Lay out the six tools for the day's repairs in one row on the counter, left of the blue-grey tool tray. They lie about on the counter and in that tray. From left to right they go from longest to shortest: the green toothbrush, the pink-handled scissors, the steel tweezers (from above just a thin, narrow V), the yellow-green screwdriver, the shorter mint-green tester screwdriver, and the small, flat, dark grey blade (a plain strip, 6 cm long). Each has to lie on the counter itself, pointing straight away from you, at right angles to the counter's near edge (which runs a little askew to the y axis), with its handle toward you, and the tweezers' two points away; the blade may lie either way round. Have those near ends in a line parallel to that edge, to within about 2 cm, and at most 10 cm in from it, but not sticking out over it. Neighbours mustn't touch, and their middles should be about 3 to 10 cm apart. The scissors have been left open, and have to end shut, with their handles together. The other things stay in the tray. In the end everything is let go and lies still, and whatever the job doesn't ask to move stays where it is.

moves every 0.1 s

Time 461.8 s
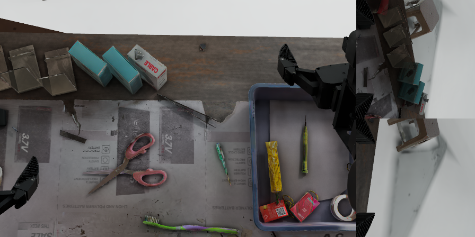C578 R567696331487559580599503514106e580655199 L432694282524558578596500471105e433625155

L507500503496503506488
L515501506492507511487
L522496511491510512477e463501518
L522496511491510512481e461505525
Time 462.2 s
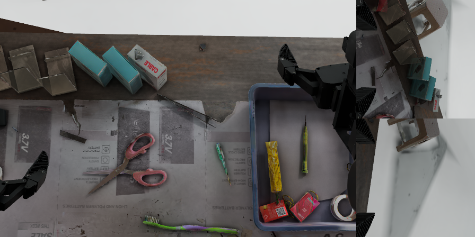C578 R567696331487559580599503514106e580655199 L436695283520570568592510462088e424626160

L523496510491511512476
L523497510491511511483
L523496510492511511477
L522495510492512510483
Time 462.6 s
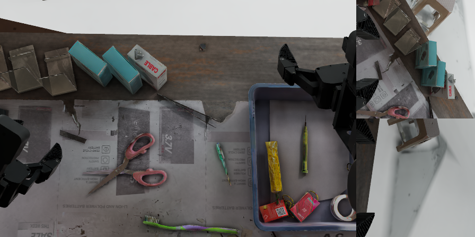C578 R567696331487559580599503514106e580655199 L444696285516583554583519447062e411631177

L524496508491512509476
L523496507491512509483
L524496505491513509489
L522498504493515506500
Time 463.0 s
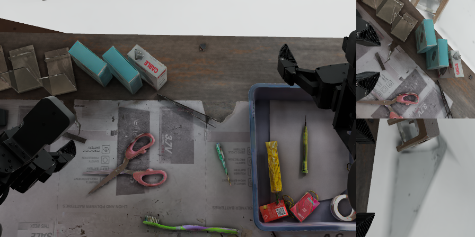C578 R567696331487559580599503514106e580655199 L453696285514591540569520430043e403635201

L513497504494508506500
L510500501492506508500e473468583
L512500500489508511500e479462600
L515499497485512512500e488459609
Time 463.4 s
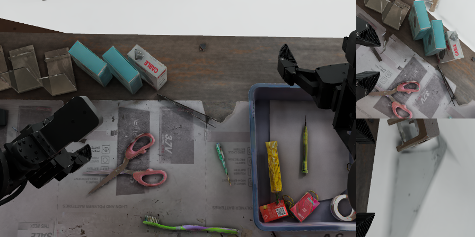C578 R567696331487559580599503514106e580655199 L460698284514594532560517422043e398629220

L514498495483515514500e498456611
L509499494482517515500e507455605
L504501495483518515500e515456593
L502505497484518513500e521461577
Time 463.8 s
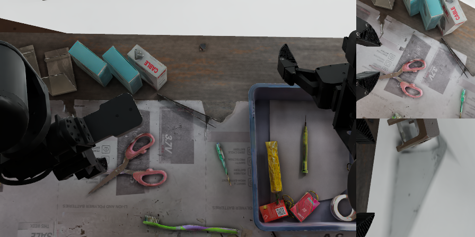C578 R567696331487559580599503514106e580655199 L467700279507599509542505409043e401620248

L503508497486516510500e525470560
L505510498494509506500
L508513495499503502500
L510515491
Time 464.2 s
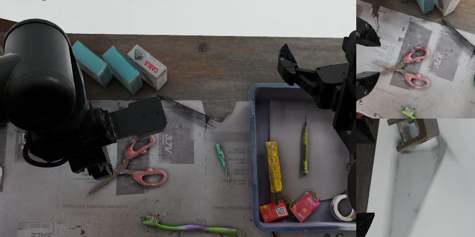C578 R567696331487559580599503514106e580655199 L470704277500600501531500405043e408615262

L509516491e506498508
L507516492e505494509
L503514495
L503513497
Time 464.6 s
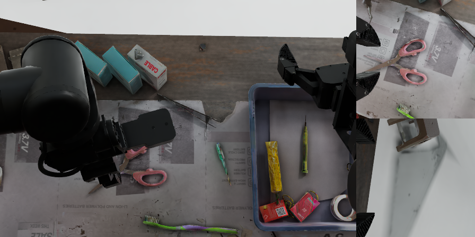C578 R567696331487559580599503514106e580655199 L473710275501600500531500405043e410614264

L503512497
L502512496e504494508
L502511496e504491509
L499509499
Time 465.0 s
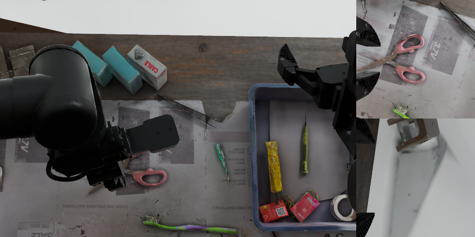C578 R567696331487559580599503514106e580655199 L475715273501600500531500405043e412614266

L499509500
L500510500
L500511498
L500507497e503496505
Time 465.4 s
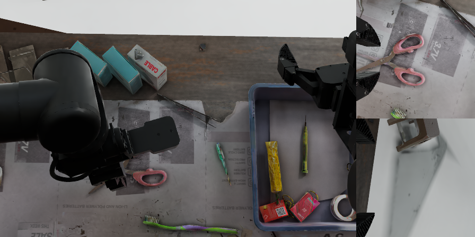C578 R567696331487559580599503514106e580655199 L475718273501600500531500405043e413615266

L500506498e503494506
L498506502
L499506501
L500506500
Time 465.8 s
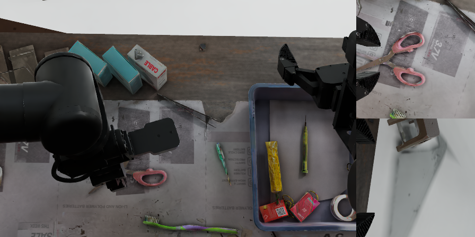C578 R567696331487559580599503514106e580655199 L475721274500600500531500405043e413614267

L500507499
L499508499
L500505499
L500502499
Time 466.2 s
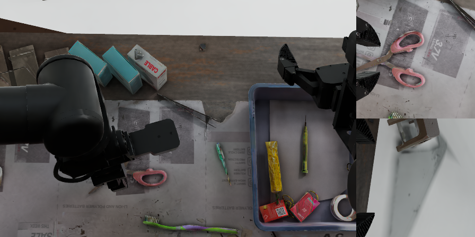C578 R567696331487559580599503514106e580655199 L475723274500600500531500405043e414614267

hold
hold
L499503498
L499506498
L498508498
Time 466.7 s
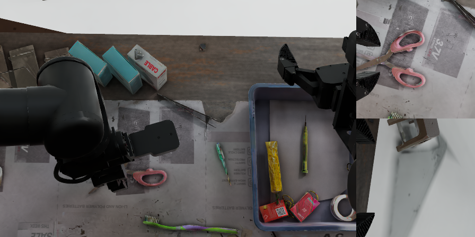C578 R567696331487559580599503514106e580655199 L474724273500600500531500405043e414615267

L499506498
L499506498
L499507498
L498507498
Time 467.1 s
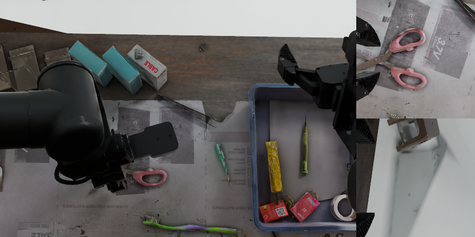C578 R567696331487559580599503514106e580655199 L474726273500600500531500405043e414616266

L499506498
L499504499
L500504499
L500504499
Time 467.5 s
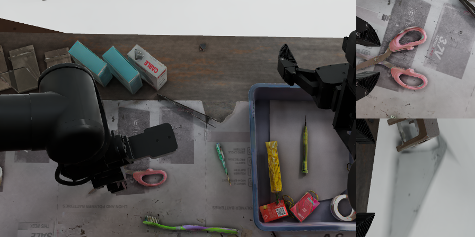C578 R567696331487559580599503514106e580655199 L474728273500600500531500405043e415616266

L500504499
L499504499
L500504499
L500504499
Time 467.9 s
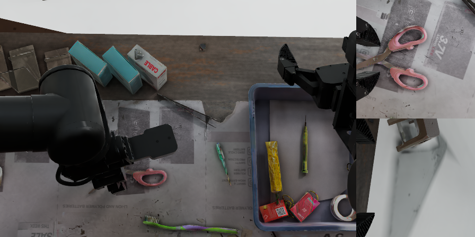C578 R567696331487559580599503514106e580655199 L474729273500600500531500405043e415617266

L500504500
L499504500
L500504499
L500504499
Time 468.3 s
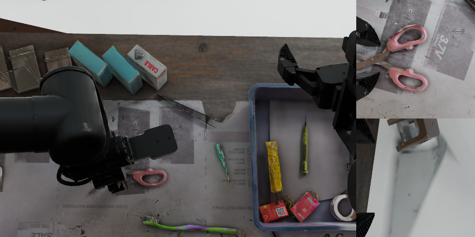C578 R567696331487559580599503514106e580655199 L474731273500600500531500405043e415618266

L500504499
L500504499
L500504499
L500503499
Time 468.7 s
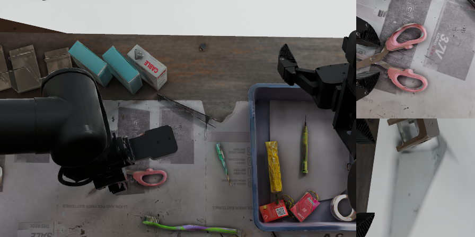C578 R567696331487559580599503514106e580655199 L474732273500600500531500405043e416618266

L500503499
L500504499
L500500500
hold
L500499500
L500498500
hold
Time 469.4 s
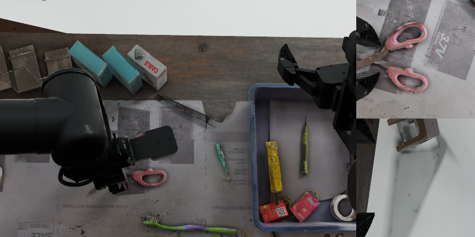C578 R567696331487559580599503514106e580655199 L474732272500600500531500405043e416618266

L500498500500500500490
L500497501500500500490
L500497501500500500460
L501498501501500500464
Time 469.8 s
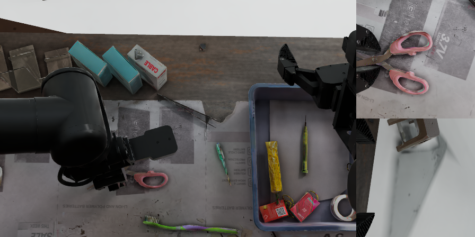C578 R567696331487559580599503514106e580655199 L473732273500600500531500405023e416618266

L501499501500500500475
L501499500500500499480
L500499500500500500480
L500499501500500500480
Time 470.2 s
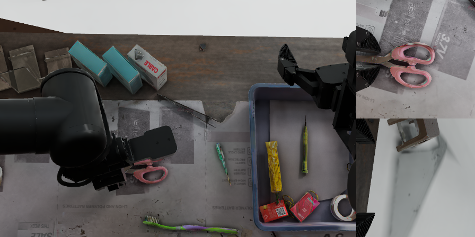C578 R567696331487559580599503514106e580655199 L473731272500600500531500405021e415617266

L501483501
L500466502
L502474503
L502491503
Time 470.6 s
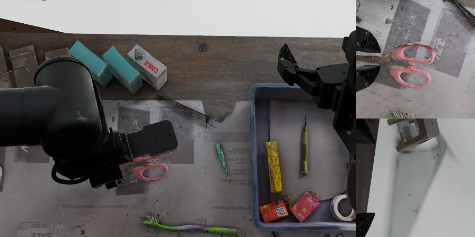C578 R567696331487559580599503514106e580655199 L474723273500600500531500405021e413614267

hold
hold
L500501502
L501502506
L501504509
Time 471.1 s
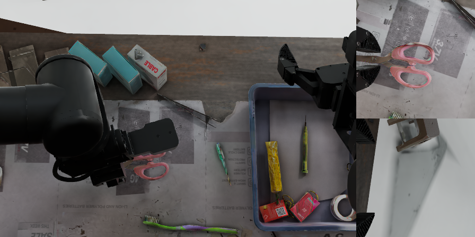C578 R567696331487559580599503514106e580655199 L474723274501600500531499405021e414614267

L500506508
L500507506
L500507505
L500505503500521500490
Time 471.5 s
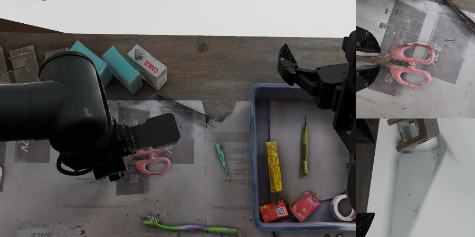C578 R567696331487559580599503514106e580655199 L475726277501600500525500403021e416613269

L499503501500542500490
L499498498501550501490
L496498497501550501490
L494500497500550502490
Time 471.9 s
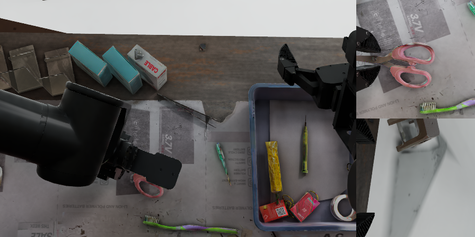C578 R567696331487559580599503514106e580655199 L477726277502600500458501409021e423601278

L491500499500550502490e521465519
L491500500501550502490e522469516
L491500499501549502490
L493503500500537502490
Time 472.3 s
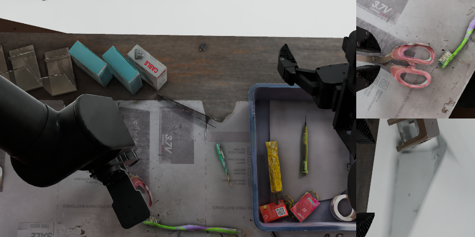C578 R567696331487559580599503514106e580655199 L476726276502600500409502458021e433589284

L492507505500524502490
L495505504500511501490e500502500
L497505503501510501490e496505498
L499507501500514500490
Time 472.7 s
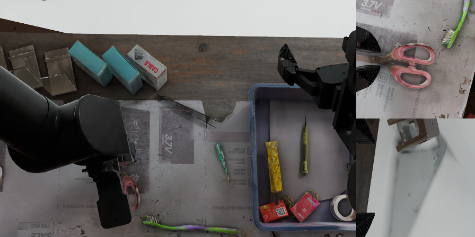C578 R567696331487559580599503514106e580655199 L475728277501600500402501480021e436588285

L499506499500512501490
L497506501500505501490
L498507501e489511496
L498506500e486511495
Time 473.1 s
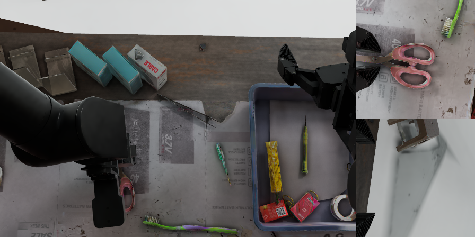C578 R567696331487559580599503514106e580655199 L474730278500600500401500488021e436590285

L500503498500499500516
L501500500500500500516
L500500500500500500513
L500500499500500500506
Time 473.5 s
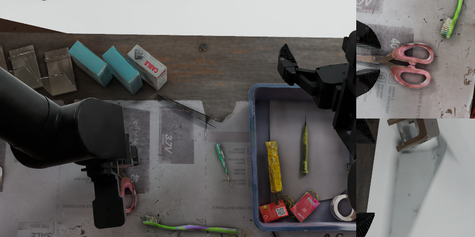C578 R567696331487559580599503514106e580655199 L475731278500600500401500487034e435591285

hold
hold
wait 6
L500487500
L500474500
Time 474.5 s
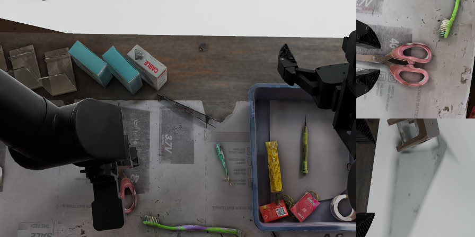C578 R567696331487559580599503514106e580655199 L474728277500600500401500487035e433589284

L493474504500492499500
L486481506501484499500
L475488507501481500500
L469491507500482500500
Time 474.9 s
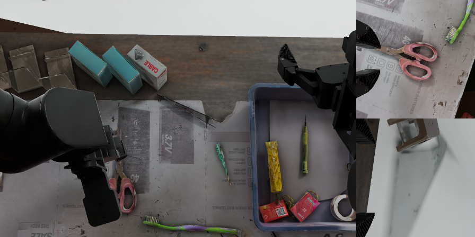C578 R567696331487559580599503514106e580655199 L467721279500600500406500467035e424584281

L478495507500489500500e475497487
L482498508500489500495e478501487
L481499510500484500495
L478501512500480501493
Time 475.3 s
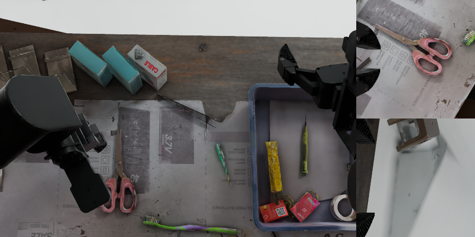C578 R567696331487559580599503514106e580655199 L459720282500600500415500448032e414584276

L482502512500481500500
L486502511501481500495
L487502511501481500500
L491503510500481499500
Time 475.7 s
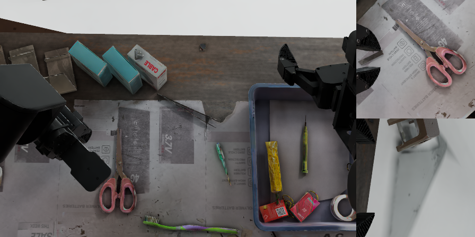C578 R567696331487559580599503514106e580655199 L453721286500600500432500427027e408586272

L490504511500481500500
L495502507501489500500
L496502506501491500500e494508493
L495503505500488500500
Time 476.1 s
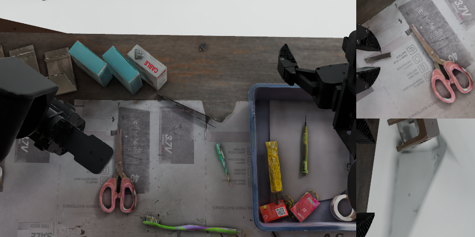C578 R567696331487559580599503514106e580655199 L451722288500600500447500415026e405589269

L495504505500488500500
L497503504500493500500
L498504503500493500500
L497505503500490500500
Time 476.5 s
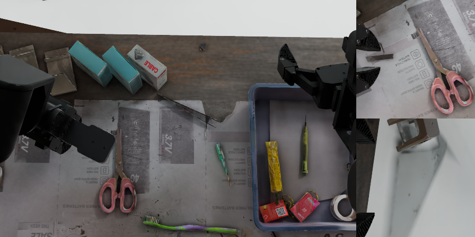C578 R567696331487559580599503514106e580655199 L450723289500600500458500409026e404592268

L497506503500489500500
L498505503500491500500
L499503502500496500500
L499501502
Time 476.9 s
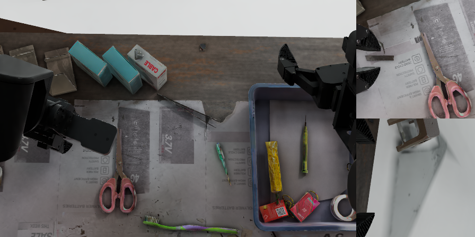C578 R567696331487559580599503514106e580655199 L449724290500600499466499406026e404594267

L499501502
hold
hold
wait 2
L500505500
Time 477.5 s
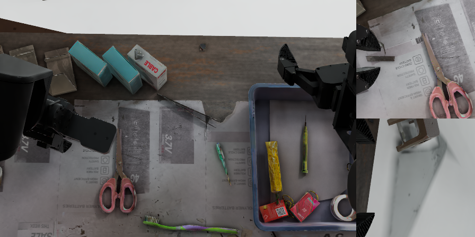C578 R567696331487559580599503514106e580655199 L449725290500600500467500406026e405595267

L500512501
L499514500
L499513499
L500511499
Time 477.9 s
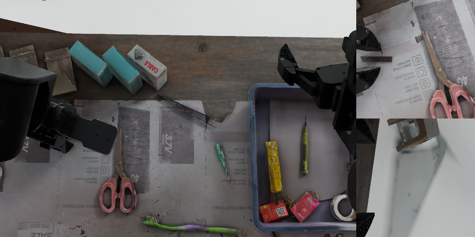C578 R567696331487559580599503514106e580655199 L449730291500600500467500406026e406597268

L500510499
L500508500
L500506500
L500503500
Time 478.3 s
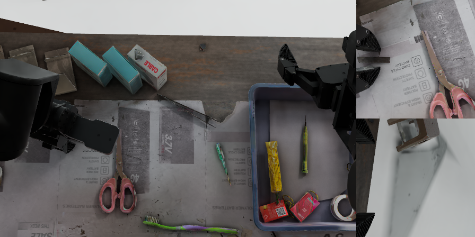C578 R567696331487559580599503514106e580655199 L449732291500600500467500406025e407599268

L499498498
L499496498501500500474
L499496498501500500475
L500498500500501500483
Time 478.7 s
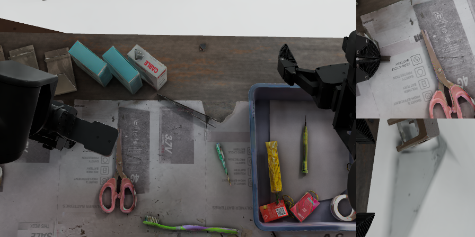C578 R567696331487559580599503514106e580655199 L449731290500600500467500406001e406598268

hold
hold
L498500501
L498500501
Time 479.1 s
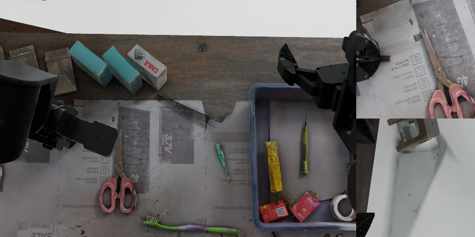C578 R567696331487559580599503514106e580655199 L449731290500600500466500406000e406598268

L499486501
L499468500
L501475501
L502492501e494498494
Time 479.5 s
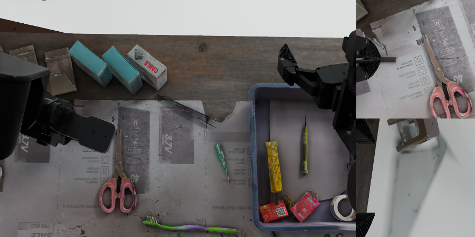C578 R567696331487559580599503514106e580655199 L449723291500600500466500406000e404593267

L500503498e497503496
L501505498
L500500500
L500500500
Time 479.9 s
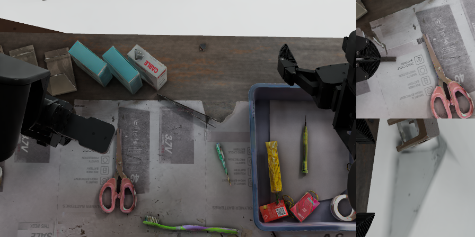C578 R567696331487559580599503514106e580655199 L449724291500600500466500406000e403594266

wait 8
L501503500500500500526
L501506500500500500526
L501507499500500500522
L501507499500500500509
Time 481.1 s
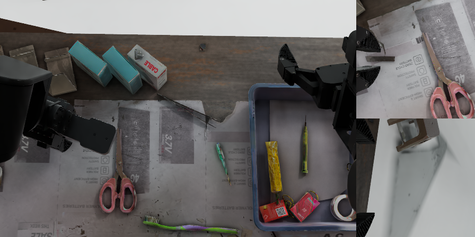C578 R567696331487559580599503514106e580655199 L449726290500600500466500406024e404596267

L501506500
L501506500
L501507500
L501508500
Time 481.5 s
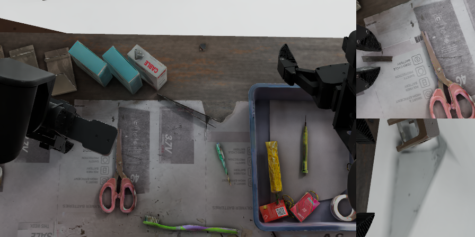C578 R567696331487559580599503514106e580655199 L449729290500600500466500406026e405597267

L500507500
L500507500
L500505500
L500503500
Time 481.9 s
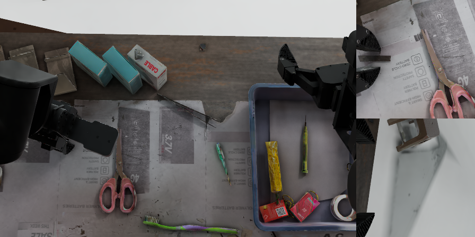C578 R567696331487559580599503514106e580655199 L449731290500600500466500406026e406599267

L500502500
L501502500
L501503500
L501503501
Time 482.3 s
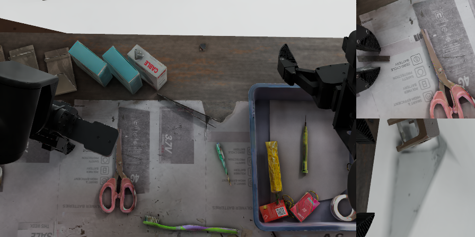C578 R567696331487559580599503514106e580655199 L449732290500600500466500406026e406600267

L500500500
L500500500
L500499499
hold
L500500499
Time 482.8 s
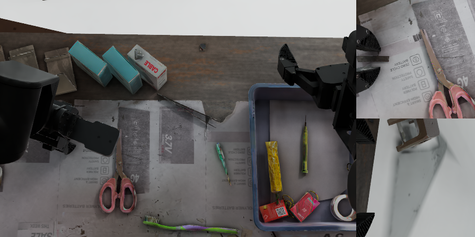C578 R567696331487559580599503514106e580655199 L450732290500600500466500406026e406599268

L499502500
L499503500
L499503500
L499503500
L499503500
L499503500
L499492499500500500474
L499489499500500500474
L499492500500500500483
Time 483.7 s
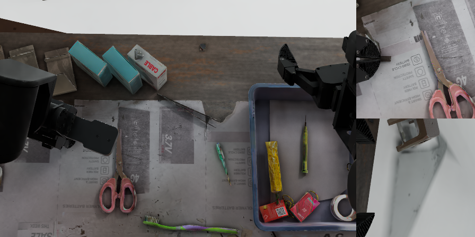C578 R567696331487559580599503514106e580655199 L449730291500600500466500406001e405598267

L500497501
hold
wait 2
L500484499
L499467499
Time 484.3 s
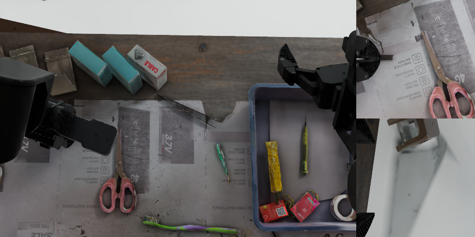C578 R567696331487559580599503514106e580655199 L449725290500600499467499406000e404596267

L501475503
L501492503
L500501499
L500502499
L500500500
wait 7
L500503500500500500520
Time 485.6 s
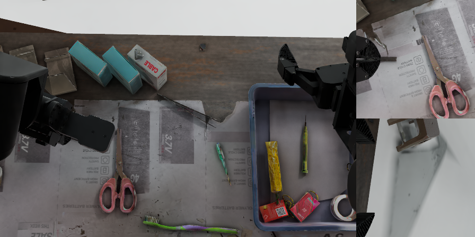C578 R567696331487559580599503514106e580655199 L449721291500600500466500406001e402593266

L500506500500500500520
L500508499500500500517
L500508499500499500507
L501508500
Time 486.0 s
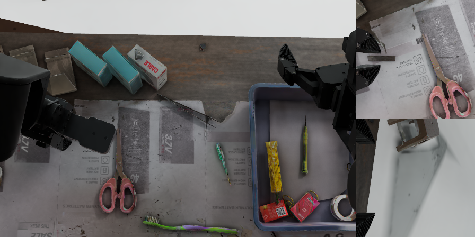C578 R567696331487559580599503514106e580655199 L449724290500600500467500406019e403594266

L501508500
L501508500
L500508500
L500507500
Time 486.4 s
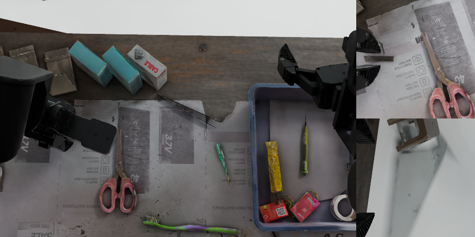C578 R567696331487559580599503514106e580655199 L449727290500600500467500406019e404596267

L500507500
L501508500
L501508500
L501508500
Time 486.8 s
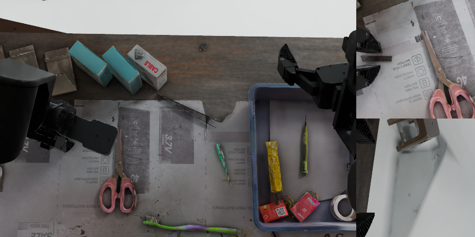C578 R567696331487559580599503514106e580655199 L449730290500600500467500406019e405598267

L501508500
L501505500
L500503500
hold
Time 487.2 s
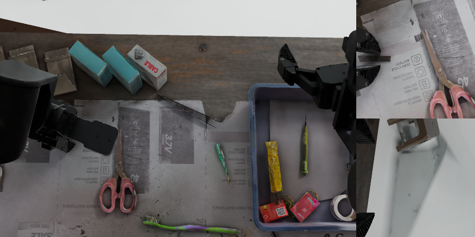C578 R567696331487559580599503514106e580655199 L449731290500600500467500406019e406599267

L501502500
L501502500
L501502500
L500502500
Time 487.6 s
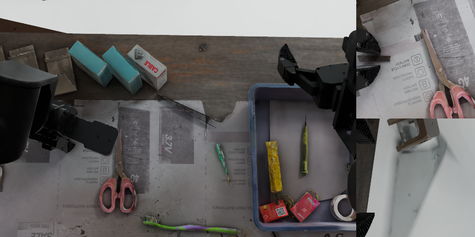C578 R567696331487559580599503514106e580655199 L449732290500600500467500406019e406599267

L501502500
L501502500
L501502500
L500500500
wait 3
L500500500500500500481
L500500500500500500481
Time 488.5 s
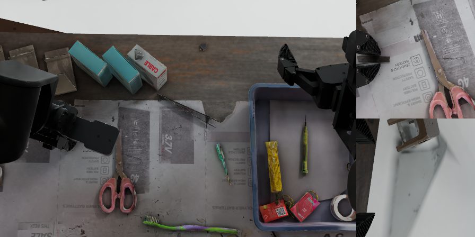C578 R567696331487559580599503514106e580655199 L449732291500600500467500406011e406599267

L500500500500500500487
L500500500500500500492
L500500500500500500492
L500500500500500500492
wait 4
L500485500
L500470500
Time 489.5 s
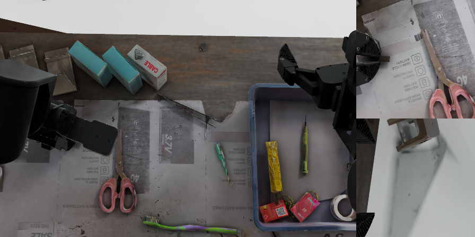C578 R567696331487559580599503514106e580655199 L449728290500600499467499406009e405598267

L501477502
L501492502
hold
hold
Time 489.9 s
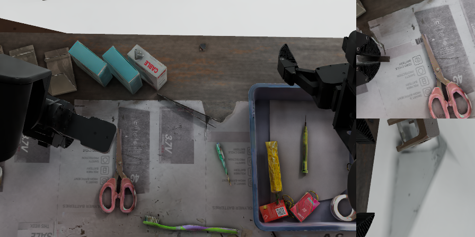C578 R567696331487559580599503514106e580655199 L449724290500600500467500406009e404595267

hold
L510500496500508500492
L521500492500516500492
L531500488500517500492
L533500487500515500492
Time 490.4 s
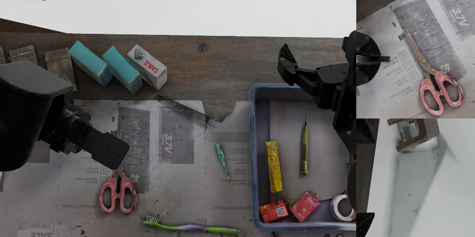C578 R567696331487559580599503514106e580655199 L458724288500600500450500414009e409595271

L531500487500513500492
L531501486499512500492
L533501485499512500492
L536500485500512500492e520511511
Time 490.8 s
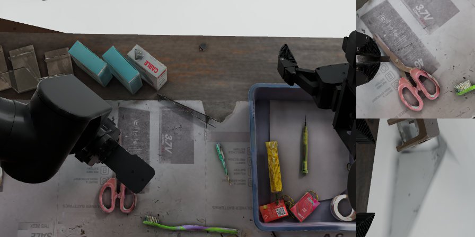C578 R567696331487559580599503514106e580655199 L470724282499600500435500424009e417597276

L525500489500508499492e513510505
L526501488499508499492
L531501488500511500492
L537500486500513500492
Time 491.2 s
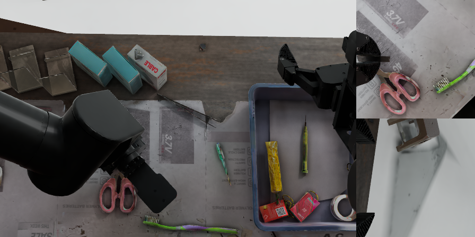C578 R567696331487559580599503514106e580655199 L481724277500600500425500433009e426599280

L523500490499508500492
L523500491500509499492
L529501489500513500492
L527502489500512500492
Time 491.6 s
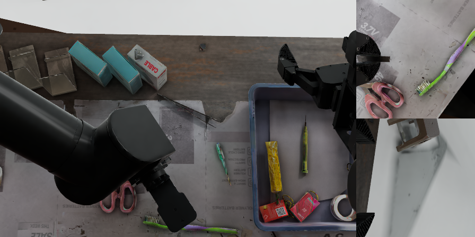C578 R567696331487559580599503514106e580655199 L492724273500600500416500446009e436601283

L526503490500513500492e521508504
L529503489500517500492e523508503
L533502486499519499492
L529502489500518500492
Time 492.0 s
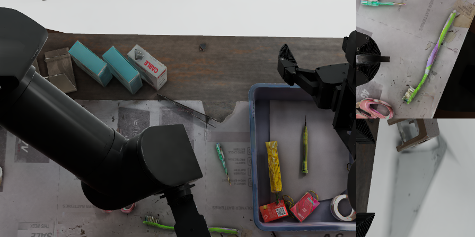C578 R567696331487559580599503514106e580655199 L504725268500600499405500468009e445603284

L523503493501518501492
L522503494500519500492e514508499
L519503496500519500492e506511497
L518503493500517500492
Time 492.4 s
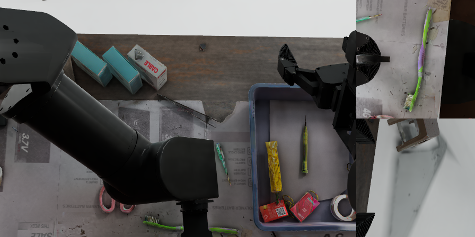C578 R567696331487559580599503514106e580655199 L512726265500600500400500495009e452605284

L518502494500510500492
L515502496500503500492e501516494
L513503497e493522492
L513503492
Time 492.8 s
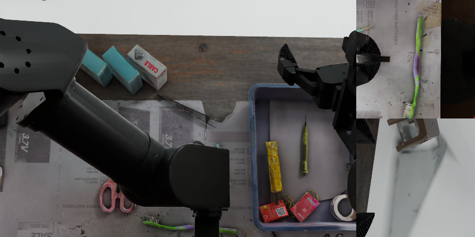C578 R567696331487559580599503514106e580655199 L517727263499600500400499501009e454610283

L513502494
L512502497e497516493
L511502497e494520491
L510503494
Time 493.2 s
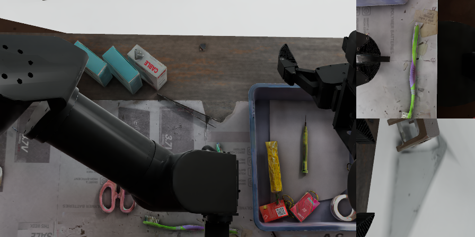C578 R567696331487559580599503514106e580655199 L521728261499600500400499501009e453615280

L511503495
L510503497e499515492
L507502498e494516491
L506503496
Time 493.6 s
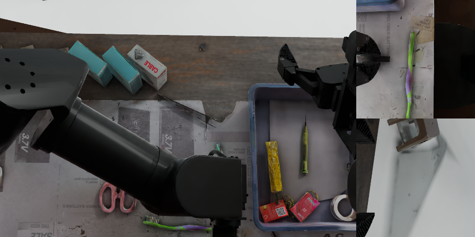C578 R567696331487559580599503514106e580655199 L524729260499600500400499501009e453620278

L507503498
L506503498
L505504498e495515490
L503506499e493518488
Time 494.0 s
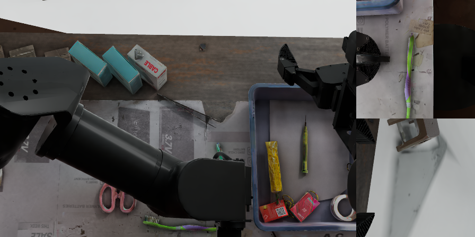C578 R567696331487559580599503514106e580655199 L525730259499600501400499501009e453623276

L502507498
L502503499500500499514
L502500500500500499511
L501500499500500500508
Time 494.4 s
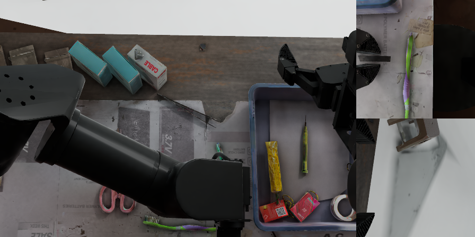C578 R567696331487559580599503514106e580655199 L526731259500600500400500501017e452625274

hold
hold
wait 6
L500487500
L500474500
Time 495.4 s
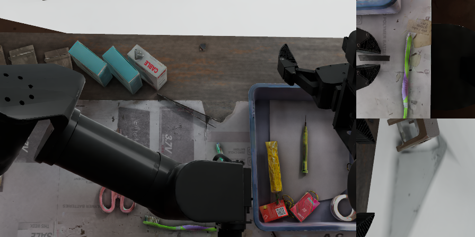C578 R567696331487559580599503514106e580655199 L525728258499600500400499501018e451625274

L500476500499492499500
L498484499499484499500e484513489
L495491494498482500506e483520483
L496494489497482499506
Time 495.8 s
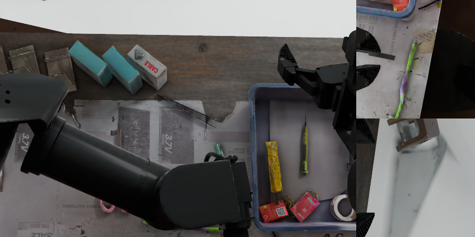C578 R567696331487559580599503514106e580655199 L524722258499600499402499479021e446628271

L496494491497482500507
L494495491497482500505
L494496491498482500506
L492498490498482501500
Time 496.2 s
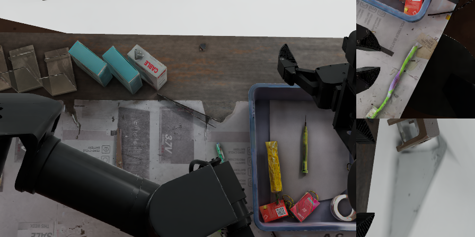C578 R567696331487559580599503514106e580655199 L521721255499600496411497454027e443633267

L493498489498483500505e494517481
L493499490498482500500e494517481
L493500489497481501500
L494499490498482501500
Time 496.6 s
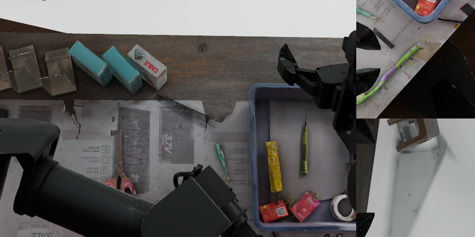C578 R567696331487559580599503514106e580655199 L517720252499600493427494432031e442639260

L495500491498483501500
L495500491498483501500
L495500493499482501500
L495501492498482501500e502514481
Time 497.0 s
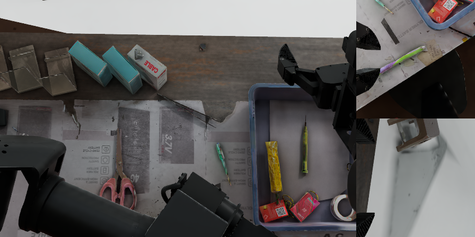C578 R567696331487559580599503514106e580655199 L515720250499600491447492416031e443642256

L496502492498482501500e503514479
L494504493498481502500
L497502495499490501500
L498502497499492501500
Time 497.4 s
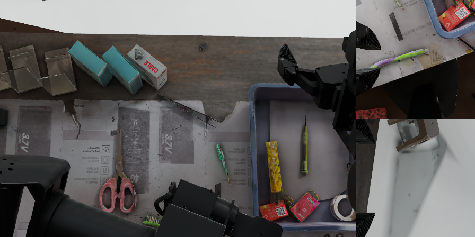C578 R567696331487559580599503514106e580655199 L513721247499599489465489407031e444647249

L496503498499488502500
L496504497499488502500
L497507495498487502500
L498507497498486502500
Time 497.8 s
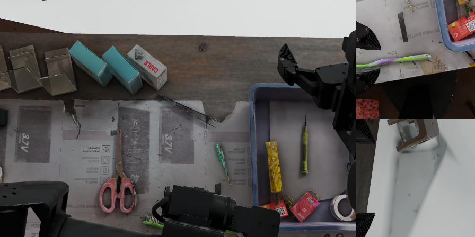C578 R567696331487559580599503514106e580655199 L512723247498599487482487402031e445651241

L499507497499488501500
L499504498499494500500
hold
hold
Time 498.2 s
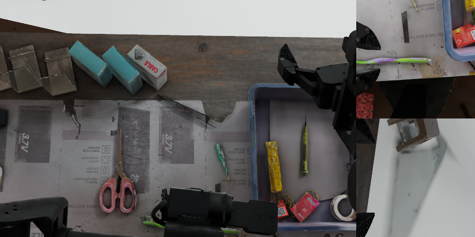C578 R567696331487559580599503514106e580655199 L512724246499599486490486401031e446653235

hold
hold
L500505500
L501511500
L500512499
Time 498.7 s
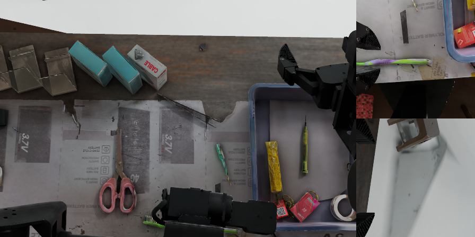C578 R567696331487559580599503514106e580655199 L511727246499599486490486401031e446654233

L499510498e502505480
L500509498e503505480
L500509496
L500505497500500501488
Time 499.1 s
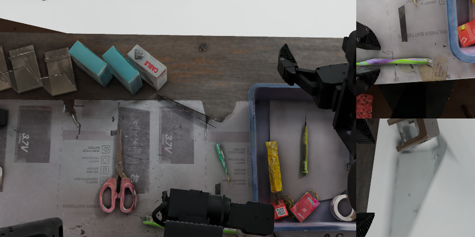C578 R567696331487559580599503514106e580655199 L511730245499599486490486401030e446655227

L500502496500500501488
L500501497500500500472e501502489
L500501498500500500477e500502489
L500501498500499500486
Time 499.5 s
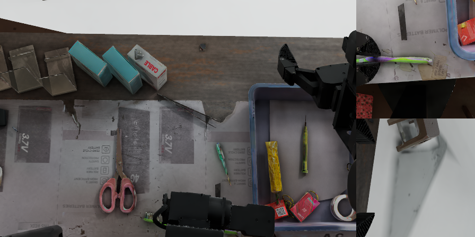C578 R567696331487559580599503514106e580655199 L511730245499599486490486401009e447656224

L500501499500500500492
L499501499500500500492
L500501499500500500492
L500484501
L500467504
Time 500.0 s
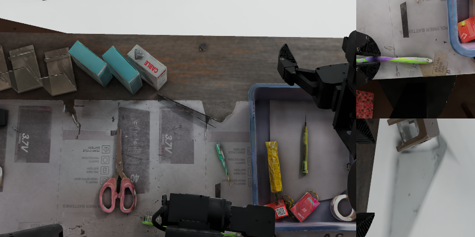C578 R567696331487559580599503514106e580655199 L511726244499599484491484402009e446655226

L502476508
L499490509503502502492
hold
hold
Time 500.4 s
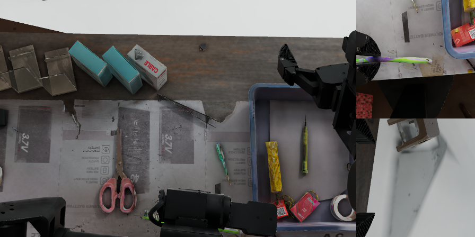C578 R567696331487559580599503514106e580655199 L511722246500599486490486401009e444653235

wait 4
L493496504501508499492
L487492507502516498492
L477492514502518497492
L472494518502518497492
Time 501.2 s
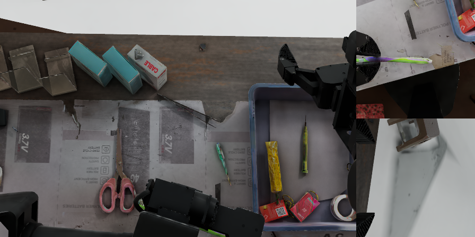C578 R567696331487559580599503514106e580655199 L505720249500599487468488406009e434650237

L479496516502511498492
L479497515502509499492
L474499517502511498492
L467500521502512499492
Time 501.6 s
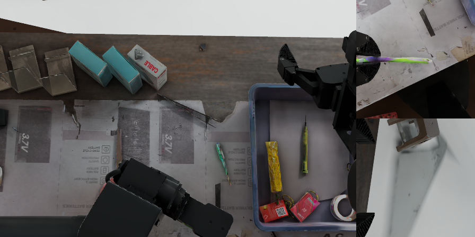C578 R567696331487559580599503514106e580655199 L494720255501599489452491413009e420644237

L468499521503514499492
L468498522503515498492
L475498517502511499492
L476498518503512499492
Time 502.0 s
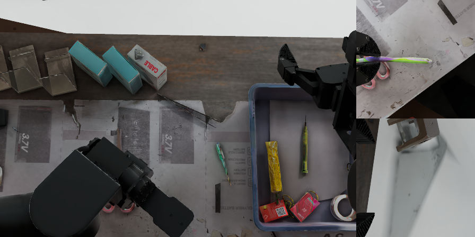C578 R567696331487559580599503514106e580655199 L483720262501600491436494424009e408634238

L474500517502517498492
L470500519503519499492
L472500520504519499492
L476500516503519499492
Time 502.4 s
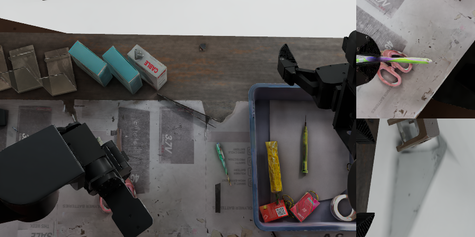C578 R567696331487559580599503514106e580655199 L473720268502600494417498445009e399625240

L476501514502518500492
L480502513502518500492
L481503512503519500492
L483504511503519500492
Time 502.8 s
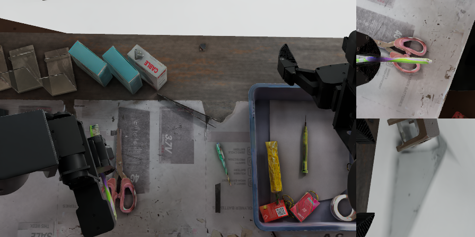C578 R567696331487559580599503514106e580655199 L466721272502600497405501470009e396619241

L484505509503519500492
L487506509503519500492
L488507507502519501492
L491507507501511501492
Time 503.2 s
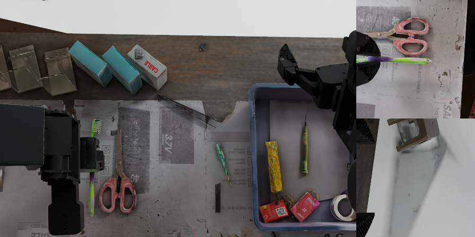C578 R567696331487559580599503514106e580655199 L462723275501600500400501495009e395616244

L493507506
L494508504
L494509503
L496509503
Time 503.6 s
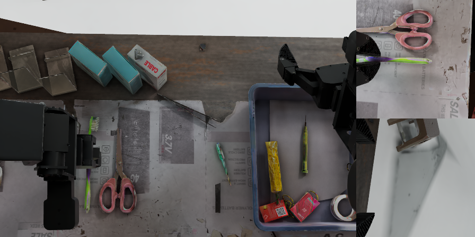C578 R567696331487559580599503514106e580655199 L459726277501600500400501497009e396617244

L496509502
L498506501
L498507499
L499508499
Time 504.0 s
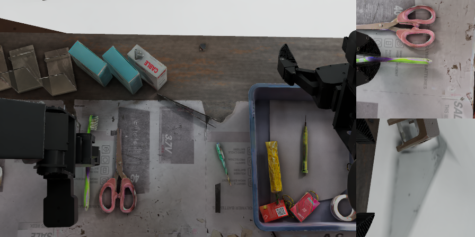C578 R567696331487559580599503514106e580655199 L459728278501600500400501497009e397617245

L499508499
L500508499
L500508499e502507496
L500507498e502506496
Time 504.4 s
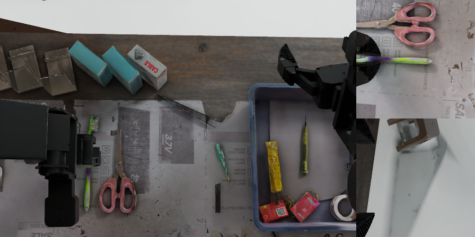C578 R567696331487559580599503514106e580655199 L459730278501600500400501497009e397619244

L500505499500500500514
L499505499500500500514
L499504499500500500511
L499502499500500500505
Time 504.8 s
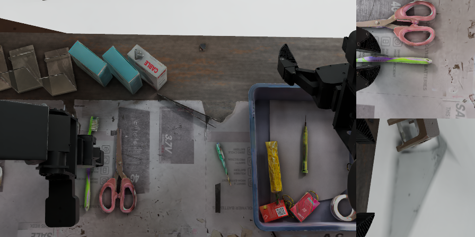C578 R567696331487559580599503514106e580655199 L459731278501600500400501497021e398619244

hold
hold
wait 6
R502501489495500501484 L500487500
R504501478489501501484 L500474500
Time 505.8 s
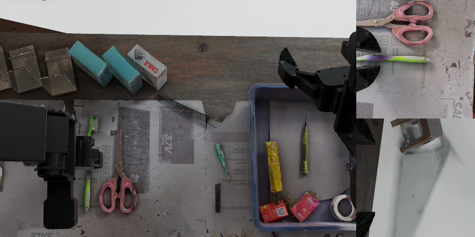C578 R567697328487564576599504514100e581655198 L458729277501600499400501497022e397618244

R506500471489501501472 L501472503
R506499470491501501479e512496492 L501477503
R506502471492501501487e514495490 L500483501
R509505470493501499480 L498481502
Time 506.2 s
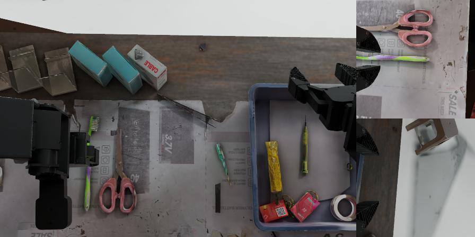C578 R569698316486573567599508512074e583654196 L458720277501600500400501497022e394614242

R507507467493501500484 L495478502
R507510463491501501488 L493476503
R505506476494501501500e509495489 L496484502
R504507478494501500484e510496493 L493485501
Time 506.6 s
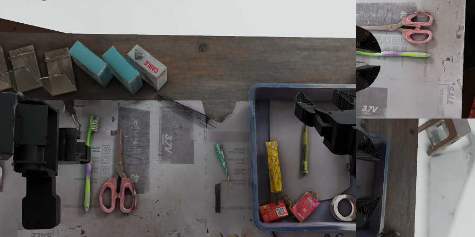C578 R570701304486579559599510510059e584652191 L455713277501600500400501497022e391610240

R509513471491501499484 L488483500500502500500
R506511475492501500488 L489486502
R504511480491501501480 L489491503501501499517
R503514478489501501484 L486493500500501499517
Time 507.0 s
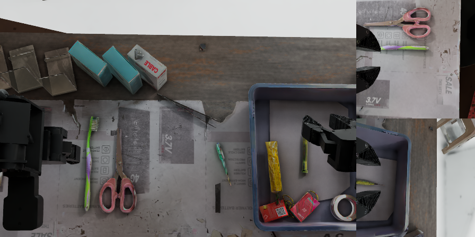C578 R571706293486586548599512507038e586652191 L450709277502600499400502499030e388606238

R505515481488502500488e518499514 L483496501500500501529
R506515484487503500495 L486499502501500500522
R510516488486503499500e534495525 L487500502501501500531
R510517489485503499500e528495528 L485501501500501501522
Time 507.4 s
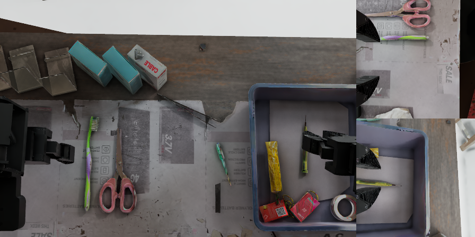C578 R571712287486593533599514502030e593651197 L444709277501600500400501500062e386603236

R508517493485502500500 L487502502500500500531
R505516496486502500500 L487503502500500500522
R501513499488502500500 L490505502501500500531
R500512500490501500500e520492522 L494506502501501500522
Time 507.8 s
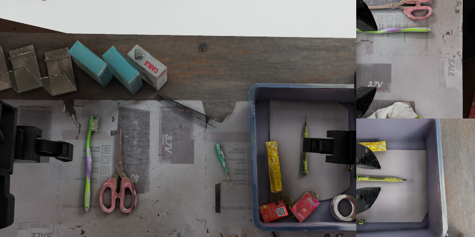C578 R572717285485598515599515497030e598651208 L440711278502600500400502500094e386602235

R501510501492501500500e525488518 L496506499500501501515
R503506499496500498500 L498504498499500500506
R501505499496500499500 L500502499
R500506499494500500500e516490514
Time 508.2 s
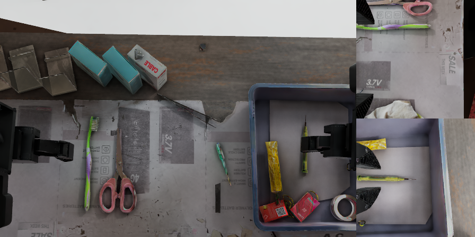C578 R572720284485599508599515494030e604648213 L439712278501600500400501500105e386602235

R501507501494501499500e520488518
R503507500494500499500
R500505499496500500500
R502502502
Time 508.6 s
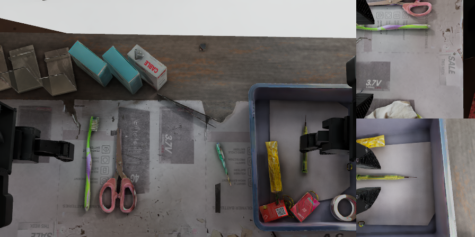C578 R573722284486599501599514493030e609645218 L439712278502600500400502500105e386603235

Re508494503
Re508494502
hold
hold
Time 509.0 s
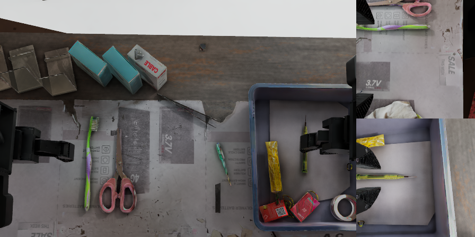C578 R573722284486599501599514493030e610644218 L439712278502600500400502500105e386603235

hold
hold
hold
hold
hold
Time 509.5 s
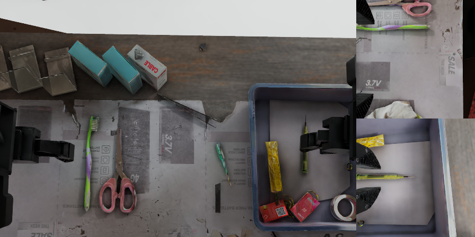C578 R573722285486599501599514493030e610644219 L439712277502600500400502500105e386603235

hold
R500503500
R500506500
R501508499e507495502
R501507499e509493502
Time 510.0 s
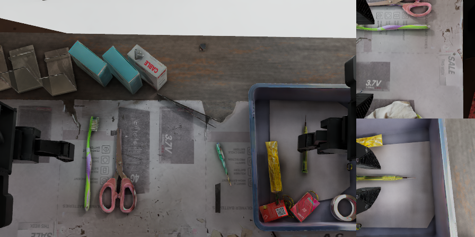C578 R573724285485599501599515492030e611643219 L439712278502600500400502500105e386603235

R503507499
R500507499
R500508499
R499506500
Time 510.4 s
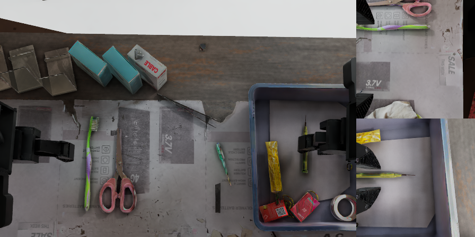C578 R573727285486599501599514493030e612642219 L439712278502600500400502500105e386603235

R499504500e504497502
R499504500e505496502
R501504499
R501504499
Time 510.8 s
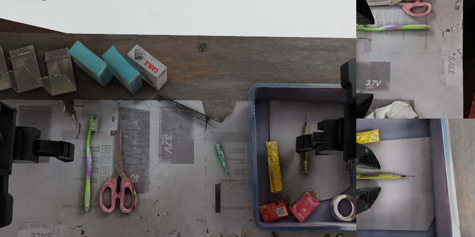C578 R572728285486599501599515493030e613642220 L439712278502600500400502500105e386603235

R501504499
R500504500
R500504500
R500504500
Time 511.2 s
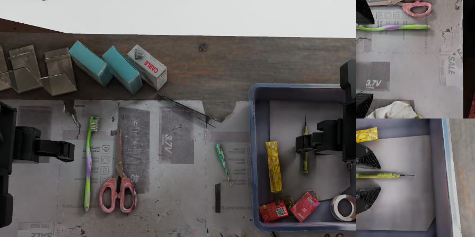C578 R573729285486599501599514493030e613642220 L439712278502600500400502500105e386603235

R500504499
R499504499
R499505499
R499505499
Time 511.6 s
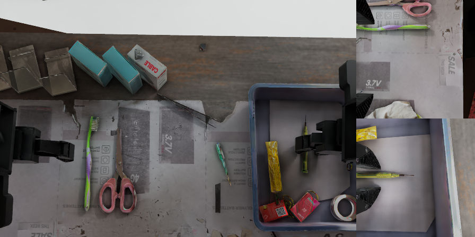C578 R573730285486599502599514493030e612642220 L439712278502600500400502500105e386603235

R500500500
hold
hold
hold
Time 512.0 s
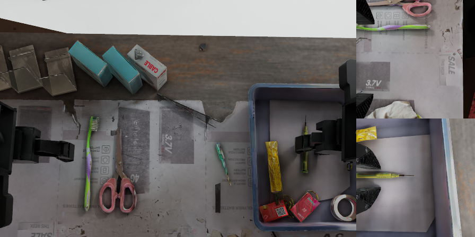C578 R573730285486599501599514493030e612642221 L439712278502600500400502500105e386603235

R498501500500500500486
R495500500500500500486
R496501500500500500486
R497501500500499500492
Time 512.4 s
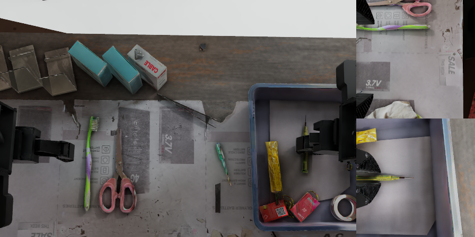C578 R571730285486599501599514493015e612642221 L439712278502600500400502500105e386603235

R499501501500499500483
R500500500500500500486
R500500500500500500490
R500501499500500500490
R500501499500500500490
R502484499
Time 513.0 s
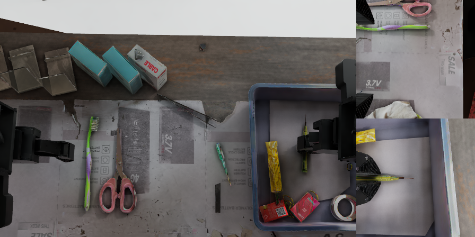C578 R571729285486599501599514493010e612642221 L439712278502600500400502500105e386603235

R504467499
R506476501e513490499
R504493501e508494500
hold
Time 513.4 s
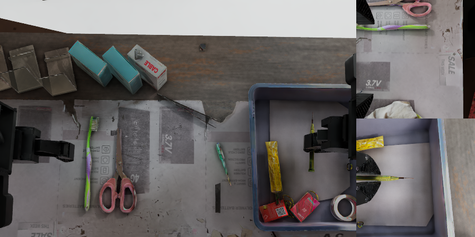C578 R572722285486599501599514493010e615640220 L439712278502600500400502500105e386603235

hold
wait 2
R496488499
R492477498500499499490
R477472493
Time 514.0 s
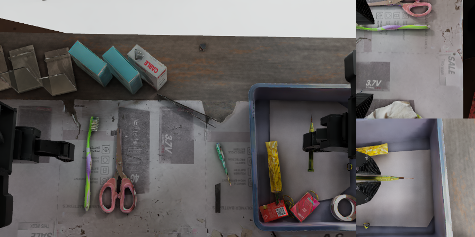C578 R570716284487599501599513493010e616639220 L439712278502600500400502500105e386603235

R464471488501499498490
R458479485e502498504
R460488485500498500490e503496508
R467490488
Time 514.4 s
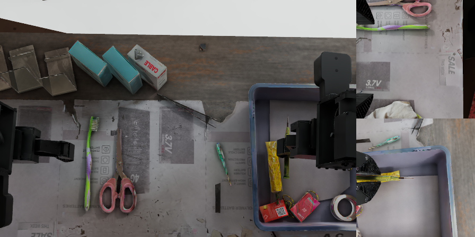C578 R555708280489599501599511494010e616639221 L439712278502600500400502500105e386603235

R476493492
R474496492500499500490e496501509
R470497491e496500514
R464496488500498499490
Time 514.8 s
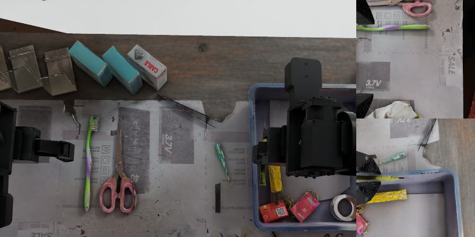C578 R543706276490599501599511494010e613640225 L439712278502600500400502500105e386603235

R475497491
R474499492500498499490e496498517
R471502492e493497523
R465503489
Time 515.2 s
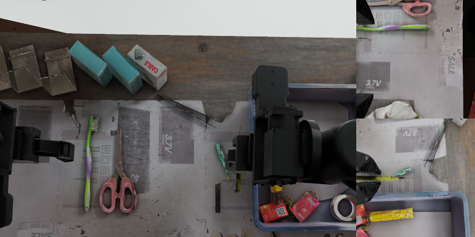C578 R532706273491600501599509495010e610641232 L439712278502600500400502500105e386603235

R475502492
R475505491500499499490e488501517
R472509492e483502520
R469510490501498499490
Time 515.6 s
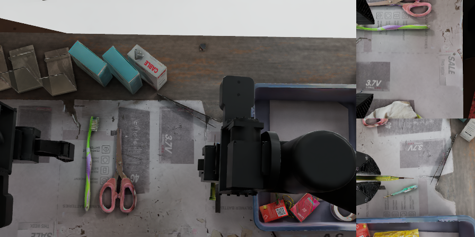C578 R520709270492600501600508496010e604642238 L439712278502600500400502500105e386603235

R470513491500498498490
R470517490e474507513
R482511495
R488511496501499498490
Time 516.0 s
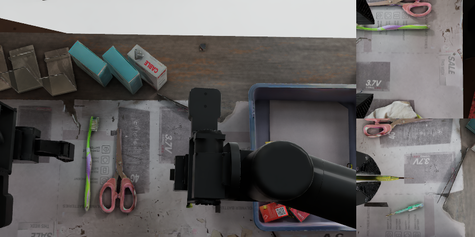C578 R511714267494600501600506497010e596645241 L439712278502600500400502500105e386603235

R485516497
R483518493499498498490e484500512
R488518494e487497515
R493515500501499498490
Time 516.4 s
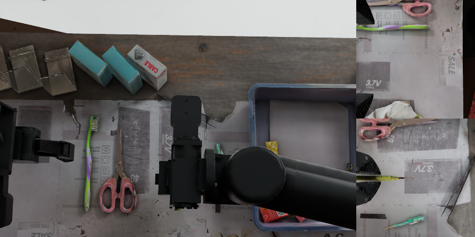C578 R505721265496600500600504499010e591645245 L439712278502600500400502500105e386603235

R494514499501499498490
R495514499
R497514499500499498490e492497510
R500509500e495494512
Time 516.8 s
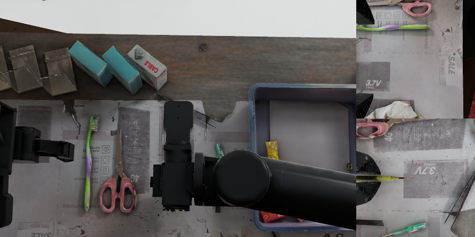C578 R504726265498600500600502499010e588645247 L439712278502600500400502500105e386603235

R500507502
R499507502
R499508500500499499490
R499507500e496496509
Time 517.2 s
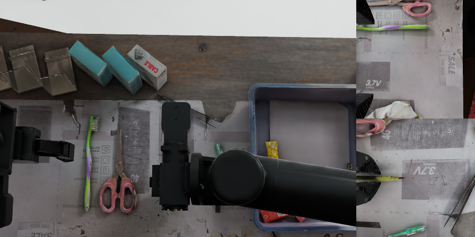C578 R504729265499600500600501500010e586644248 L439712278502600500400502500105e386603235

R500507501e497494510
R501507503
R500505501
R499502500500500499514
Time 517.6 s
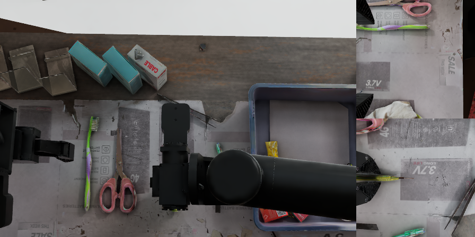C578 R504731265499600500600501501011e586643251 L439712278502600500400502500105e386603235

R499501500500500500512
R500501500500500500510
hold
hold
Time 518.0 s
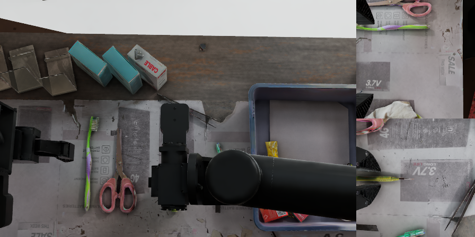C578 R504731265499600500600501501021e586643251 L439712278502600500400502500105e386603235

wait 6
R500487500
R500474500
R503473507500498501500
R509480512501496501500
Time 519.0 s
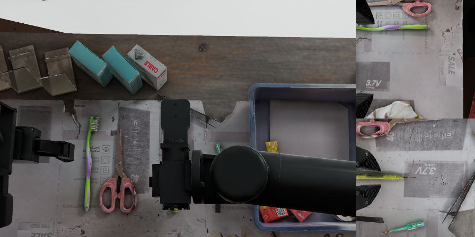C578 R505723265500600500600500503021e589641252 L439712278502600500400502500105e386603235

R520487520501495500500e518479520
R524490523500494500500e520474522
R518494520502497500500
R514497516501497500500
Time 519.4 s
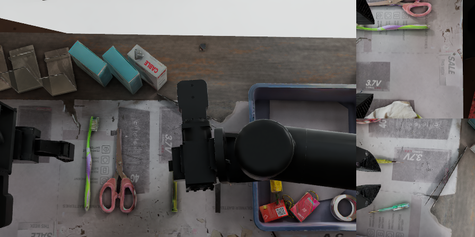C578 R513720272500600500600500509021e595634258 L439712278502600500400502500105e386603235

R515498513500495500500
R519499519501495500500e511481514
R516500517500495500500e509481514
R515501515501494499500
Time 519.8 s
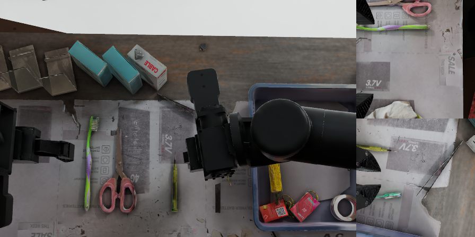C578 R520721277500600500599500517021e599629262 L439712278502600500400502500105e386603235

R512501513501495500500
R511502510500495500500
R511502511500495500500
R506501507
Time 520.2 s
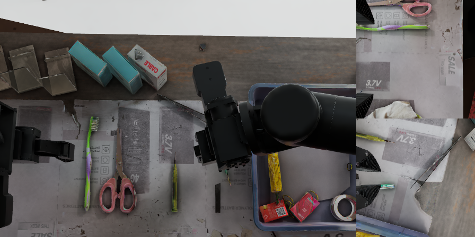C578 R524722281499600500597501524021e600626264 L439712278502600500400502500105e386603235

R505502506501498500500
R504503505500497500500
R506503506500497499500e499493506
R503501505
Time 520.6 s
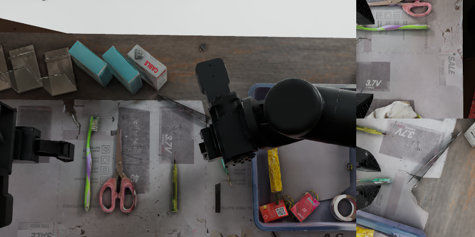C578 R526723282500600500596500528021e600624265 L439712278502600500400502500105e386603235

R501502503500497500500
R500505502500497501500
R501506503501497500500
R501504502
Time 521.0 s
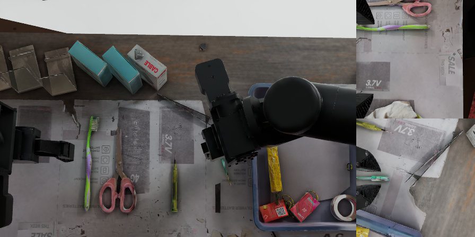C578 R527725283500600501595500531021e599624265 L439712278502600500400502500105e386603235

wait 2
R498499500
R498499500
hold
R498505501
R498510501499501501500
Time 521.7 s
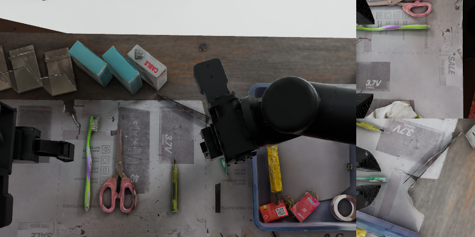C578 R526726284500600501595500532021e599624266 L439712278502600500400502500105e386603235

R501512500
R502512498
R501511497
R501510497
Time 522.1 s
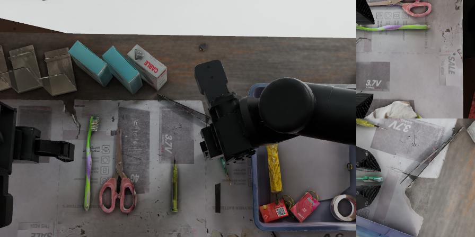C578 R526730284499600500595501531021e597625266 L439712278502600500400502500105e386603235

R501507498
R500504498
R500502498500500500479
R501501498500500500479
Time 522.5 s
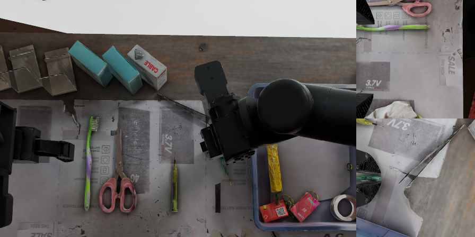C578 R526731284499600501595500531011e597626265 L439712278502600500400502500105e386603235

R501501497500500500486
R501501498500500500492
R500501498500500500492
R500501498500500500492
R501484498
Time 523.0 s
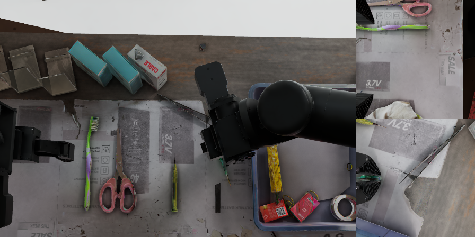C578 R527730283500600500595500531008e597625265 L439712278502600500400502500105e386603235

R501467498
R498474504
R498489506
R500498502
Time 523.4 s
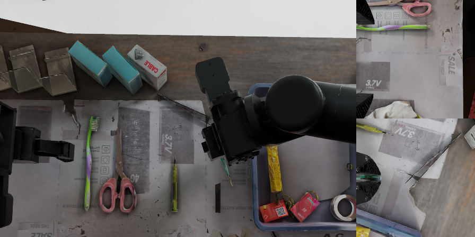C578 R527723283499600500595501531008e600623265 L439712278502600500400502500105e386603235

R500498502
R500498502
R500499502
R500499502
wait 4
R490500492
R481500484
R475502476
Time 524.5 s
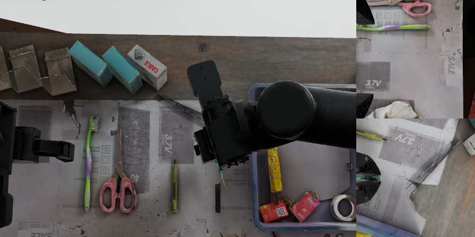C578 R522723281500600502595500531008e598625265 L439712278502600500400502500105e386603235

R478503474
R483504475
R486504475
R493503484499477500492
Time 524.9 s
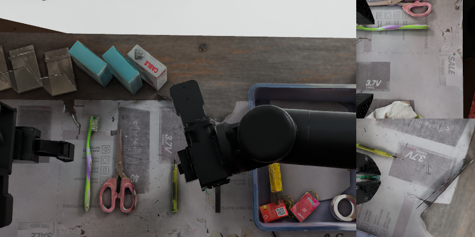C578 R516724272499600500593501537008e593627265 L439712278502600500400502500105e386603235

R497501491499454500492
R501499505501447499492
R502499507502447499492
R502499505502446499492e469484516
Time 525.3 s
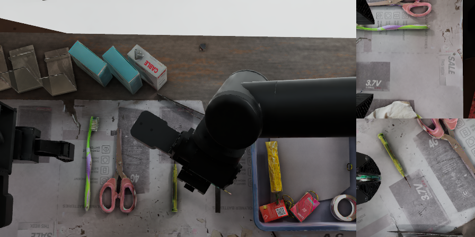C578 R515724271499600500542501591008e582618275 L439712278502600500400502500105e386603235

R502499503501446498492e473484513
R498498498500447499492
R499498498501446500492
R504499498501445499492
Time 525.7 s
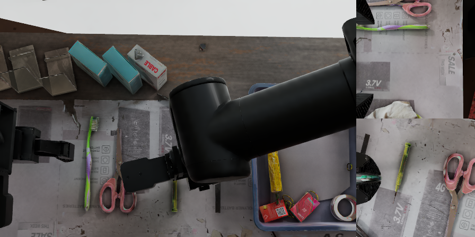C578 R513724272497600500466499594008e572608282 L439712278502600500400502500105e386603235

R508499499501445498492e480459513
R509499501502445498492e483465508
R509501498501446498492
R507502492500460497492
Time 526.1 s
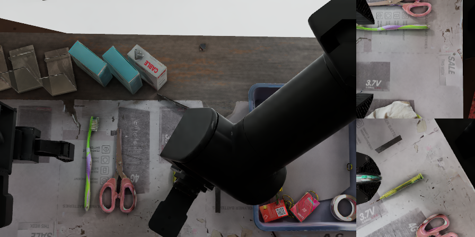C578 R514724271498600500410498544008e565594286 L439712278502600500400502500105e386603235

R506503488501475497492e500503499
R500504481500480499492e504510499
R501505478498480499492
R503505483499480499492
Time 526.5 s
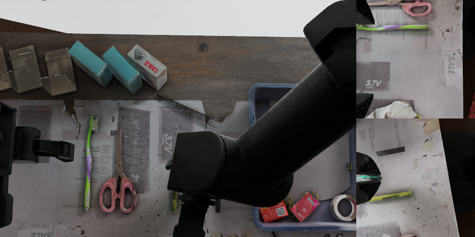C578 R514725266499600501401499513008e564595286 L439712278502600500400502500105e386603235

R503505486499480499492e504507499
R504505486499489499492e509511498
R504505488
R502504487
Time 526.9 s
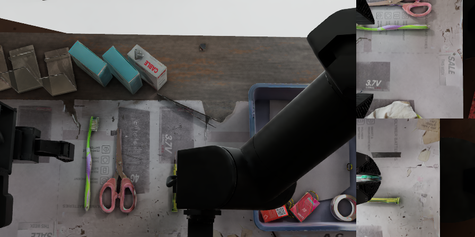C578 R515726262500600501400500500008e566598285 L439712278502600500400502500105e386603235

R502504487e513517496
R503505487e517520495
R503506486
R500504490
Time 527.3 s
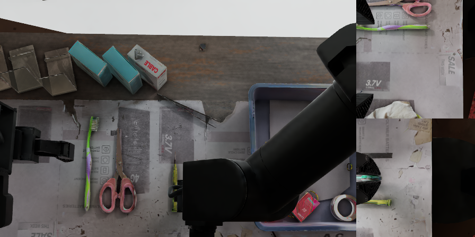C578 R515728258500600501400500500008e570604283 L439712278502600500400502500105e386603235

R501504493e513515495
R501505493e517519493
R502507492
R500507495
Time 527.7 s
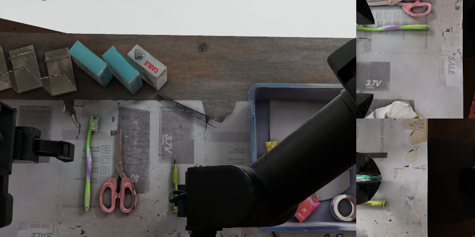C578 R515729257500600501400500500008e574609281 L439712278502600500400502500105e386603235

R501507498e512515493
R501506497e515516492
R501504495499501500514
R499502497499500500514
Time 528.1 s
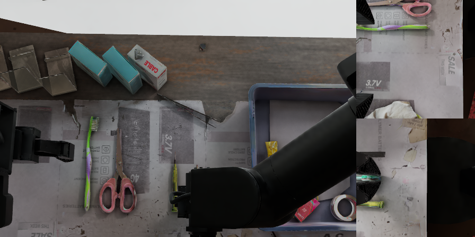C578 R515731256500600501400500500013e577613279 L439712278502600500400502500105e386603235

R500501499499500500512
R501501499500500500505
hold
R501501498
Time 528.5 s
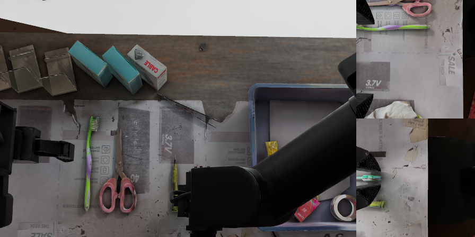C578 R515731256500600501400500500021e577613279 L439712278502600500400502500105e386603235

R501501497
hold
hold
hold
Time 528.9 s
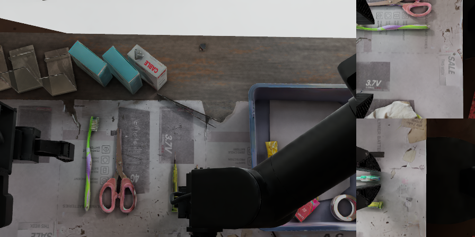C578 R515731256500600500400500500021e578613279 L439712278502600500400502500105e386603235

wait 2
R500487500
R500474500
R502475511500508500500
R507482519500517500500e530502494
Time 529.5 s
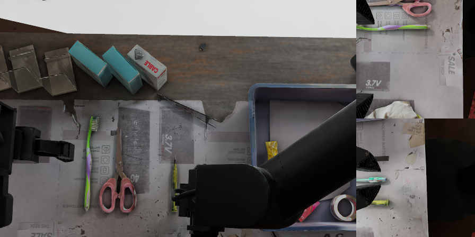C578 R517724258500600500400500507021e582610280 L439712278502600500400502500105e386603235

R512489528501520500500e535505491
R513493528500521501500
R512494532500521501505
R510495534500520501505
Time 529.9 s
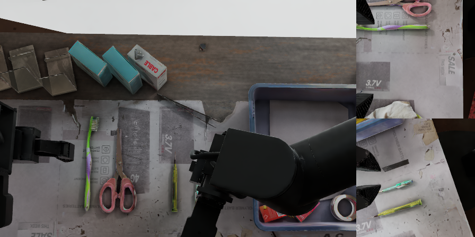C578 R522721269500600500407500536023e593611276 L439712278502600500400502500105e386603235

R506497536500520500506
R503499537500521500500
R498500533500520501500
R496500530501520500500
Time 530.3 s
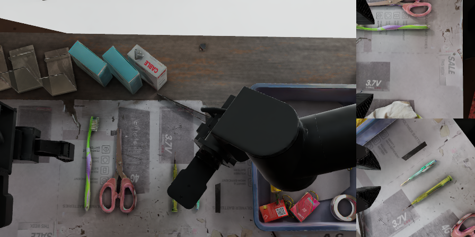C578 R524720283500600500421500561027e595613274 L439712278502600500400502500105e386603235

R493500525501521500500
R491501521500520501500
R490501518499520501500
R490501518500520500500
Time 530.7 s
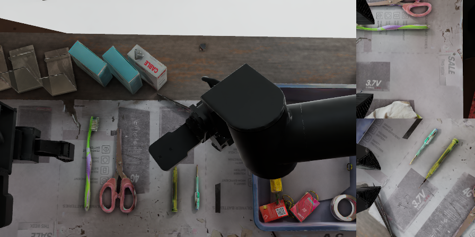C578 R522721291500600500442500581028e591618273 L439712278502600500400502500105e386603235

R489501515500520500500
R490502512500520501500
R491502511500520501500
R492502509500520501500
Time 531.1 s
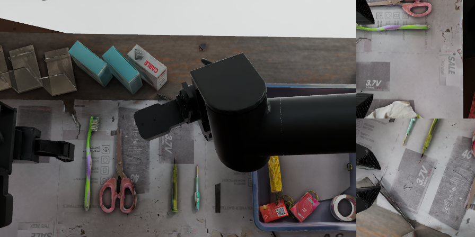C578 R519721296500600501467500595028e585624271 L439712278502600500400502500105e386603235

R492501508500520501500
R493502506499520500500
R493502506499520500500
R493502506500520501500
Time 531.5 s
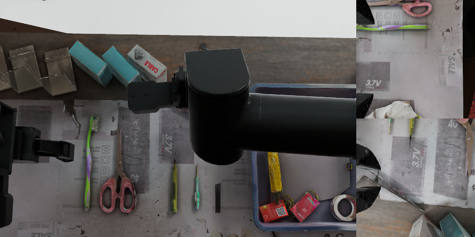C578 R517722300500600501496499600028e579630268 L439712278502600500400502500105e386603235

R493502506500520501500
R493503505499520501500
R494502503499512501500
R496502503499511500500
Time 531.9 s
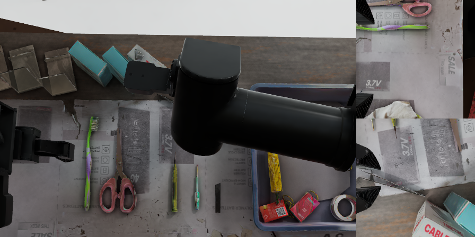C578 R515723302500600500518500598028e573635264 L439712278502600500400502500105e386603235

R497503505500515500500
R495502504500513500500
R497505499499514500500e471530462
R496506492498510500500e478522471
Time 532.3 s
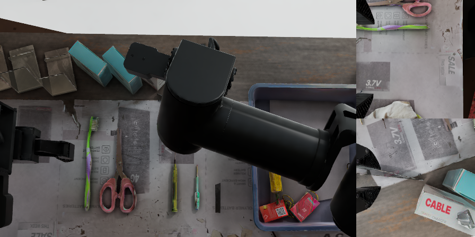C578 R514723305500600502534498594028e566641258 L439712278502600500400502500105e386603235

R498507490497506500500e488512483
R499504494
hold
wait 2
R500503500502502504500
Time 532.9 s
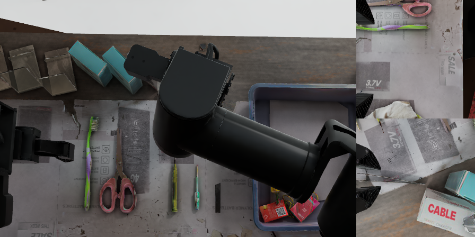C578 R513724303499600501537499593028e563644253 L439712278502600500400502500105e386603235

R501506501503503507500
R503510497502507508500
R502510498502509508500
R500511497501506505500
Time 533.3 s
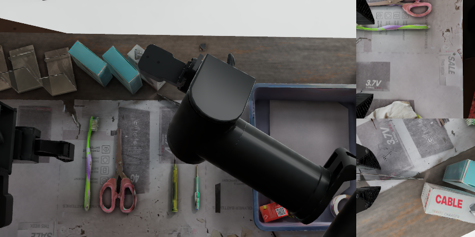C578 R514727304490599506545499589028e566649246 L439712278502600500400502500105e386603235

R500512498
R498510499
R499508499
R500505499500500500491
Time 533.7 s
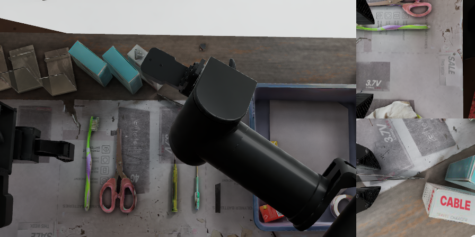C578 R514731304489599506546500589027e565650243 L439712278502600500400502500105e386603235

R500503500500500500491
R499501500500500500474
R499501499500500500478
R500500499500500500487
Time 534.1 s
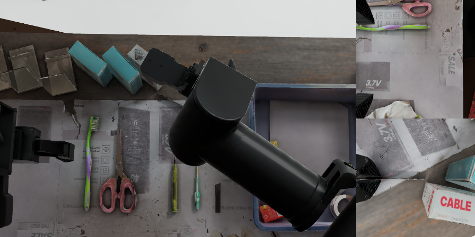C578 R514731304489599506546499589003e565650243 L439712278502600500400502500105e386603235

R500501499
hold
hold
R502483499
R504467498
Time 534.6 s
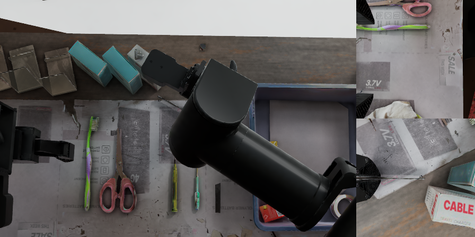C578 R514728301489599504546501589003e566650243 L439712278502600500400502500105e386603235

R502473505
R500489506
R501498501
R501498502
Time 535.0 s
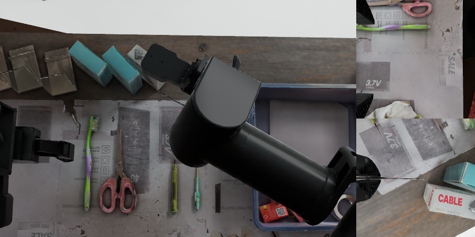C578 R514723302489599506546500589003e568649245 L439712278502600500400502500105e386603235

R500498502
R500498502
R500499502
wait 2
R494496493
R488491485
R488497483501477500498
R495503489503455498498
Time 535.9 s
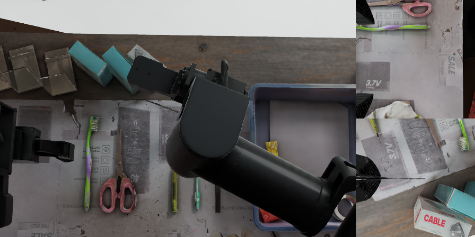C578 R510721299488599506525497597003e570649244 L439712278502600500400502500105e386603235

R505503498506448496498
R502499501507447496498
R502499501507447496498
R503499502507447497498
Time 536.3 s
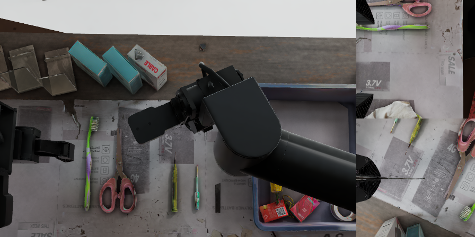C578 R510721298488599505449489585003e586644250 L439712278502600500400502500105e386603235

R495498491503462497498
R487496480500476496498
R480497474498480497498
R480498476498480497498
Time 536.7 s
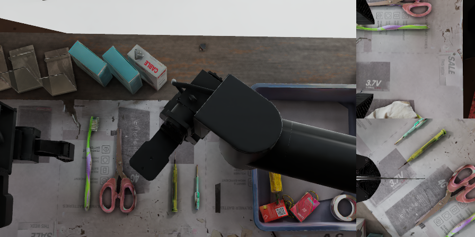C578 R505720291492600501420492560003e587639256 L439712278502600500400502500105e386603235

R484500480497480497498
R486502481497480498498
R489503485498481498498
R489504486497481498498
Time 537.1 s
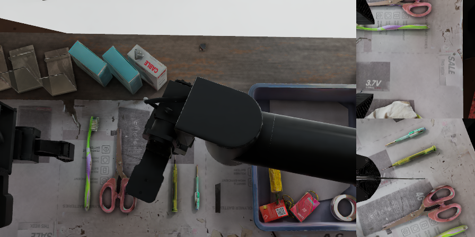C578 R499721283495600495406497534003e582637260 L439712278502600500400502500105e386603235

R490504488497480498498
R491504491497480499498
R492505492496481499498
R494506493496481499498
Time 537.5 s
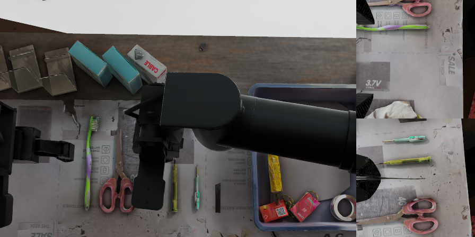C578 R496722278499599489400500506003e576634265 L439712278502600500400502500105e386603235

R495506494498489500498
R496506495
R495507494
R494508492
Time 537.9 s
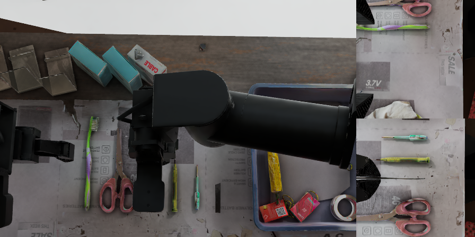C578 R494725277500599488400500500003e573633266 L439712278502600500400502500105e386603235

R495508493
R496509493
R498506495
R498506496
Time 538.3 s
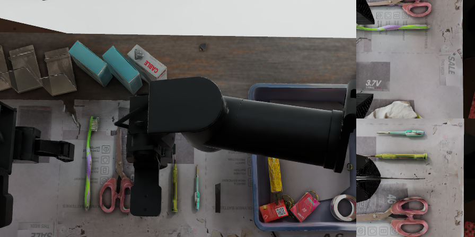C578 R493727276500599488400500500003e571634265 L439712278502600500400502500105e386603235

R498507497
R498507496
R499508496
R499508497
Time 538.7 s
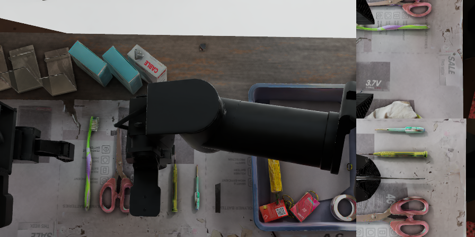C578 R493730275500599488400500500003e570635265 L439712278502600500400502500105e386603235

R500507497
R499503497500500500522
R499501497500500500522
R498501497500500500518
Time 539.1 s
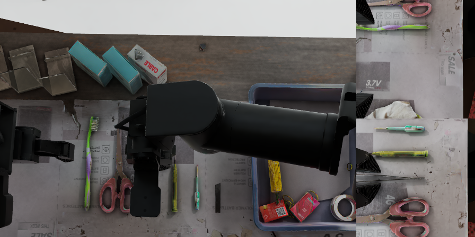C578 R493731276500599489400500500019e570635264 L439712278502600500400502500105e386603235

R499501497499500500507
R499501497
hold
hold
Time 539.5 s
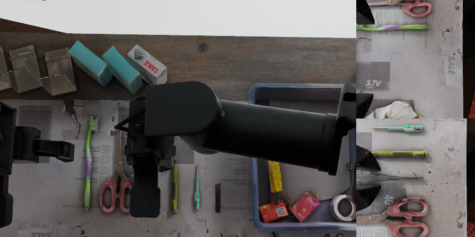C578 R493731275500599488400500500023e570635264 L439712278502600500400502500105e386603235

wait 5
R500488501
R500476503
R500462505
R500453505
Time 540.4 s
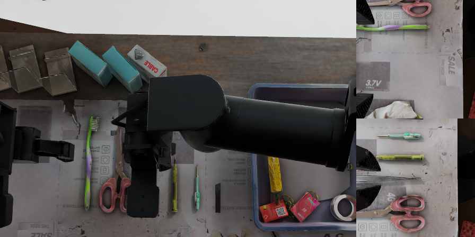C578 R493720275500599487400500500023e573633266 L439712278502600500400502500105e386603235

R499446503
R499442503
R506442504502500501536
R514442505502500501536
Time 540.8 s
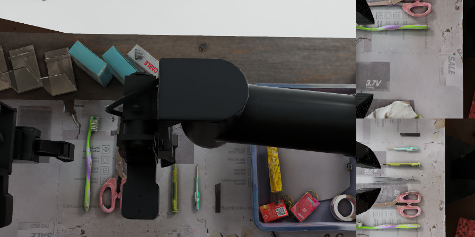C578 R495698274500599487400500500041e579628269 L439712278502600500400502500105e386603235

R528452504501500501540e533472514
R538460505501500501540e541467513
R528479507502500499540
R509493504502500499533
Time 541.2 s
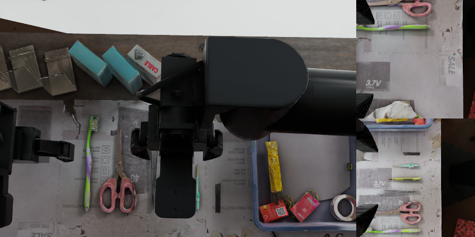C578 R505685275499599488400499501091e591620272 L439712278502600500400502500105e386603235

R501499500501500500519
R501499501500500500509
hold
R501500502
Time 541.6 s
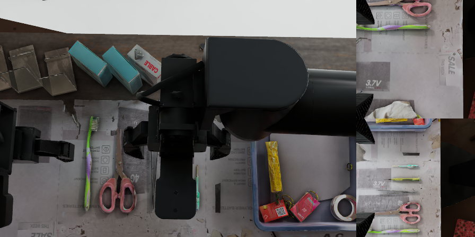C578 R505685275499599487400499501105e591620272 L439712278502600500400502500105e386603235

hold
hold
hold
hold
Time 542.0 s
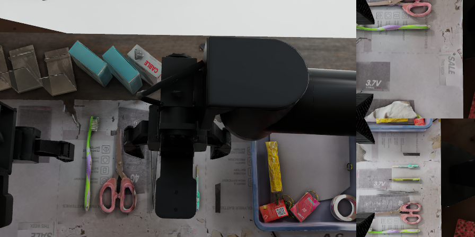C578 R505685275499599488400499501105e591619272 L439712278502600500400502500105e386603235

hold
hold
hold
hold
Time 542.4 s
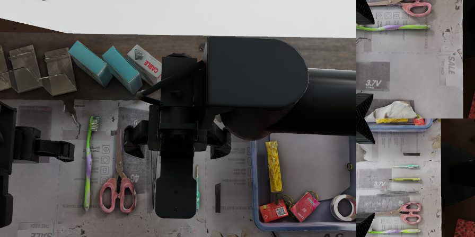C578 R505685275499599488400500501105e591619272 L439712278502600500400502500105e386603235

hold
hold
hold
hold
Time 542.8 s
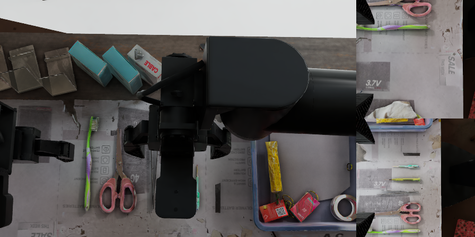C578 R505685275499599488400500501105e591619272 L439712278502600500400502500105e386603235

done
